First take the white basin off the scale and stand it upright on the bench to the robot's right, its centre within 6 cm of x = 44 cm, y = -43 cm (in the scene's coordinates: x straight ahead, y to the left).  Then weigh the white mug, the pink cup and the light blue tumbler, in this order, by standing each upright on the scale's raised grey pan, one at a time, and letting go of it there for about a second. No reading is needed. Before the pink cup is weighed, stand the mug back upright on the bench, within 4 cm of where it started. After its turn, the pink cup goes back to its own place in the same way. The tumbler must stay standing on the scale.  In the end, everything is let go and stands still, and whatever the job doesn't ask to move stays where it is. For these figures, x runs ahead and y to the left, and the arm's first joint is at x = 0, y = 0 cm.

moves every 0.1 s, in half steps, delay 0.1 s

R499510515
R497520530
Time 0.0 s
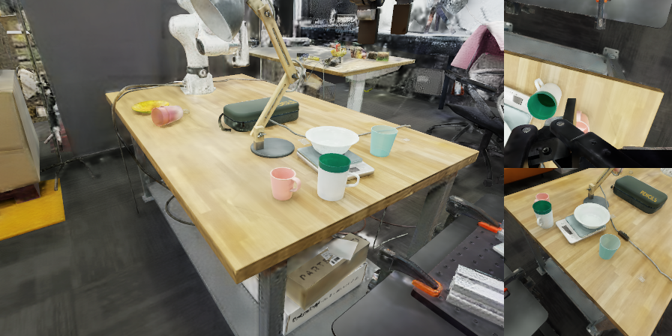C529 R545513355507600500429505430088e644434295

R494536554504502497493
R494546574505502496493
R494554588506504492490
R494556592508504489500
R494556592509504487490
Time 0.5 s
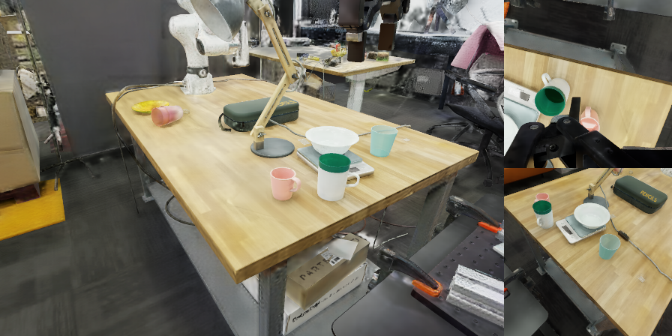C529 R545520364509600502427508432078e639432298

R490554590509504487495
R489552589509504487490
R486550590509506487495
R484548589511508488491
R481548590512510486495
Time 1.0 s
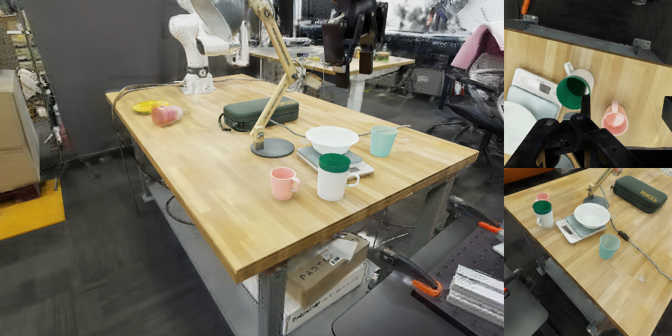C529 R545530378516598507427517434065e627427306

R480550589512510486491
R480550589511508488495
R479552591511508488492
R481552592511510488495
R479552591511510488491
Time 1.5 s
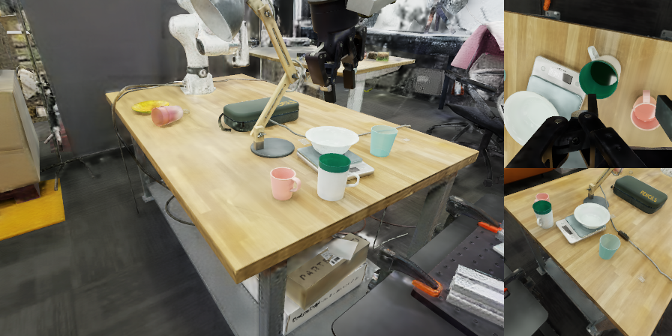C529 R544540393524596514426527439053e615424317

R479552591510510490495
R477554590510510490491
R478554592510508490495
R478554592510508490490
R476556592510510490495
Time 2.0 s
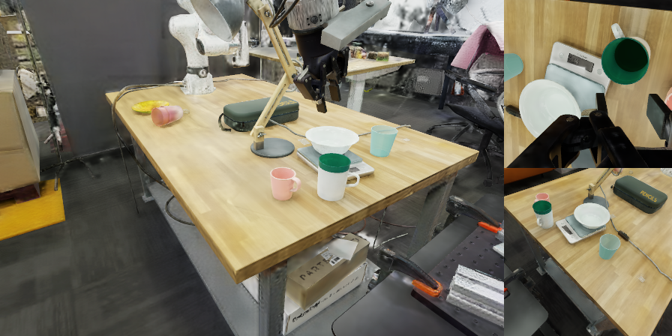C529 R543549407532593519426537444040e605425333

R478556592510510490491
R481558592510510490500
R484558594510510490500
R489556594511510488500
R491556593511510488500
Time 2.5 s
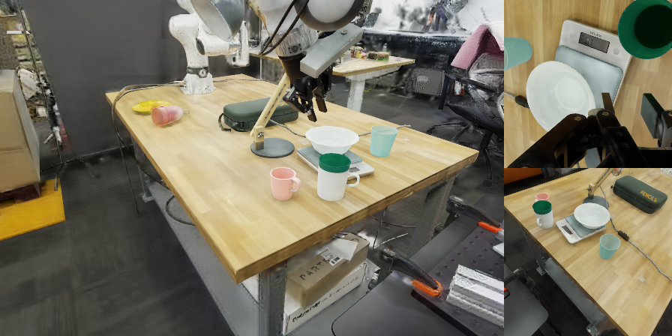C529 R541559421538589523427545449031e596430349

R492556591512510486500
R493556589512510486500
R493556585512510486500
R492540566510508490500
R494536558509508491500
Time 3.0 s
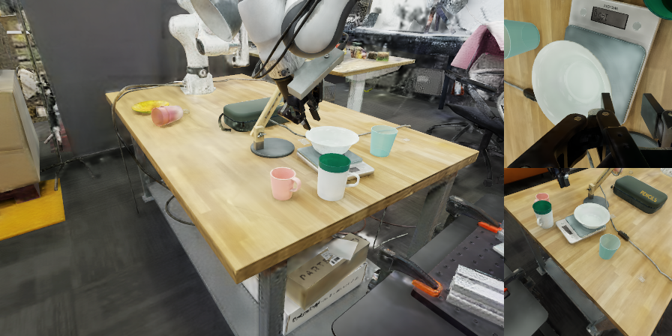C529 R541570435545585526428552455031e588438363

R497530553508506493500
R500526550508504493500
R501522546506504492500
R502520539506504494500
R503516533506504494500
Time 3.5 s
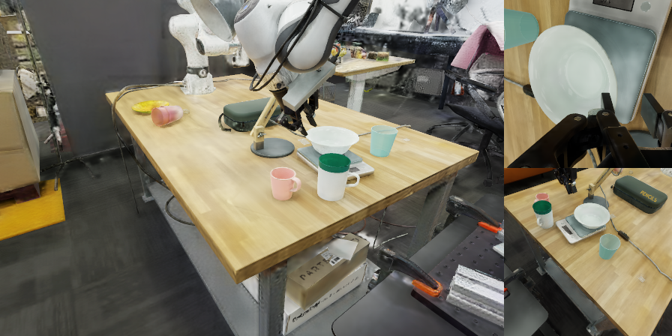C529 R541576442548584527428555457031e584444369

R503514529505502496500
R504512527506502497500
R505510525506502497500
R505510525506502497500
R503508524
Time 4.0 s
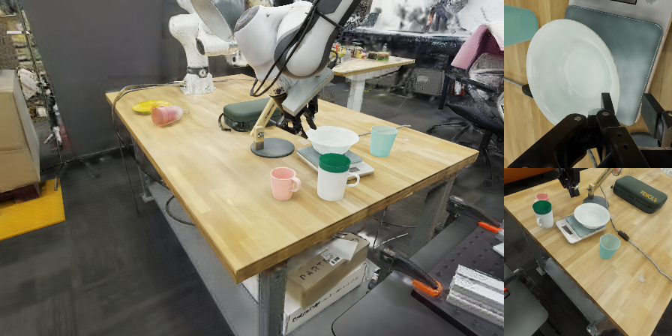C529 R542579444549583527429556458031e583447372

R500504521
R498500517
R496498516
R497498514
R499498515
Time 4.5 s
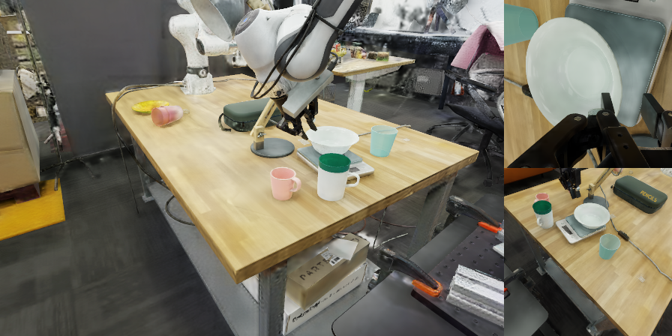C529 R542580445550583527429556458031e583448372

R501498512
R500500509
R500500504
hold
hold
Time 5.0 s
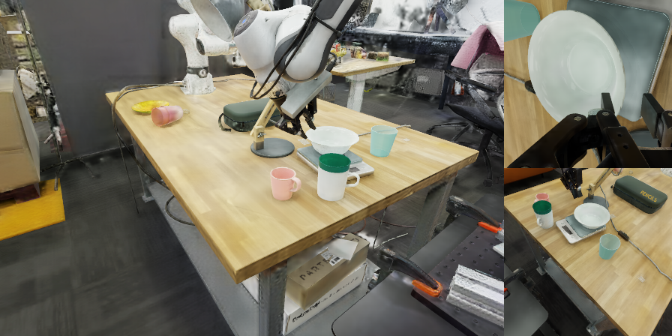C529 R542580447550582529429557460031e582448373

hold
hold
hold
R508514502
R515530506
R523552512
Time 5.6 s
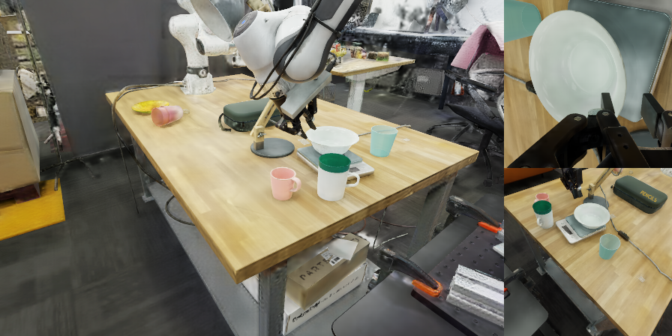C529 R543581447551581529429558460031e582449373

R528568515
R526568516
R521560516
R513546514499498506500
R509536514499498506500
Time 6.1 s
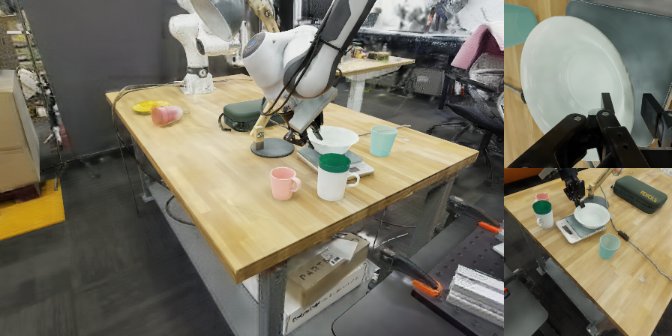C529 R549590450552580528430560460031e580453377

R502524510499500506500
R498516508499500506500
R494510506499500506469
R494508503499498506469
R495508502499498506472
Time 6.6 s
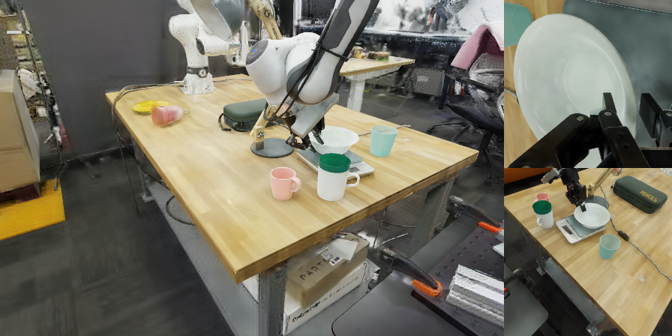C529 R550593451553580529430560460023e580455378

R495508502499498506482
R497506501499500506491
R497508496497500505493
R497508496497500505493
R498506495498500504493
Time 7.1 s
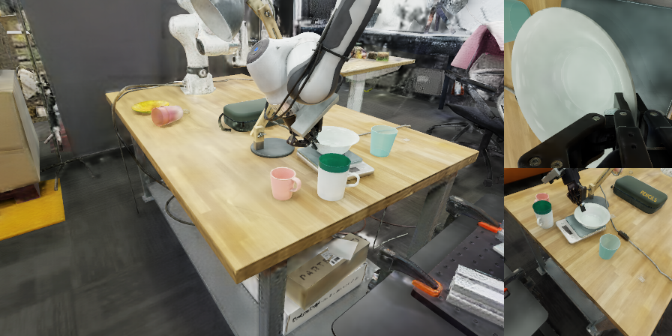C529 R549594452551581529430559460008e580455379

R499494493
R500480491
R504462493
R506444494
R506446492
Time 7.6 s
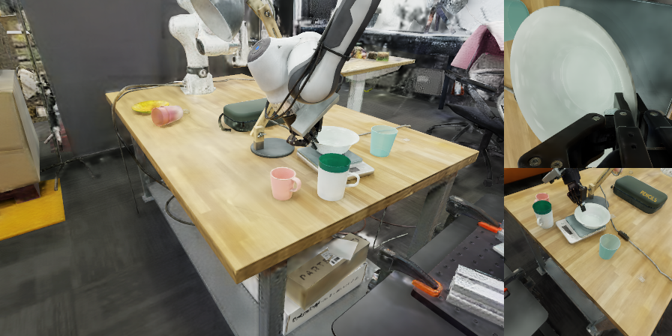C529 R549593452550582529429558460007e581454379

R506452489
R505462487
R508468486495498497493
R509468487496498495493
R509468491
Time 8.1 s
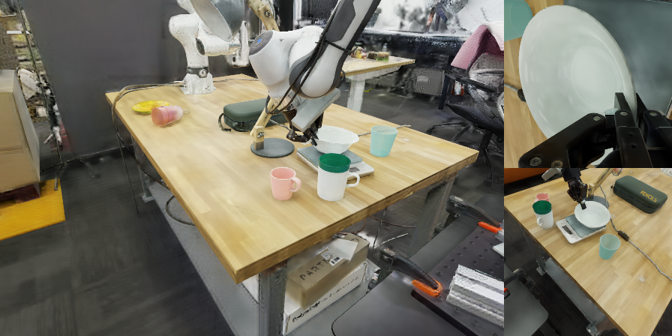C529 R549590452549583529428556460007e582452378

R508472493
R507482495
R506492497
hold
R500506500
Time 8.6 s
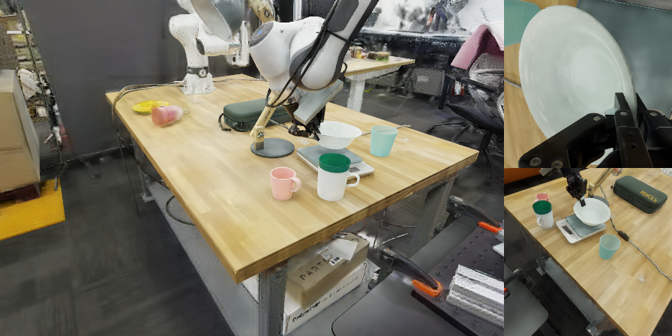C529 R550586451550582528429557459007e583450375

R498506504
R496504503
R495504504
R495504504
R495504504
R495504504
R495504504
R495504504
R503488506
R511470508
R530450512500504500493
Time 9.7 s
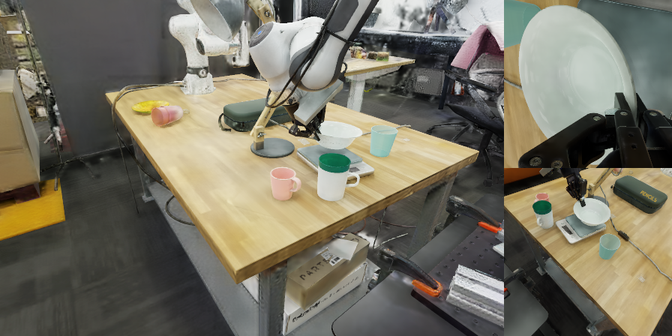C529 R550586451550582528429558459007e584449375

R549432515500506500493
R572428518500510500493
R586432517500514500493
R598446512500518500493
R603458507500520500493
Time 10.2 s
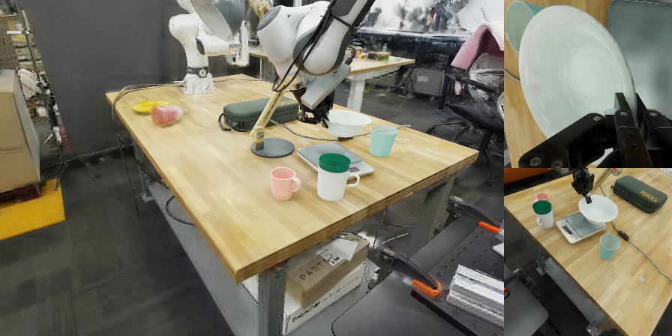C529 R558577456552581525427558464007e587446374

R603468503500522500493
R603476503499522497493
R600480504499522497493
R599484505500522500493
R597486509500522500493
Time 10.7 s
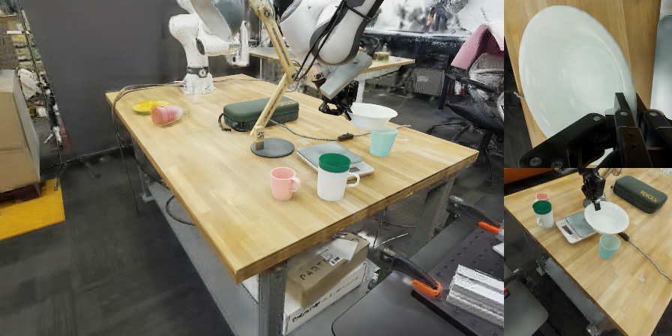C529 R576574460557580517423559476007e593444374

R599486510500522500493
R599486514500522500493
R595486517500522500493
R592486524501522498493
R590488530501522498493
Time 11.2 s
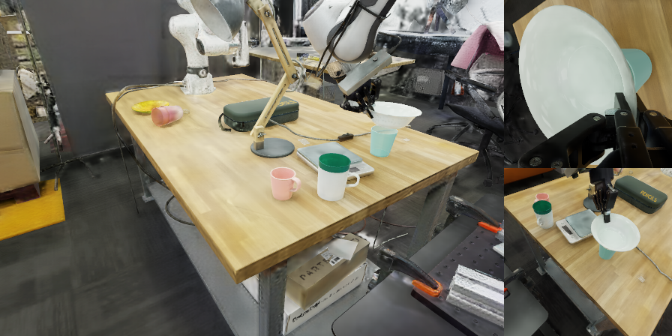C529 R594574463559580508421560487007e597444376

R587492537501522498493
R585498541500522500493
R585506545500522500493
R584512547501522498493
R584522547499522497493
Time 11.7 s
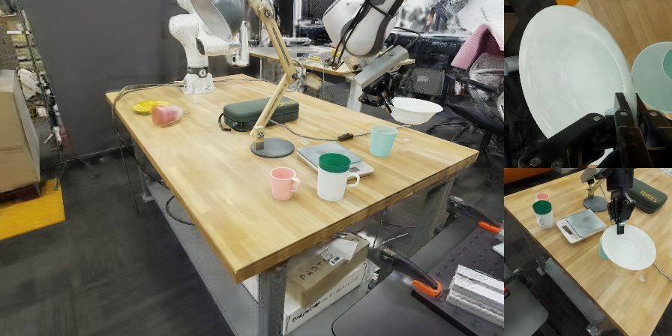C529 R610572469561580499420561500007e601445379

R581530548499524497493
R578542546499524497493
R574550544499524497493
R567564540501522498493
R558572536501522498493
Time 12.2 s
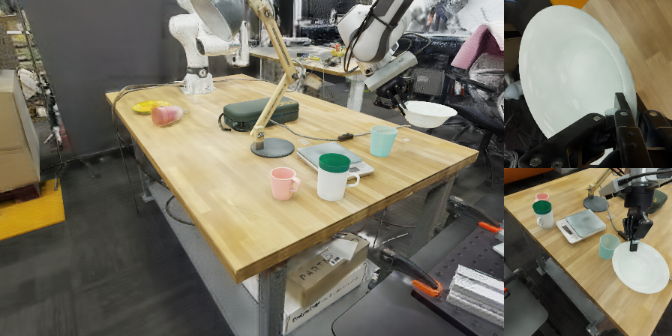C529 R624578475561579490422561512007e603453387

R546578529501518498493
R534574525502516496493
R525566520504512497493
R516554517505510496493
R512544516505508498493
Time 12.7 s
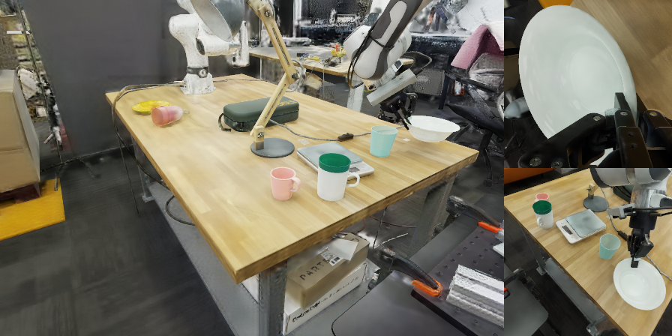C529 R631591478560578483423562517007e604463395

R510534515505506498493
R510528515505504498493
R511522513507504499493
R511520513507504499493
R510520510507504499493
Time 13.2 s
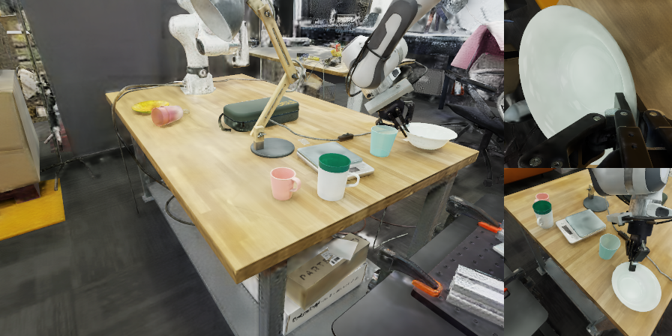C529 R631597478560578482424563517007e604468398

R510522512507504499493
R510520512507504499493
R510516512507502499493
R510512512507502499493
R510510510507502499493
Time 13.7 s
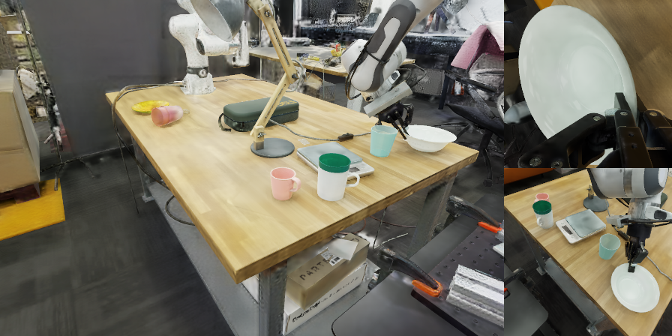C529 R631599478560578482424563518007e603470398

R510510510507502499493
R510510510507502499493
R509510509506502501493
R505510507
R503510504
R501510503500498500525
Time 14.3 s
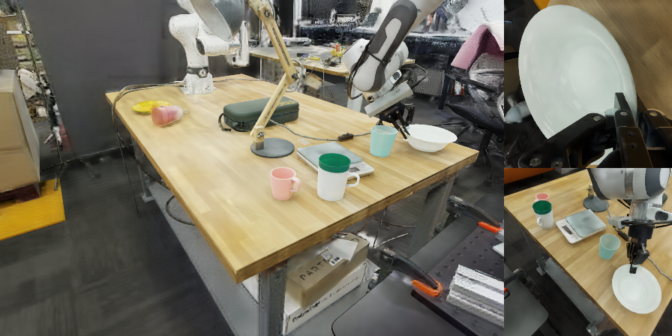C529 R632599479560578483425562521007e604470399

R500510500500498500525
R500508500500498500524
R501500498498500499514
R500492500501500498505
R499488502
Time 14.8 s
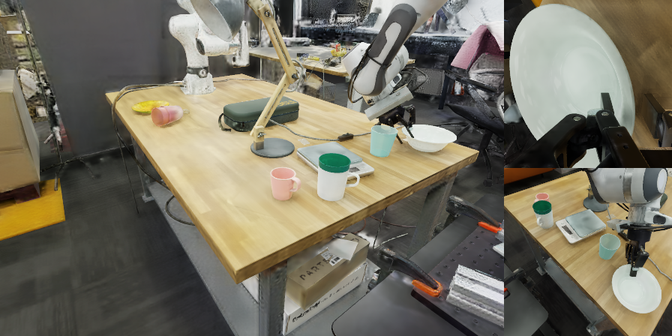C529 R632602479560579483424562521032e604471399

R500488500
R499490497
R500492496
R499492493
R499492493
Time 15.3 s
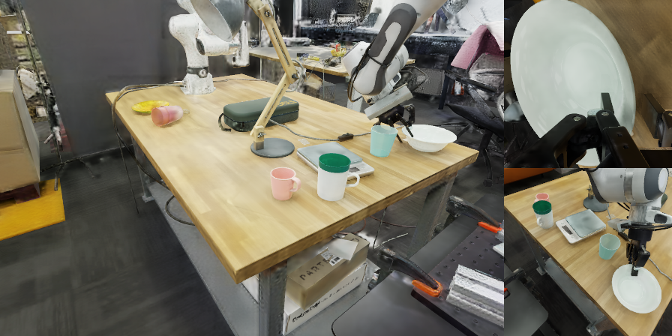C529 R632601480560578484424562521032e604471399

R499492493
R499494493
R499496493
R499498493
R499500493
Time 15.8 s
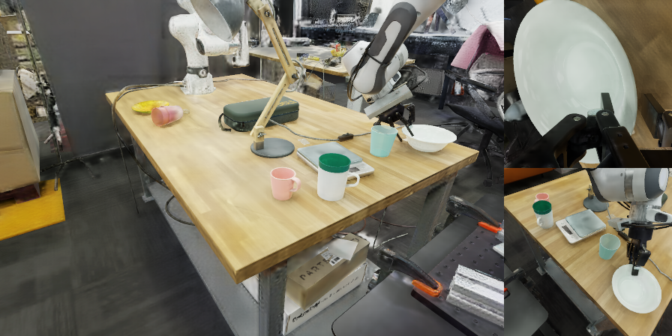C529 R632600480560578484425562521032e603471399

R500500496
hold
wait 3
R489488503
R479476505
R464456508
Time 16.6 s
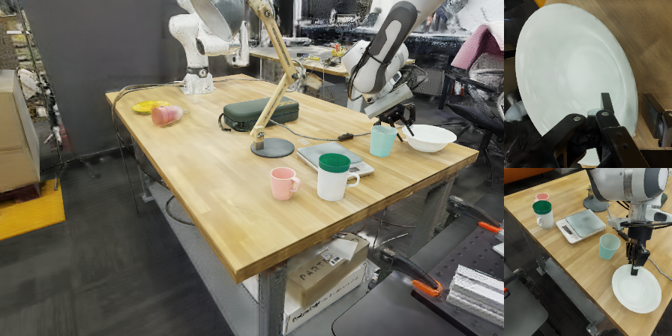C529 R632600480560578484425563521032e603470398

R450440512
R440430511497496505505
R435428511498494508505
R431430506495490513510
R430434499492484519506
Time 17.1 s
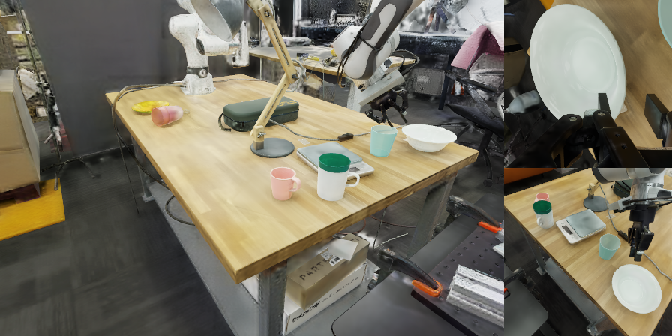C529 R623588482561578486424562520037e601464395

R427440484490480522509
R426444472490478524505
R427454454490476524509
R425464444491474525505
R429480433493474526509
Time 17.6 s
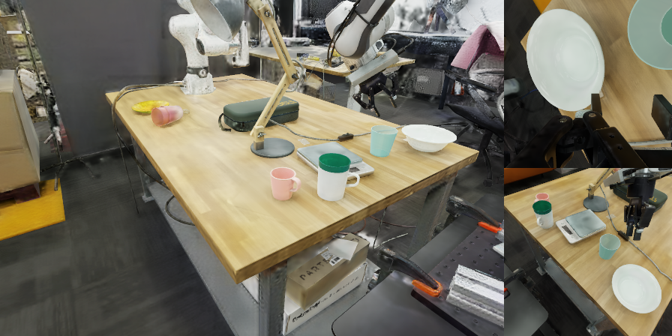C529 R610576480555583491417556509051e601455388

R432492423493474526506
R435500418493474526509
R438502417494474528505
R438502417494474528509
R440498418495474527505
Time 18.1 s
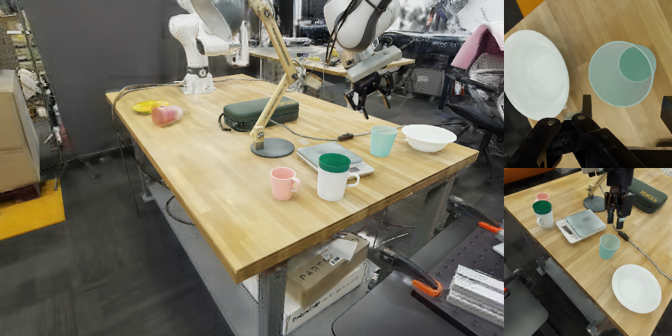C529 R597575466546589495411546495064e602445379

R441496419495474527510
R440496421495474527505
R439496422495474527511
R440496425497474528506
R440496425497474528510
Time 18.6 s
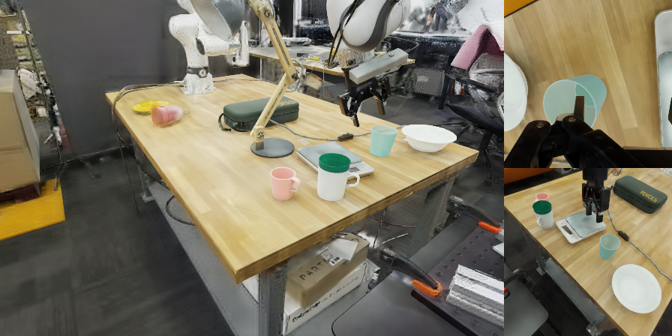C529 R586576451535594499408534480077e603437369

R442494426497474528505
R443492429495476527508
R442492430498476526500
R441490432498476526500
R440492434498474526500
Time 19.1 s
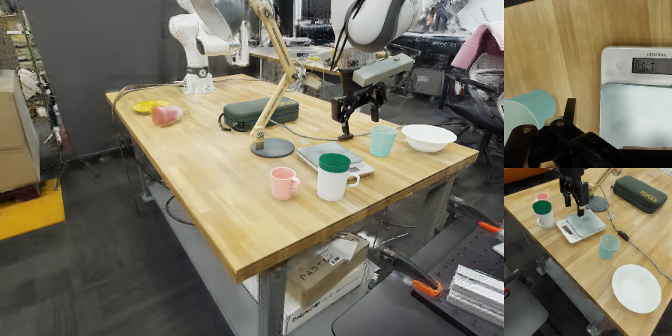C529 R574576435523597500409521465088e604432360

R442490435498474526500
R443490438498474526500
R443490438498476524500
R444490443500478525500
R458490464501484519500
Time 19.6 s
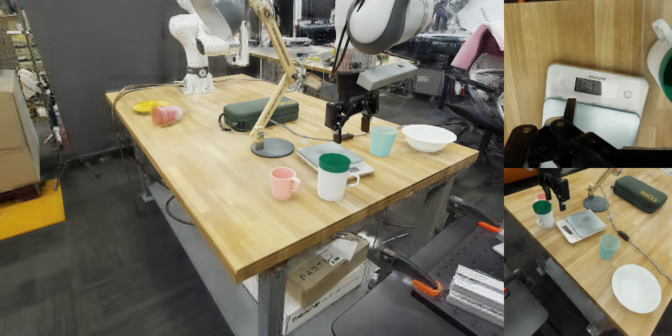C529 R563576420510599499413509451088e605429352

R463490471503486515500
R464490478502488513500
R461492479502490513500
R462492482502492513500
R471492496503494511500
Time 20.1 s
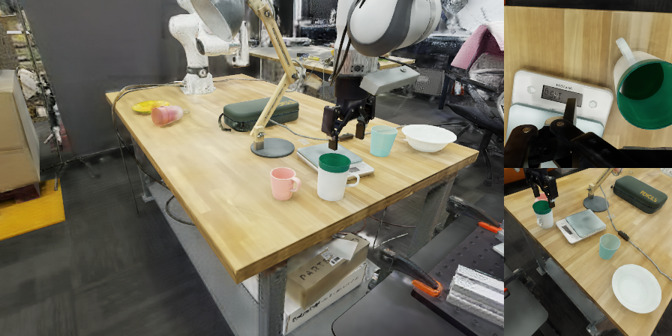C529 R557576411505600499416503445088e604427348

R475494500502496510500
R476494503502498508500
R474496502502498508500
R472498501502498508500
R472498501502498508500
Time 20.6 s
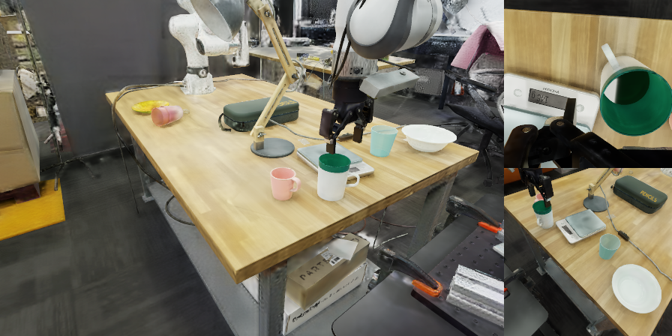C529 R555577408504600498418502443088e604427346

R471498503502500508500
R474498506502500508500
R476496510502502508500
R477496513502502508500
R479494514503502506500
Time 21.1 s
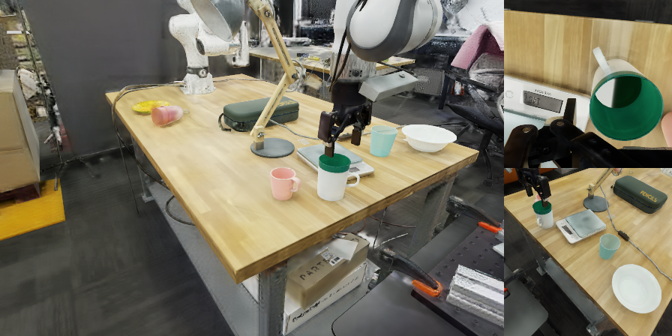C529 R554577406503600499418502442088e603427346

R481494515503502506500
R481494515503502506500
R484496514502504505500
R487496511
R491498509
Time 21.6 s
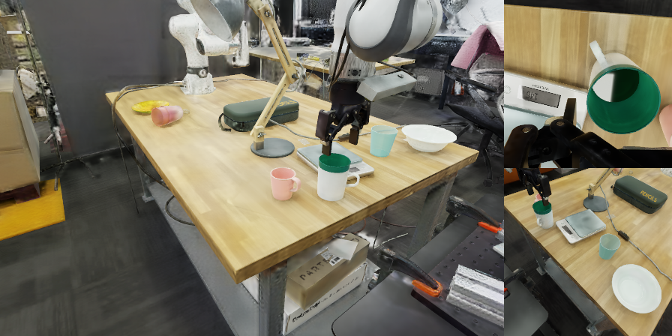C529 R552577407501600500418501443088e603427346

R493500505
R496502503
hold
R500504500
R500504500
R500504500
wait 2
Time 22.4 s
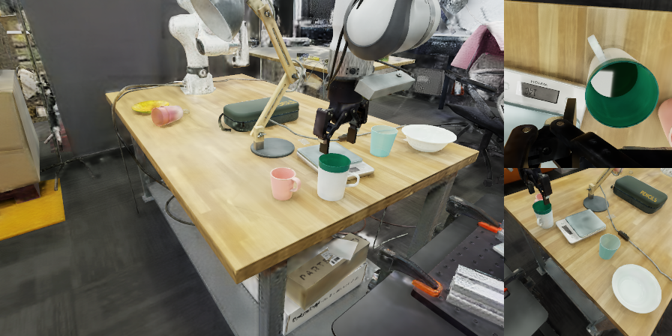C529 R551577407500600500417500444088e603427346

hold
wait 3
R497514505
R491528509
R493542510
R493552510
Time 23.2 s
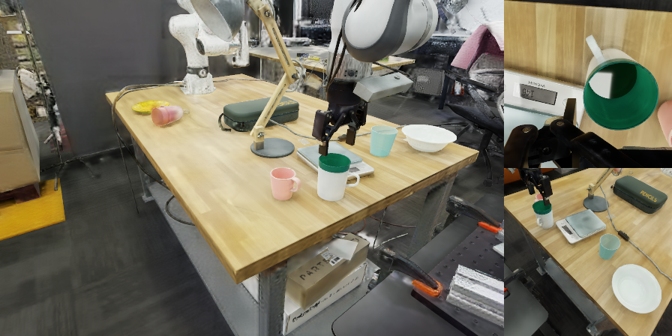C529 R551578407500600499418500443088e602428348

R494556508
R494556506
R494554503
R496550500
R496536500
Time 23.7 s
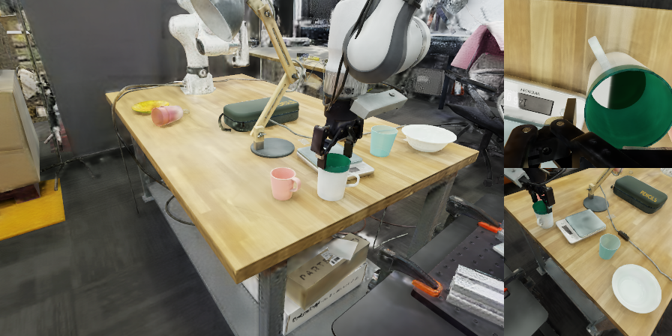C529 R551587408501600498418500442088e600432357

R495520502
R494508503
R495500504
R495498504504502500460
R496500503504502500460
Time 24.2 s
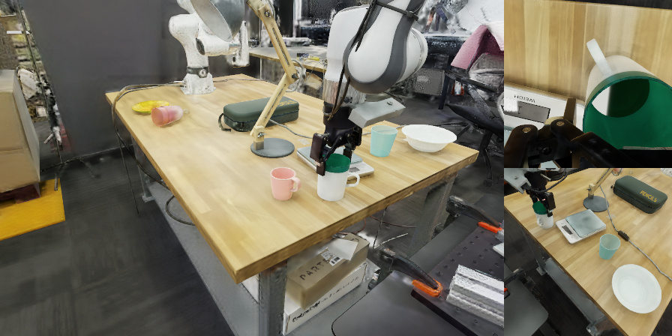C529 R551591408501600498418499443086e598434361

R497500501504502502460
R498500499502502501460
R501500498502500501460
R501500498502500501460
R501488498
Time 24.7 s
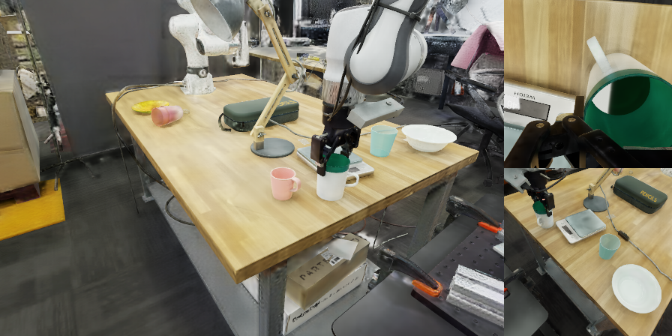C529 R550591408501600499418500443075e598434361

R501476498
R503458499
R504440502
R506444501
R513454498
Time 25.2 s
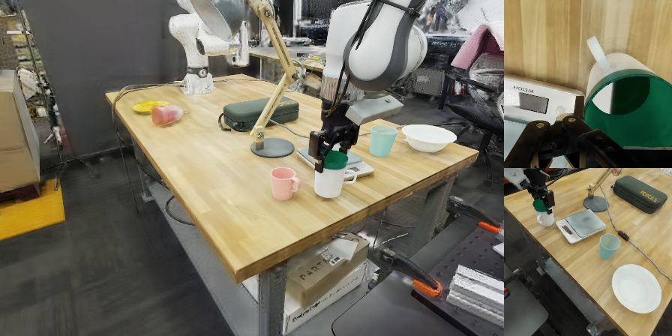C529 R549588409499600501417500444075e599433359

R515468492
R516478491
R516484491496496498490
R516484491496496498490
R513484493
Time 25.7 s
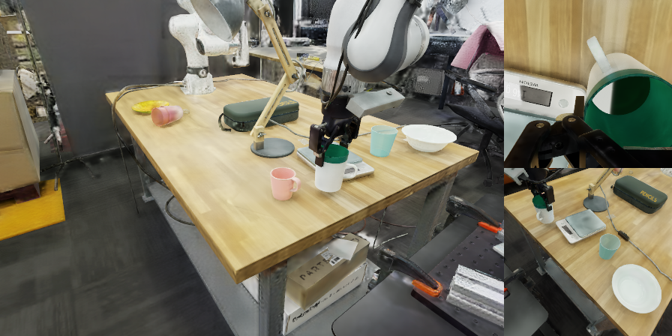C529 R549585409499600501417500444075e600431356

R509488496
R504492497
hold
hold
hold
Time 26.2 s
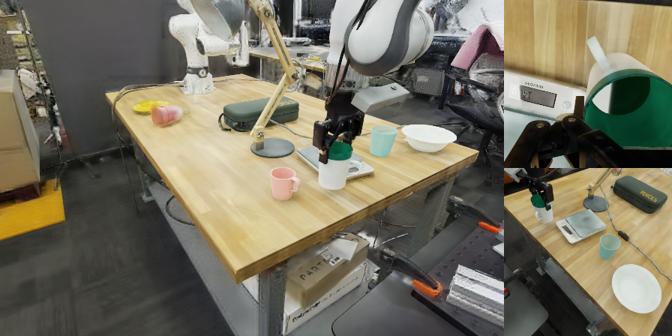C529 R551583409500600500418500443075e601430353

R497504501
R497504501
R497504501
R497504501
R497504501
R497504501
R497504501
R500486509
R500468516
R505458541
R511450565
R517458584
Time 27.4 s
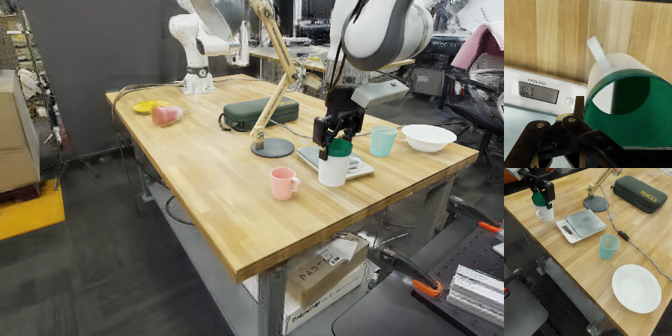C529 R551581411500600499418499443075e602429353

R519472592
R522486595
R521496597
R517504600
R516510602
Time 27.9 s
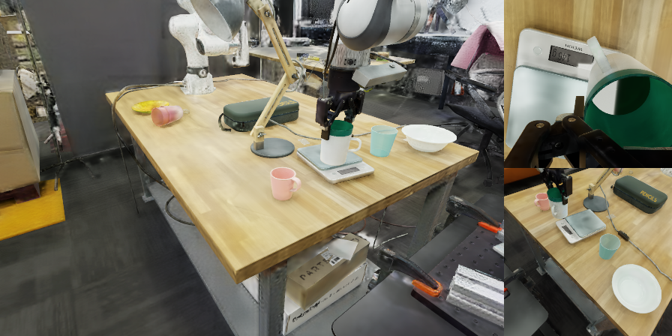C529 R555575426499600501417500444075e604430355

R515510603
R516510606
R516514602
R515518592
R512520579
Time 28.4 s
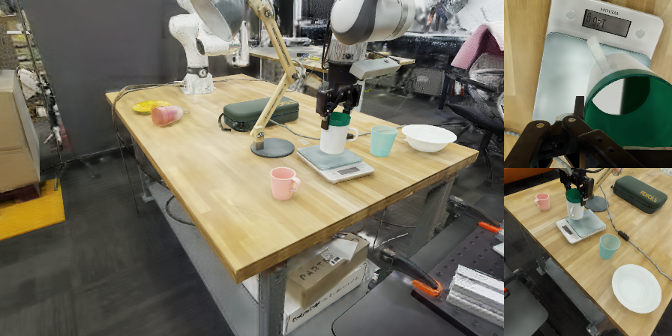C529 R559575443498600500417499444075e604434364

R507516556
R503522540
R504526531
R505528525
R505528525
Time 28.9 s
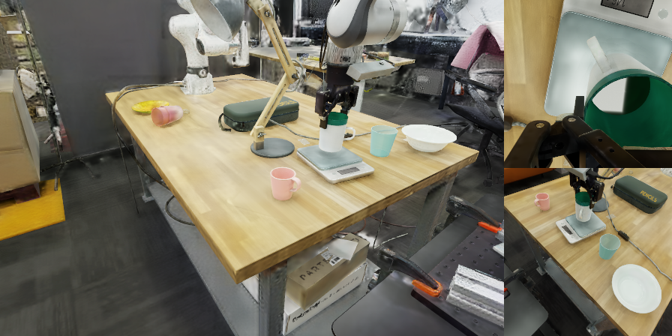C529 R559578450498600499417498444075e604438371

R506524523
R502522522
R501522519
R501522519
R500520518
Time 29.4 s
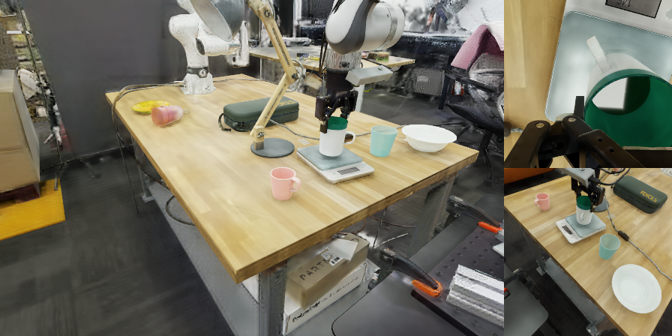C529 R560582451499600498417498444075e604440374

R500516518
R500512518504498497490
R500508518505498496490
R499506520506498497490
R500504518506498497490
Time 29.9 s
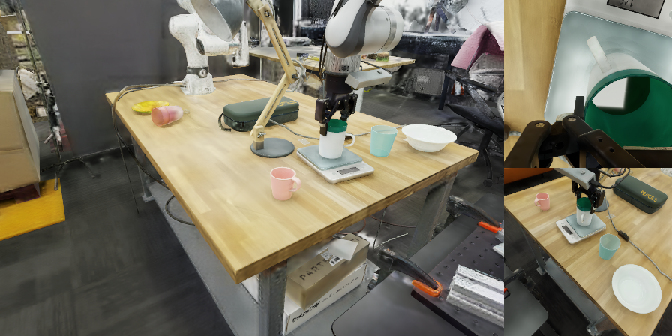C529 R560584451499600498417498444075e604441375

R499504515
R498504512
R495504509
R497504505500502500514
R499502502500502500513
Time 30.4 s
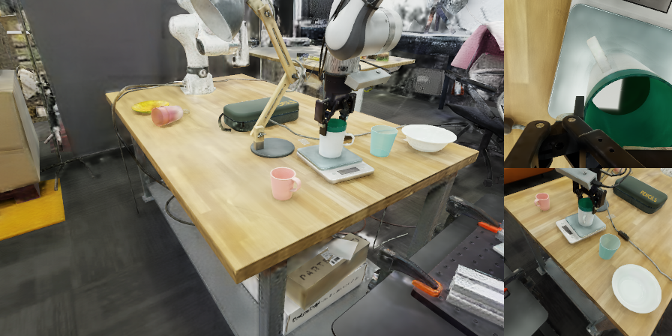C529 R560584453500600500418500442075e603442375

R500500500500502500513
R501500498500502500507
hold
hold
hold
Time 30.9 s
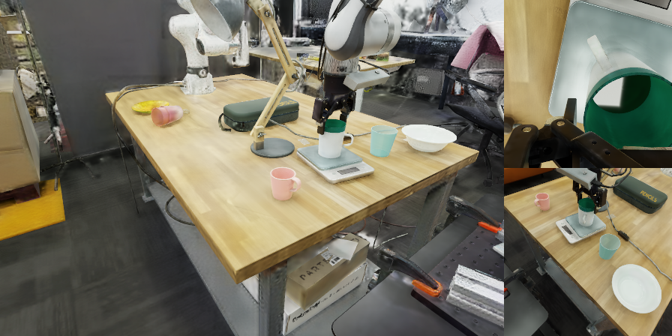C529 R560585454500600500418500443087e603442376

hold
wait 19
R500498500500500500460
R500498500500500500460
R500498500500500500460
R500498500500500500460
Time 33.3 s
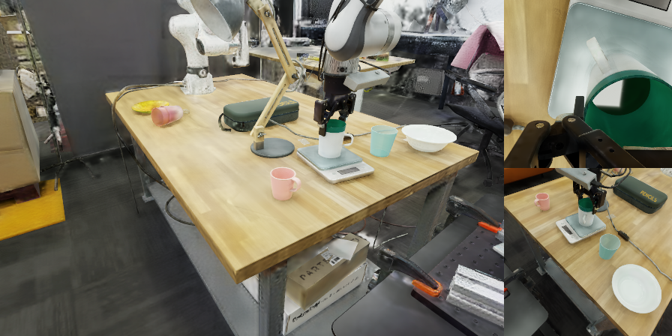C529 R560585453500600500418500443075e603442376

R500498500500500500460
R500498500500500500460
R500490500
R500482500
R499472493
R499464486
R498468483
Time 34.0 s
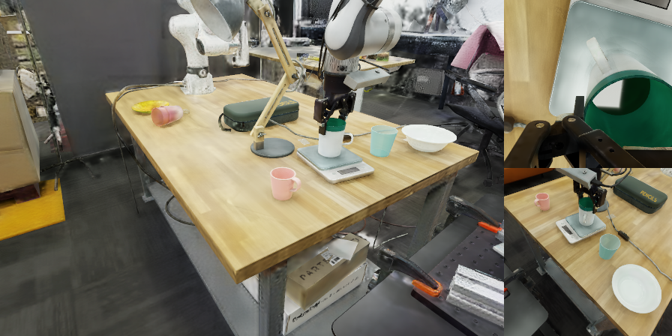C529 R560583454500600501418500443075e603441375

R500476484
R501484485
R502490488
R501492489
R501492489
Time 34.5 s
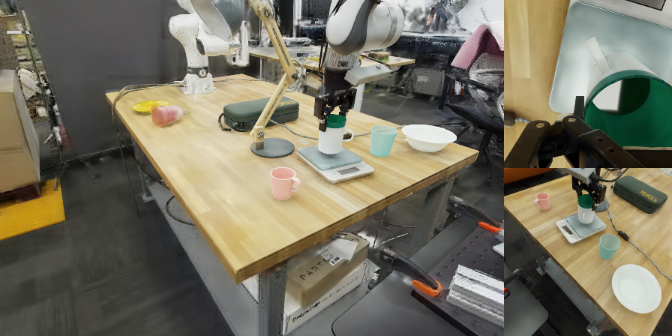C529 R560581453500600502418501443075e603440373

R499492493
R500494496
R501496498
hold
hold
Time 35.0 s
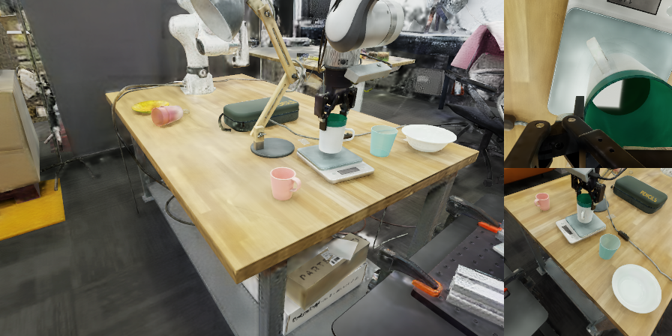C529 R560580452501600500417500444075e603439372

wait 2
R497496485
R493490467
R485486442
R484482424
R483484414
R483486409
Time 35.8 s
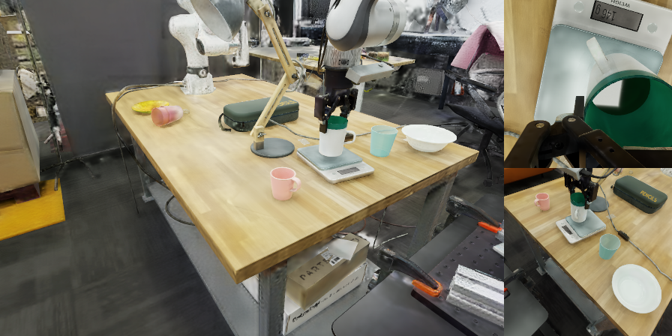C529 R558579444501600498418499443075e603436368

R480490410
R480492410506502501490
R479494412506502501490
R479496412506502501490
R478502414505504503490
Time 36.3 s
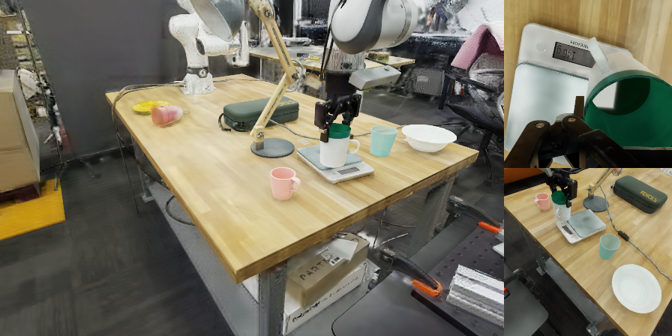C529 R555578426501600497419500442075e603432359

R477506415505504503490
R481518426505504503490
R482526440505502503490
R485530456505502503490
R486532475505502503490
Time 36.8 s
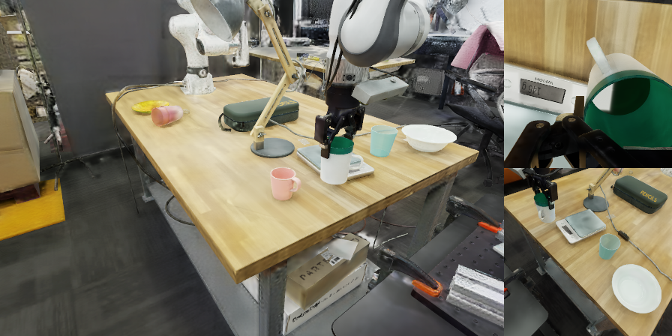C529 R552582411501600497418499443075e602430354

R487532491505502503490
R487534502505500503490
R487534507
R486532509
R486532509
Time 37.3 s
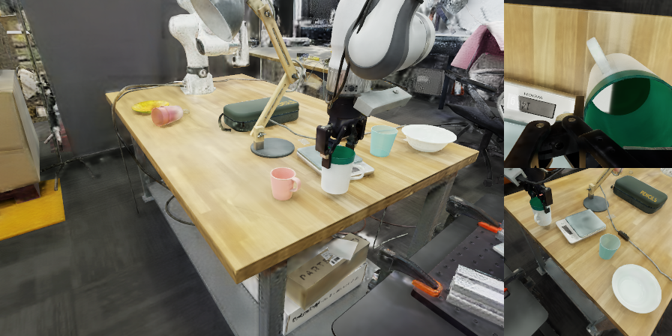C529 R552585407501600498418500443075e601430355

R485530510
R485532510
R486528513
R486522513
R485518515
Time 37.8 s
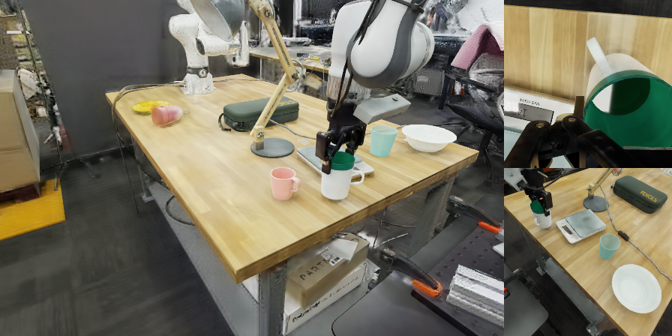C529 R553589406501600498418500443075e599432358

R484514514
R484512514
R484510514
R484510512
R490508510
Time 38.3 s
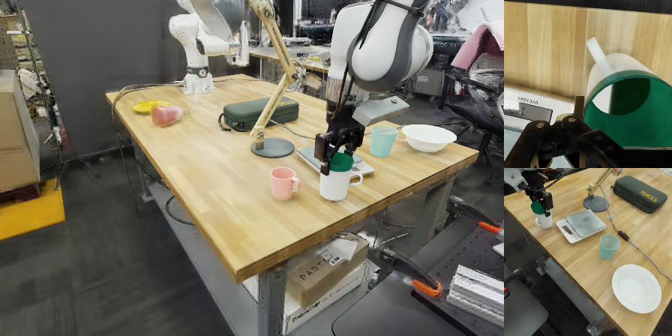C529 R552590407500600499418500443075e599432359

R494506506
R498504504500502500514
R500500500500500500513
R501500498501500498513
R501500498501500498507
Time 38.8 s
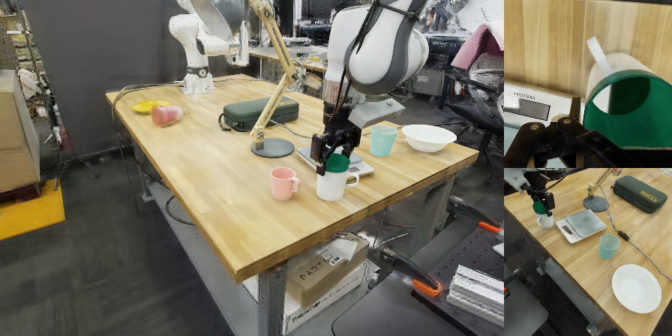C529 R550591408500600500418500443084e598434360

hold
hold
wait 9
R503484499
R503468499
R496444498
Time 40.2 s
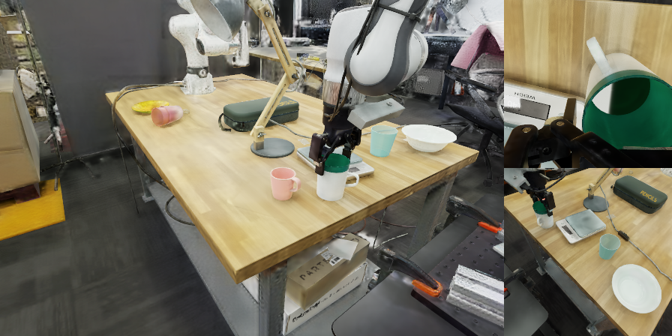C529 R550591408500600500418500443088e598433360

R490422497
R467420494499496502500
R449428493499492502500
R432448491497490501500
R422466490497488501500
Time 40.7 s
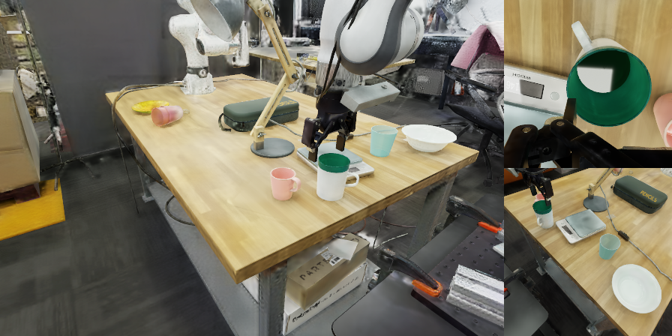C529 R544581408500600501418501443088e599430353

R413484490496490500500
R410496490496492500500
R431506493496496500500
R439518495496496498500
R449524498495496497500
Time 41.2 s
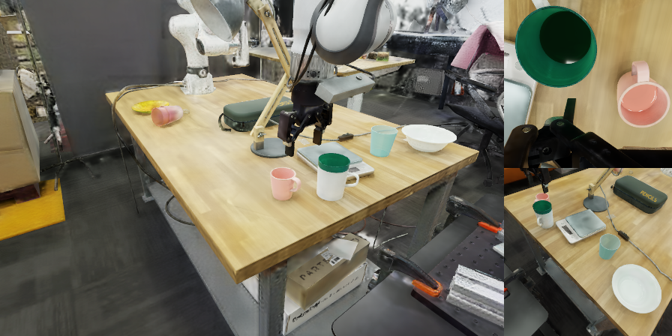C529 R530577407499600502421501438088e596431353

R453524500495496497500
R457522500
R468524501
R477524501
R485524503
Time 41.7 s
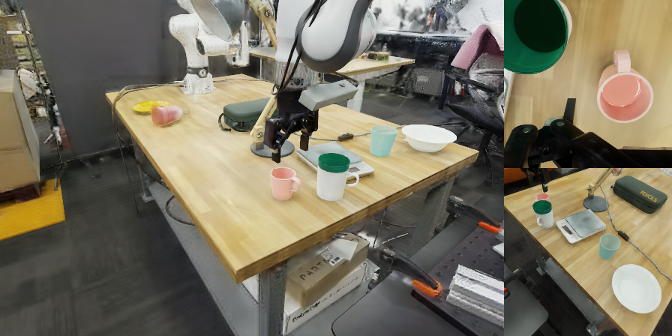C529 R523581406500600501423500437088e592434357

R486522504
R486522504
R485520503
R486516501
R487510502
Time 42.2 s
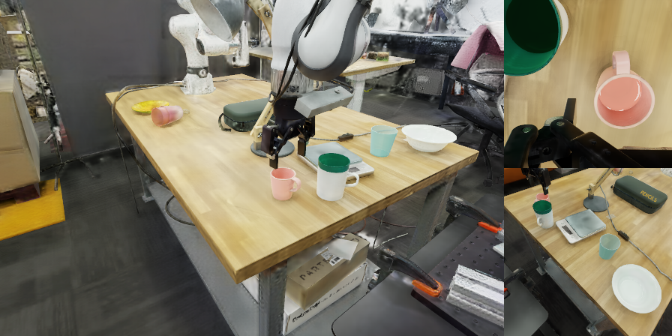C529 R522585406501600500423501437088e590436360

R489506503
R491504504
R491502504
R491502504
R492502502
R493504501
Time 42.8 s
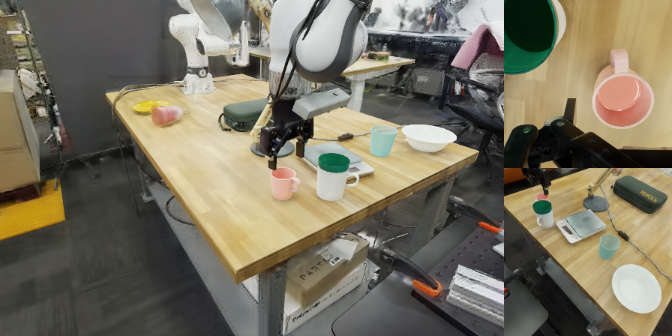C529 R522585406501600500423501437088e589437361

R496502500
hold
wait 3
R494512508
R486526513
R486540513
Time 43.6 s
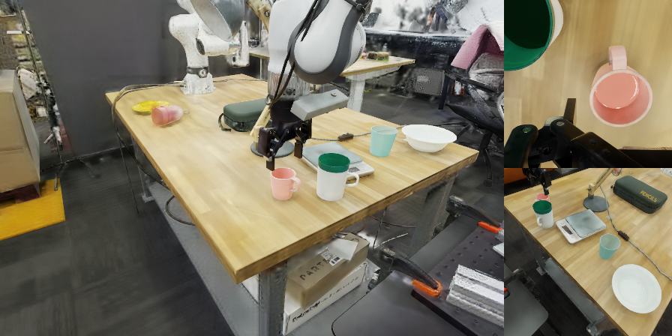C529 R520586407501600500423500437088e588438362

R489550508
R493554505
R496554503
R497552501
R500550500
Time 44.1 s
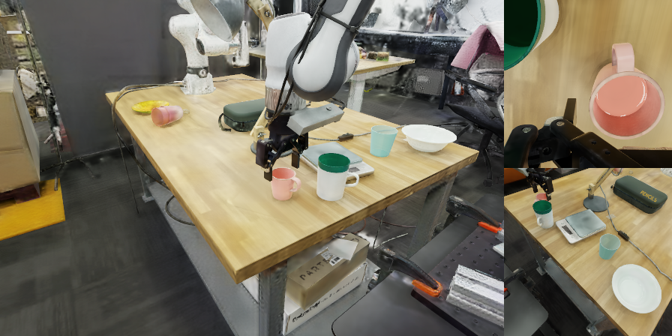C529 R519594408501600499423500437088e584442367

R500534500
R497520501
R496506503
R498500504
R498498504502498501460
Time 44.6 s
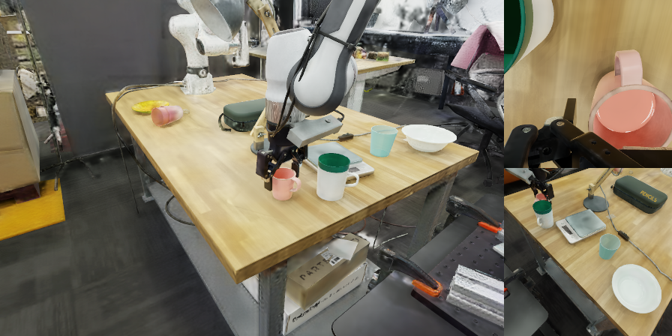C529 R519600407501600499423500437088e582446369

R499498502502498501460
R500498500502498501460
R501500498500500500460
R503500499500500500460
R503500499500500500460
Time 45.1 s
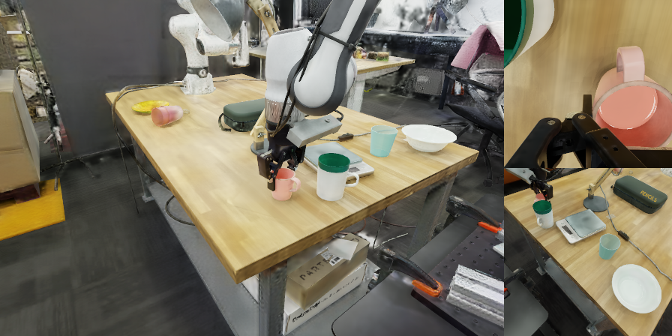C529 R519600408500600500423500436063e581446369

R503486499500500500460
R503472499500500500460
R507456504
R513440509
R515444506
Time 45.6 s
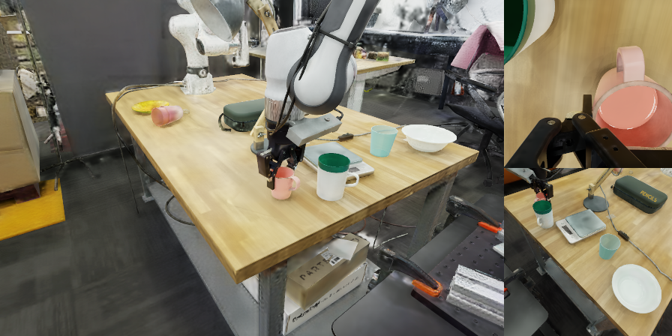C529 R519598409500600501423500436063e582445369

R516456500
R518470492
R516480486495498497490
R515484485495498497490
R514484487495498497490
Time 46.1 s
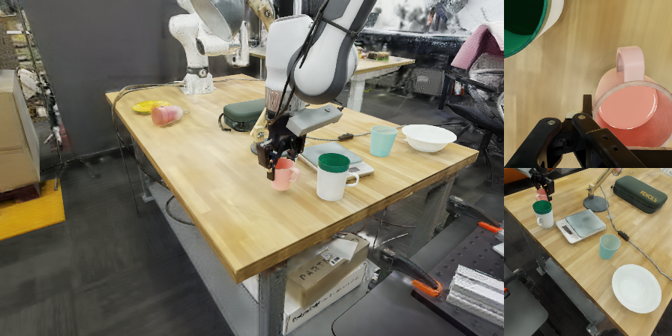C529 R519594410500600502422501437063e584443367

R511484492
R509486496
R505492498
R503496499
hold
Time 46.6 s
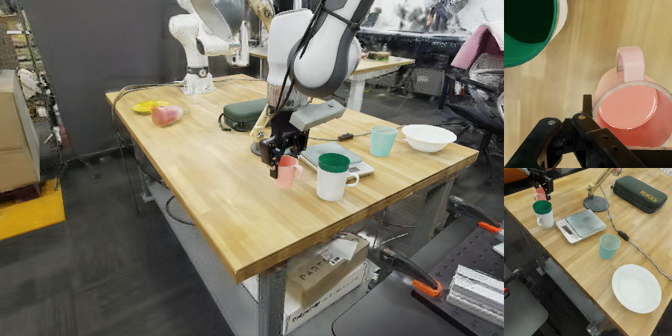C529 R521592409501600500423501436063e586441366

hold
R497504501
R497504501
R497504501
R497504501
R497504501
R497504501
R497504501
R504492514
R514480525
R524470549
R532462567
R534462581
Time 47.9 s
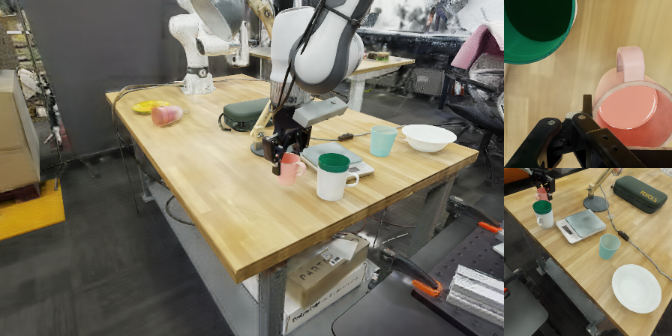C529 R523590412501600500423500436063e587441366

R532466585
R532474585
R530480584
R535488582
R541494581
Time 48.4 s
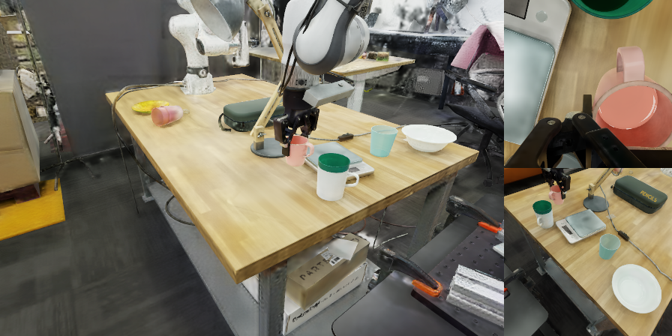C529 R530585428501600500423501437063e592440369

R550502577
R558506574
R564510566
R570510560
R571512554
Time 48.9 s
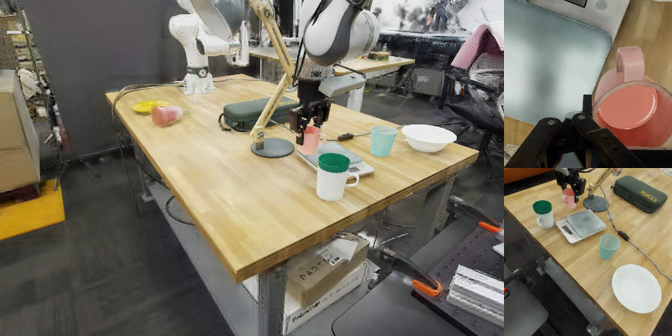C529 R542584440501600500423501436063e597441372

R572512552
R547510539
R543512539
R534514538
R533514540
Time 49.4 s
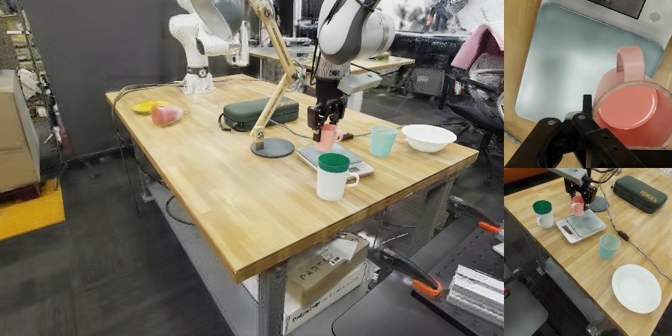C529 R554585447501600499423501436063e601441374

R524514536
R517520532
R512524529
R508526527
R506526528
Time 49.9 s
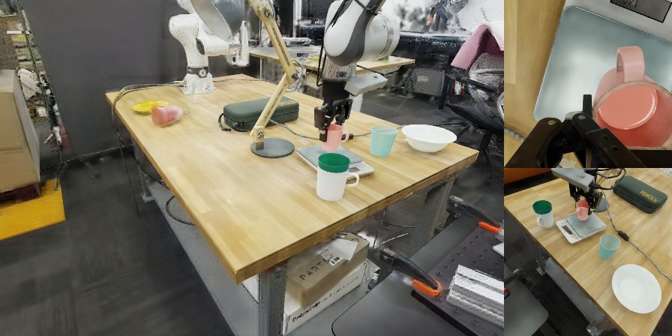C529 R559587450501600499423500436063e602443376

R504522527
R501522523
R499522522
R499524520
R499522520
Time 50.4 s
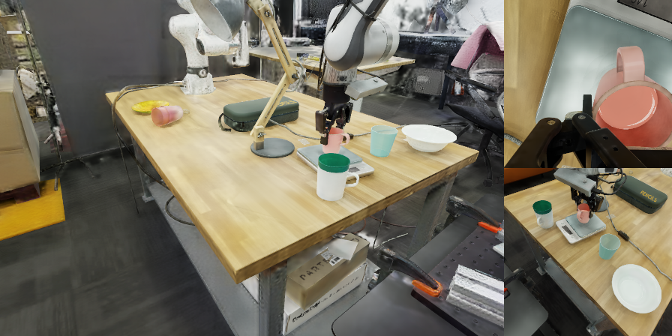C529 R560590451501600498423500437063e602444379

R499518520
R498514521
R498510521
R499508520
R499508520
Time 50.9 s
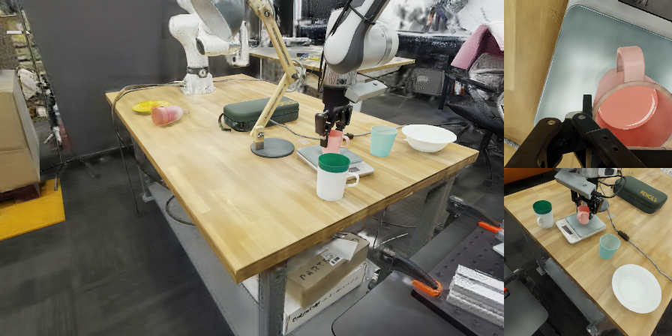C529 R560592451501600498423499437063e602445380

R499508520
R499508515
R499506511
R497504505502498501525
R499500502500498500525
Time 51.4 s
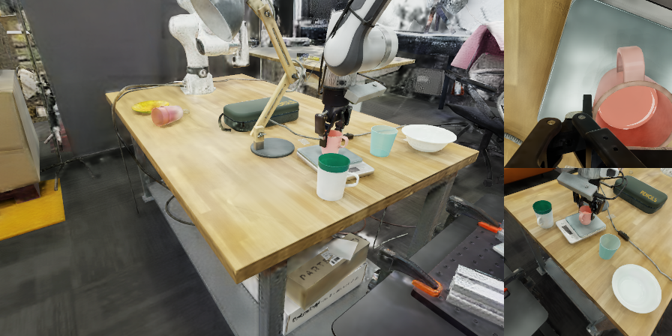C529 R560593454500600499423500437063e602446381

R500498500500500500525
R501498498500500500518
R500500496500500500509
R500500496
R500500496
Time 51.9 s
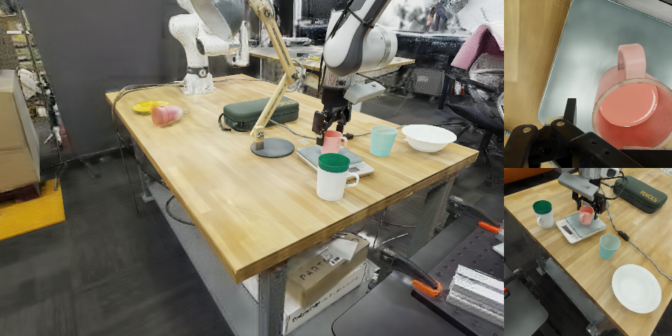C529 R559593454500600500423500436088e602447381

R502500496
R502500496
R502500496
R502500496
R502500496
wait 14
R501498498500500500460
R501498498500500500460
R499498497500500500460
R498498499500500500460
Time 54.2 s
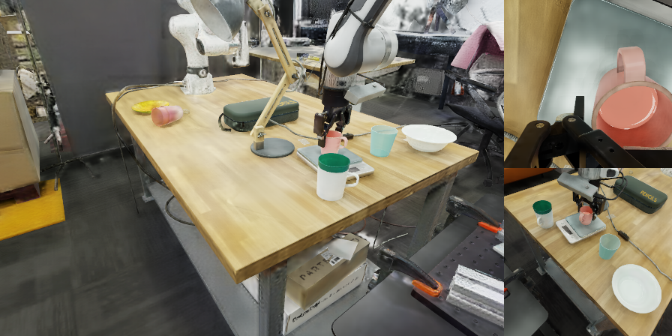C529 R560593454500600500423500436070e602447381

R498498499500500500460
R498500499500500500460
R498490499500500500460
R497480501500500500460
R490472493
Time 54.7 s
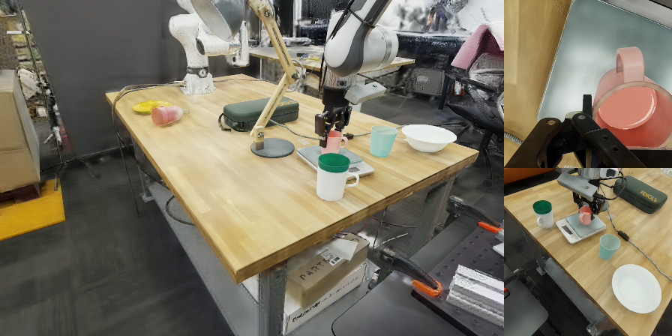C529 R560593454500600500423500436063e602446381

R483466484
R485474481
R492482482
R496490486
R498496490
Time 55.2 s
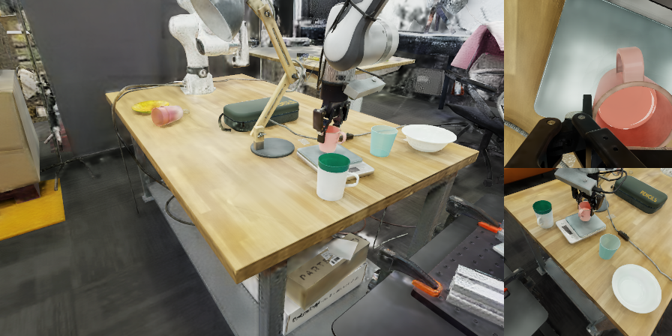C529 R558589453499600502424500435063e602444378

R498496492
R498496492
R497496494
R496496498
R496498500
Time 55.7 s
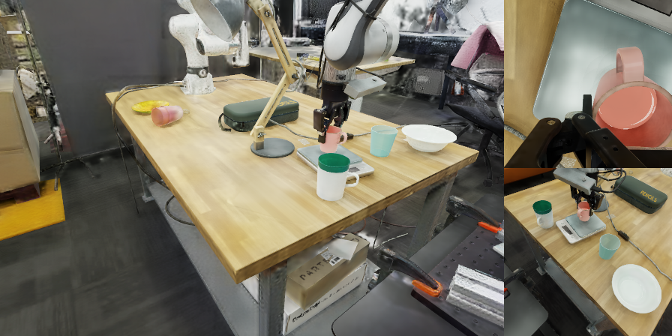C529 R558589452500600500423500436063e602444378

hold
hold
hold
R500500504
R500502504
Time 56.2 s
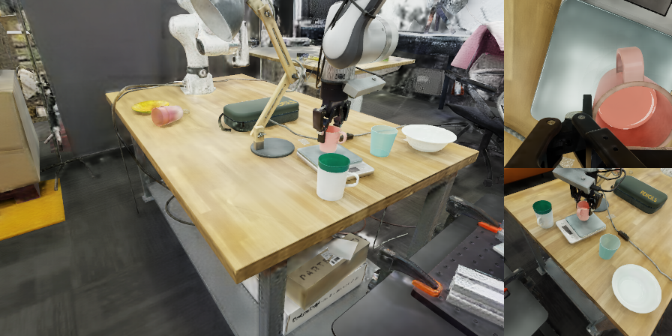C529 R557588451500600500423500436063e601443377

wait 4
R487498491
R473494479
R450490466
R435488456
R424486451
R423486450
R424486448
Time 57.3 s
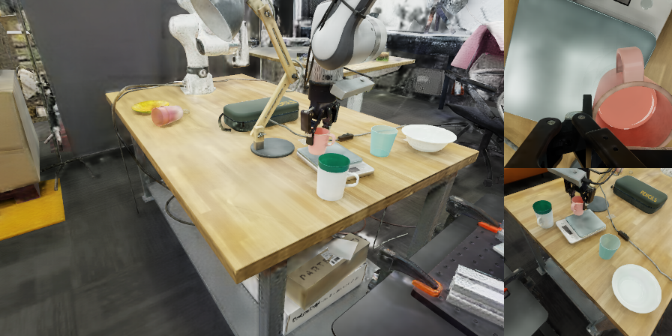C529 R547588446500600500423500436063e597443376

R429488446
R435490440
R441490437
R451492426
R461494420
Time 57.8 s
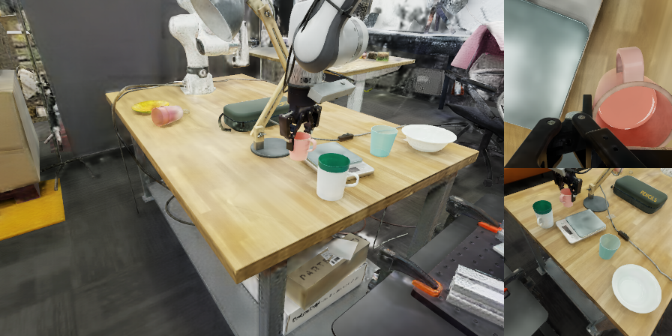C529 R532587436500600499423499436063e592443372

R470498412
R477498408
R478504409
R477506411
R476516422
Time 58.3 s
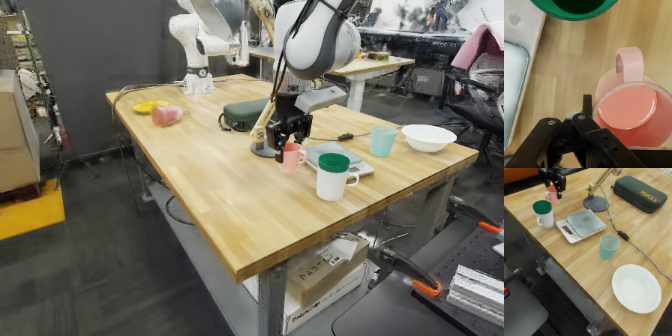C529 R524589420501600497423499436063e588441368

R479520434
R482522449
R489528469
R495532484
R498536495
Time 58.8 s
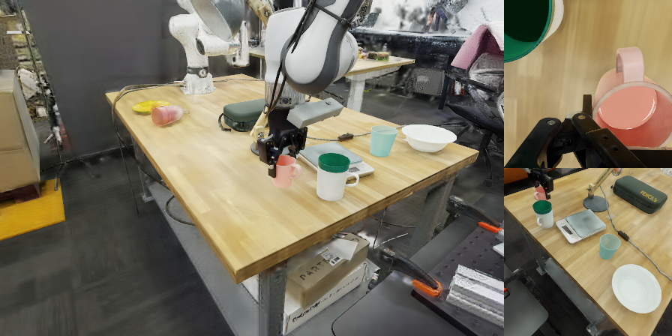C529 R520592409501600498423500436063e584441365

R499536497
R498530499
R497528501
R496526503
R496528503
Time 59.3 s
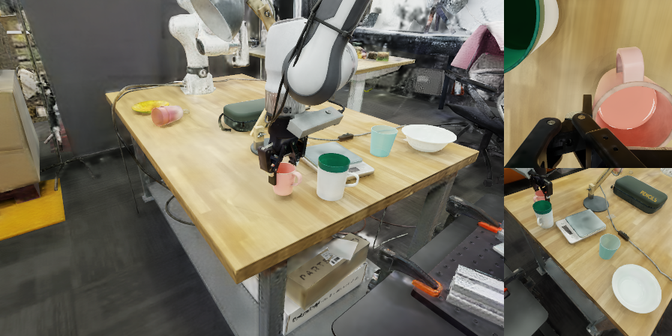C529 R520596408501600498423500437063e582443367

R495524504
R494520503
R493514505
R493510505
R493510505
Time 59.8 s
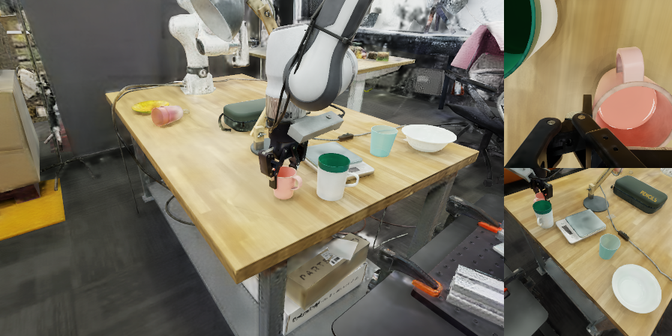C529 R520598407501600498423500437063e581445367

R493510505
R496510503
R497508501
hold
R499500502500500500525
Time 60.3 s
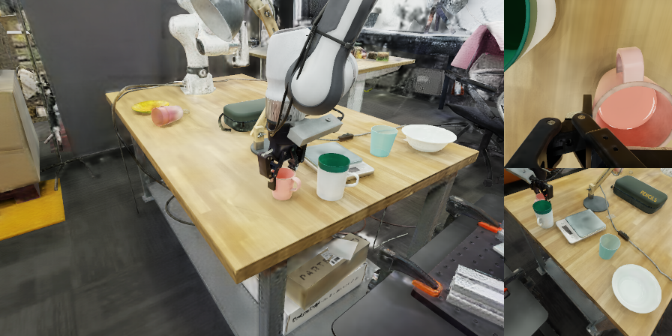C529 R519599408500600500423500436063e581445368

R500500500500500500525
R500500500500500500525
R500500500500500500518
R500500500500500500509
hold
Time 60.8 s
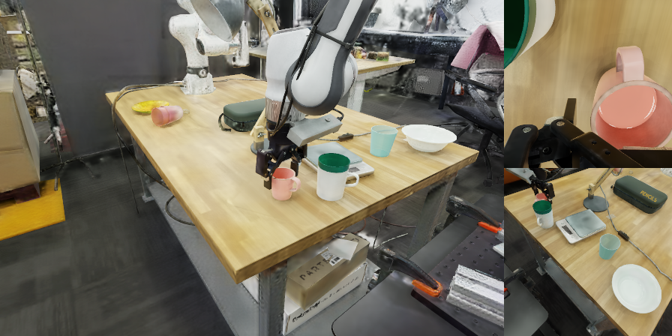C529 R519599408500600500423500436088e581445368

hold
R501484498
R501468498
R504442500
R509420500
R530406507497504496500
R550404513497506496500
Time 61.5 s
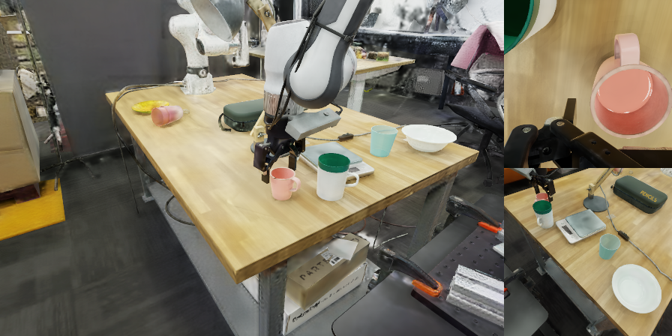C529 R518595410499600501423500437088e583443366

R572416523496508498500
R586432526496508498500
R595450526494508499500
R597460527494510499500
R595470526494510499500
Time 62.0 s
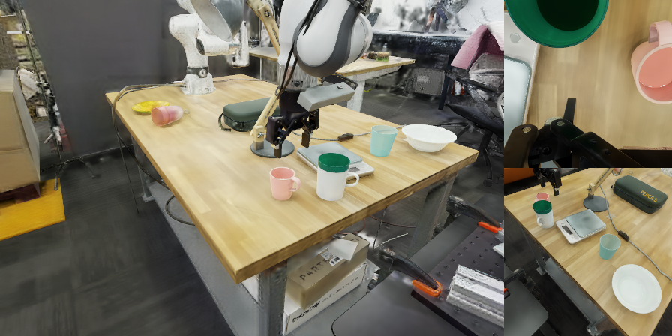C529 R528583418500600502418501443088e591437362

R594474528494510499500
R593480529494510499500
R593482529496510500500
R592484531496512500500
R590486530496512500500
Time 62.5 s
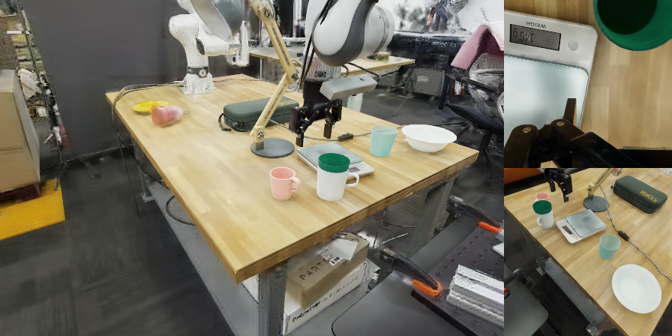C529 R543581428500600502413501451088e596435362

R588486531496512500500
R588486531496510500500
R586486530495510502500
R585486532495510502500
R584484534495512502500
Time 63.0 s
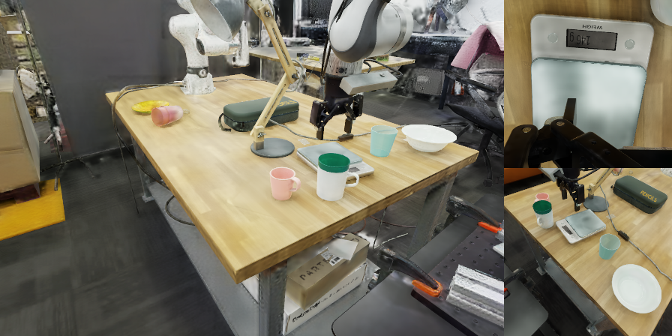C529 R559582437501600502408502460088e600435364

R580484536496512503500
R578486537496512503500
R577488539495510502500
R576490541494510503500
R575492542494510503500
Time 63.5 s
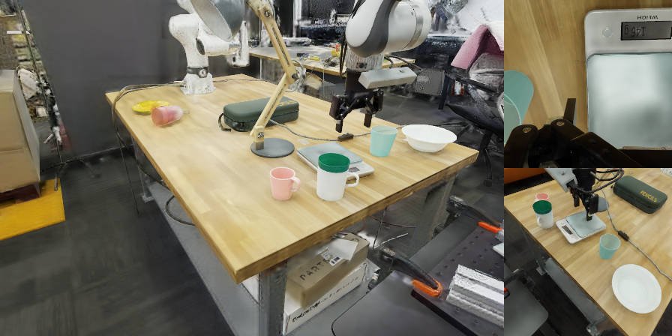C529 R574580447502600502405502469088e605435366

R574496544494512503500
R574500544494512503500
R571504545494510503500
R568506543494510503500
R548506530494506503500
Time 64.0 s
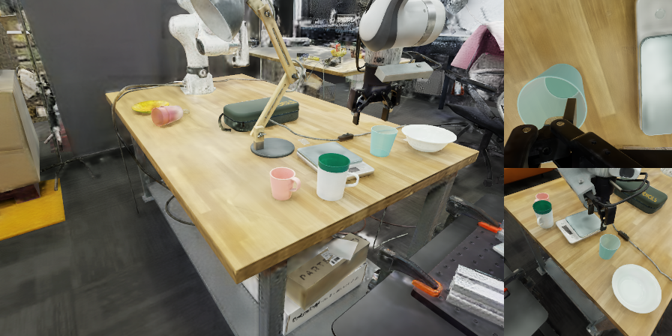C529 R589579456502600503402503479088e608436369

R540506526493504505500
R533504522493502505500
R532504521493500505500
R531502519493500505500
R518502509494498506500
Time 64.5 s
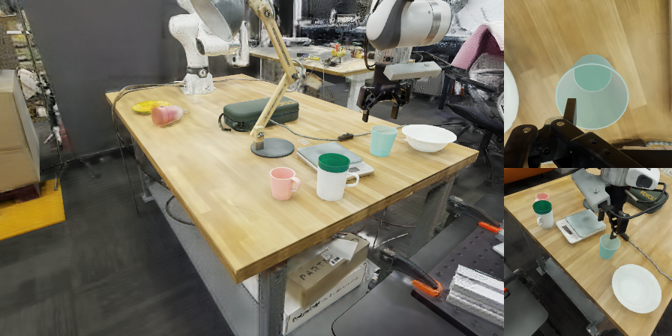C529 R598580462502600502401503484088e610438372

R514504508494498506500
R512504504495496504500
R512506504495496504500
R513506505495496504500
R514506508495496504500
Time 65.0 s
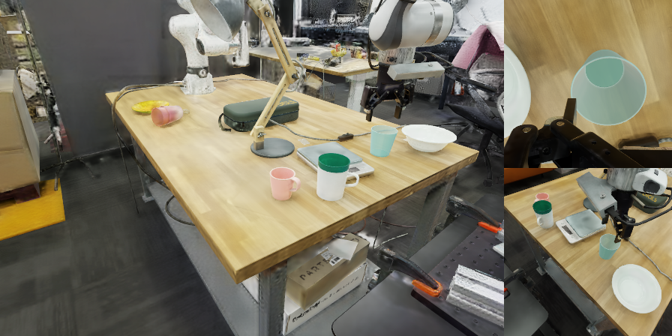C529 R601581464502600502401503485088e611439374

R514506508495496504500
R511504506494496506500
R506502501494496506500
R501502498494496506500
R498500495494496506500
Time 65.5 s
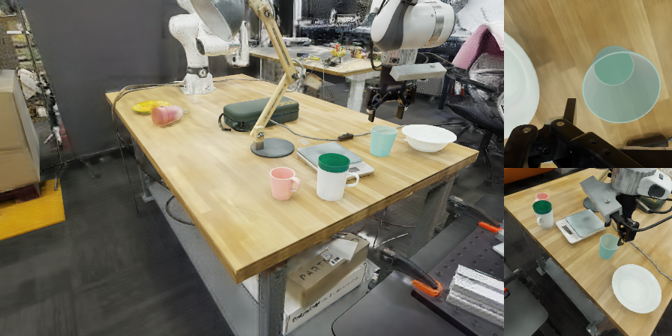C529 R604582466502600502401503485088e612440376

R497500494494496506500
R497498494494496506500
R496498495495498504500
R496498498
R496500498
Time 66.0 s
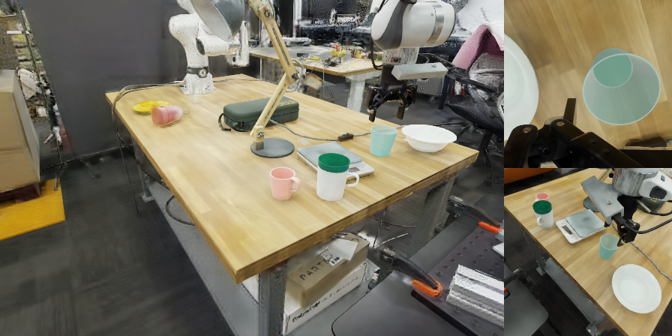C529 R604582466501600500401501484088e612440376

R496500498
hold
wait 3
R504514502
R505526503
R504540505
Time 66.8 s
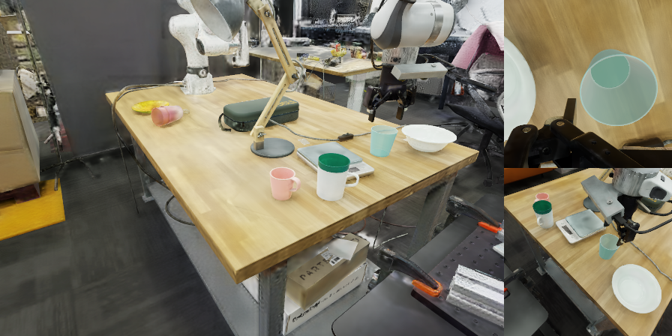C529 R604582465500600499401500483088e612441376

R503548506
R502552510
R501552512
R501550512
R500550509
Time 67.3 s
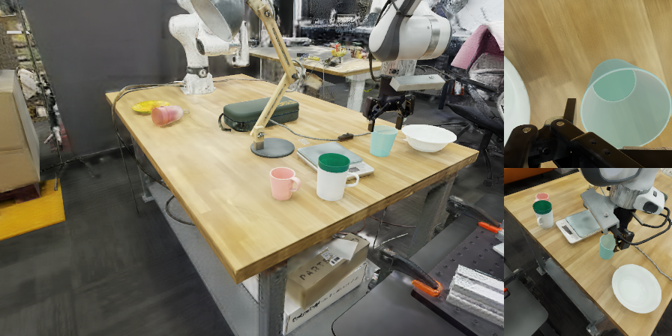C529 R604590464500600497401500484088e612444381

R500534509
R500520509
R499508511
R499500511
R499498511504498500460
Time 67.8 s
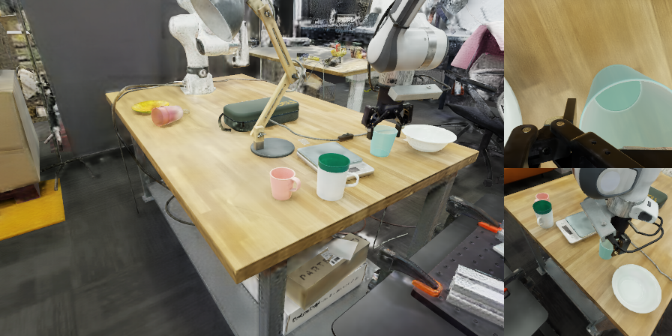C529 R604596464500600498401500484088e612447384

R501500507504498500460
R501500503503498499460
R500502500502500501460
R501502498500500500460
R502502496500500500460
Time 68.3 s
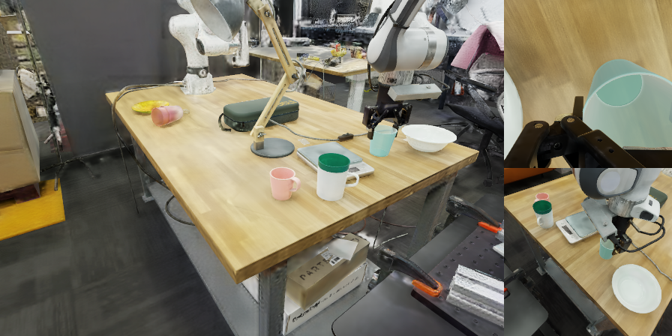C529 R604595466500600500401500483076e612447384

R500490496
R500476496
R496460495
R490442493
R491446491
R491454486
R494468481
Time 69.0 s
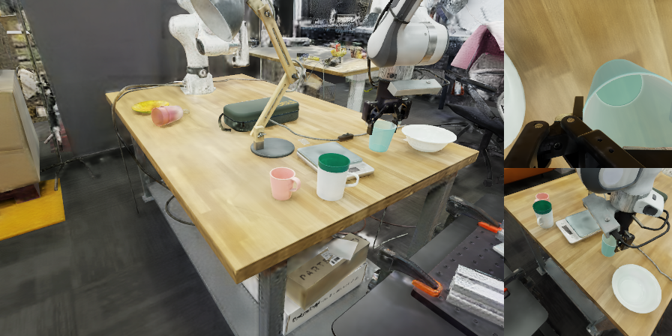C529 R603592468500600501401500483076e612446382

R496478478
R496482478
R498482478
R498482483
R499486488
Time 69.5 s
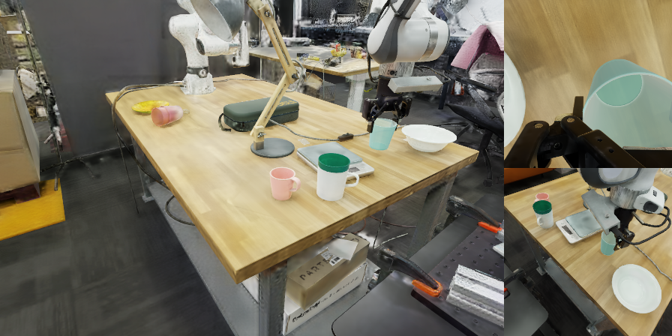C529 R603590466500600500402500482076e612445381

R501490494
hold
hold
R501506503
R501506503
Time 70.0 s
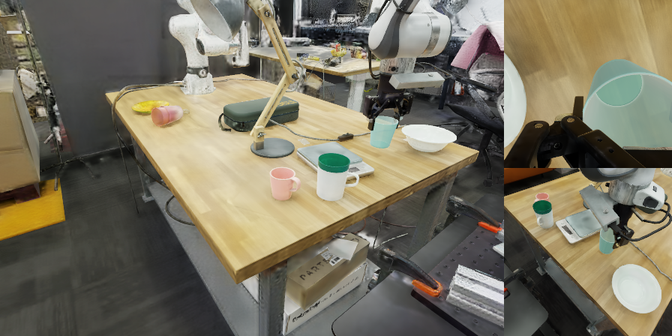C529 R603588465500600499402500482076e612443379

R500504504
R500504504
R500504504
R500504504
R500504504
R500504504
R488492501
R478480499
R456468493
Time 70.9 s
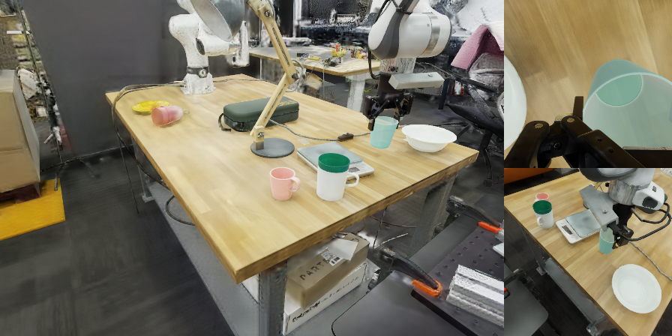C529 R602588465500600499401500483076e611443379

R439458488
R425456478
R419460473
R419470468
R420478467
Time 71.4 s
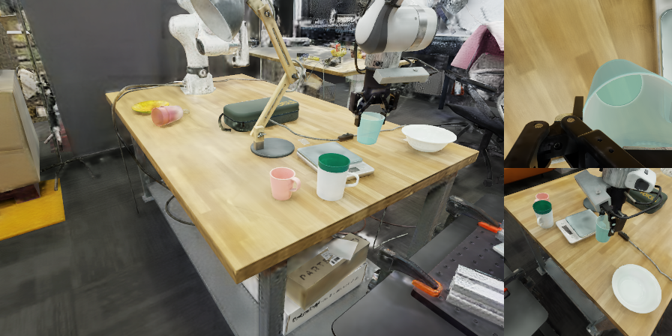C529 R590583463500600500401500483076e607441376

R423486466
R423488466
R425492467
R425494467
R452494475
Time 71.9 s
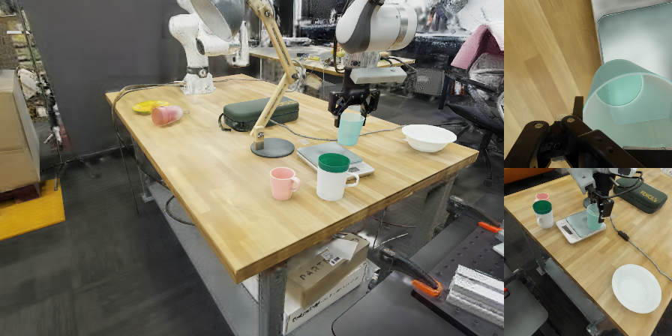C529 R573582459499600500401499484076e602441374

R458498477
R464502483
R464506483
R473506488
R480514491
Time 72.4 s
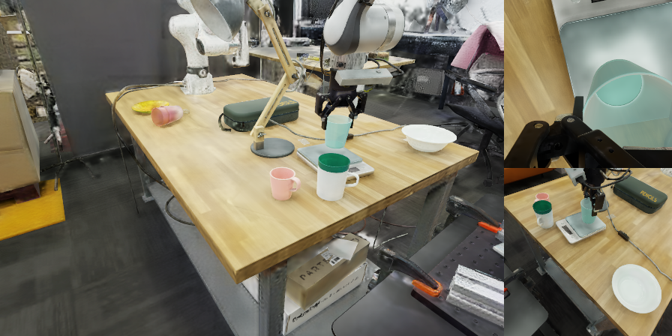C529 R563583455499600499401499484076e599441373

R488520496
R491522500
R490524502
R490518506
R491518509
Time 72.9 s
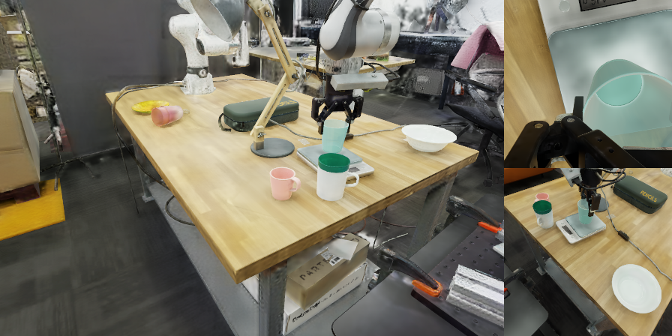C529 R561585453500600498401499484076e597442374

R492518511
R493520512
R495518513
R495514513
R495508513
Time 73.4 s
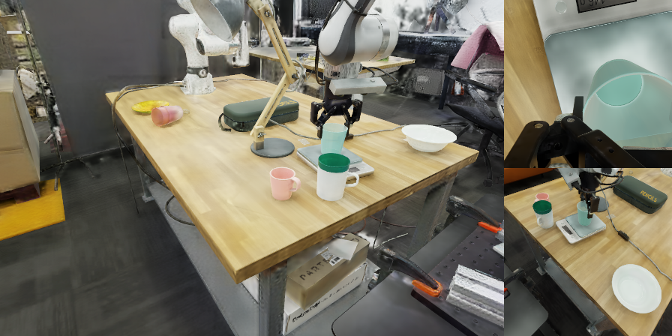C529 R561588452500600498401499484076e597443375

R495506513
R495504513
R495504509
R497504505
hold
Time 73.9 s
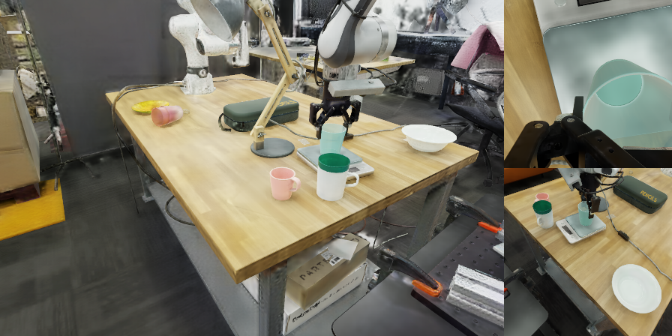C529 R560589454500600499401500483076e596444376

hold
R502500501500500500514
R502498501500500500512
R500498500500500500512
R501498498500500500506
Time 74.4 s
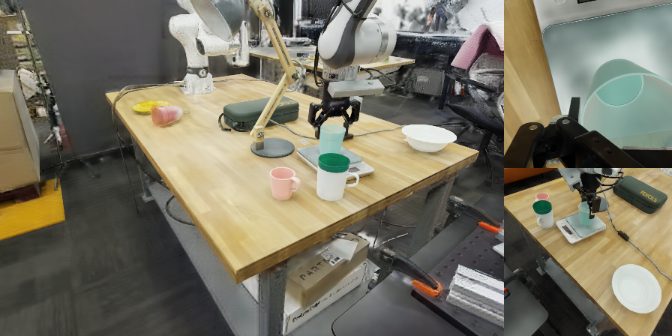C529 R560589454500600500401500483085e596444376

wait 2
R501484498
R501470498
R502446496
R503426495
R507408483
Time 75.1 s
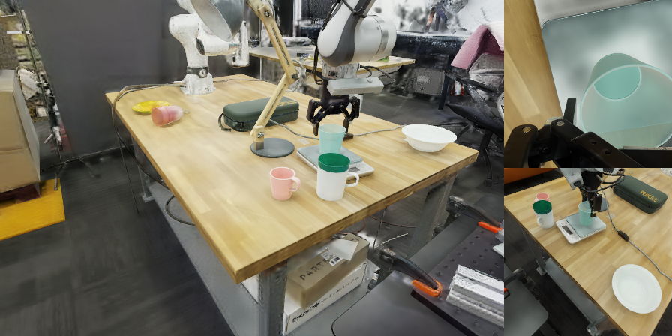C529 R560587455500600501401500483088e597443375

R511400474
R514406465
R519416456
R517444455
R514466460
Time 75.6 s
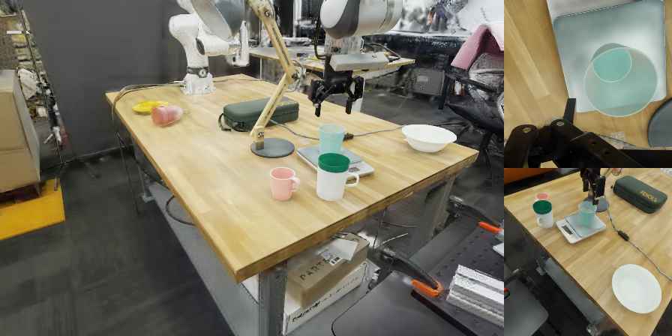C529 R560572455500600502401500483088e600437368

R511484467
R508492472
R508494477
R506492480
R502490488
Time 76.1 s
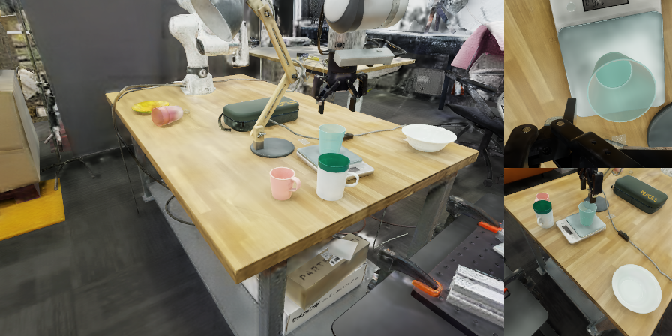C529 R562570452501600501401501483088e601435364

R499492493
R497494496
hold
hold
R499504502
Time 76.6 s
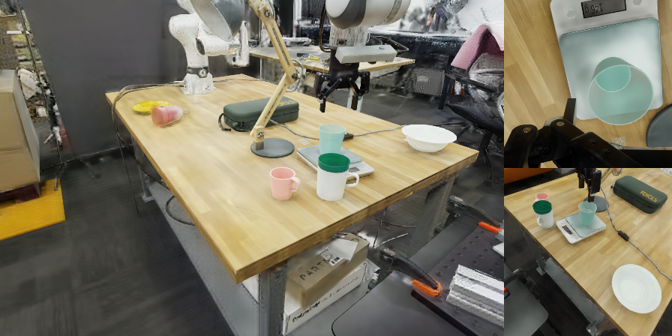C529 R562568450500600500401500484088e602434363

R499504502
R499504502
R498504504
R498502504
R498502504
R500502504
R500502504
R500502504
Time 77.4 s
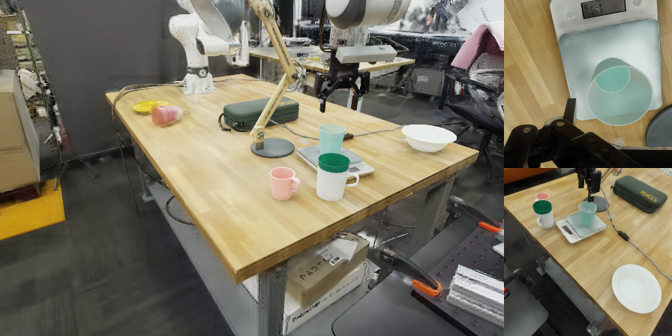C529 R562569450500600500401500483088e602434362

R500502504
R500502504
R500502504
R500502504
R500502504
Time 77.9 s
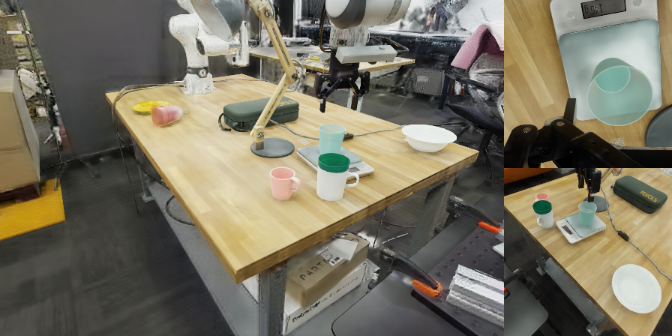C529 R562569450500600500401500483088e602434363

R500502504
R500502504
hold
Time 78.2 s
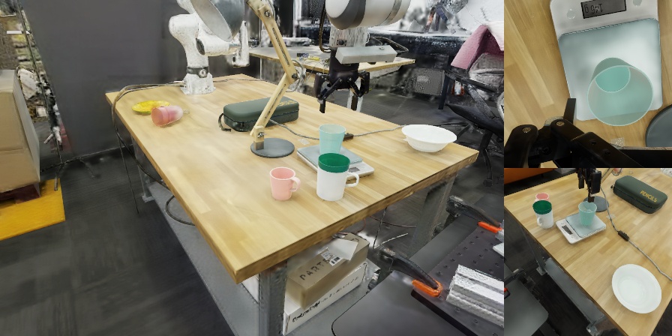C529 R562569450500600500401500483088e602434363

done
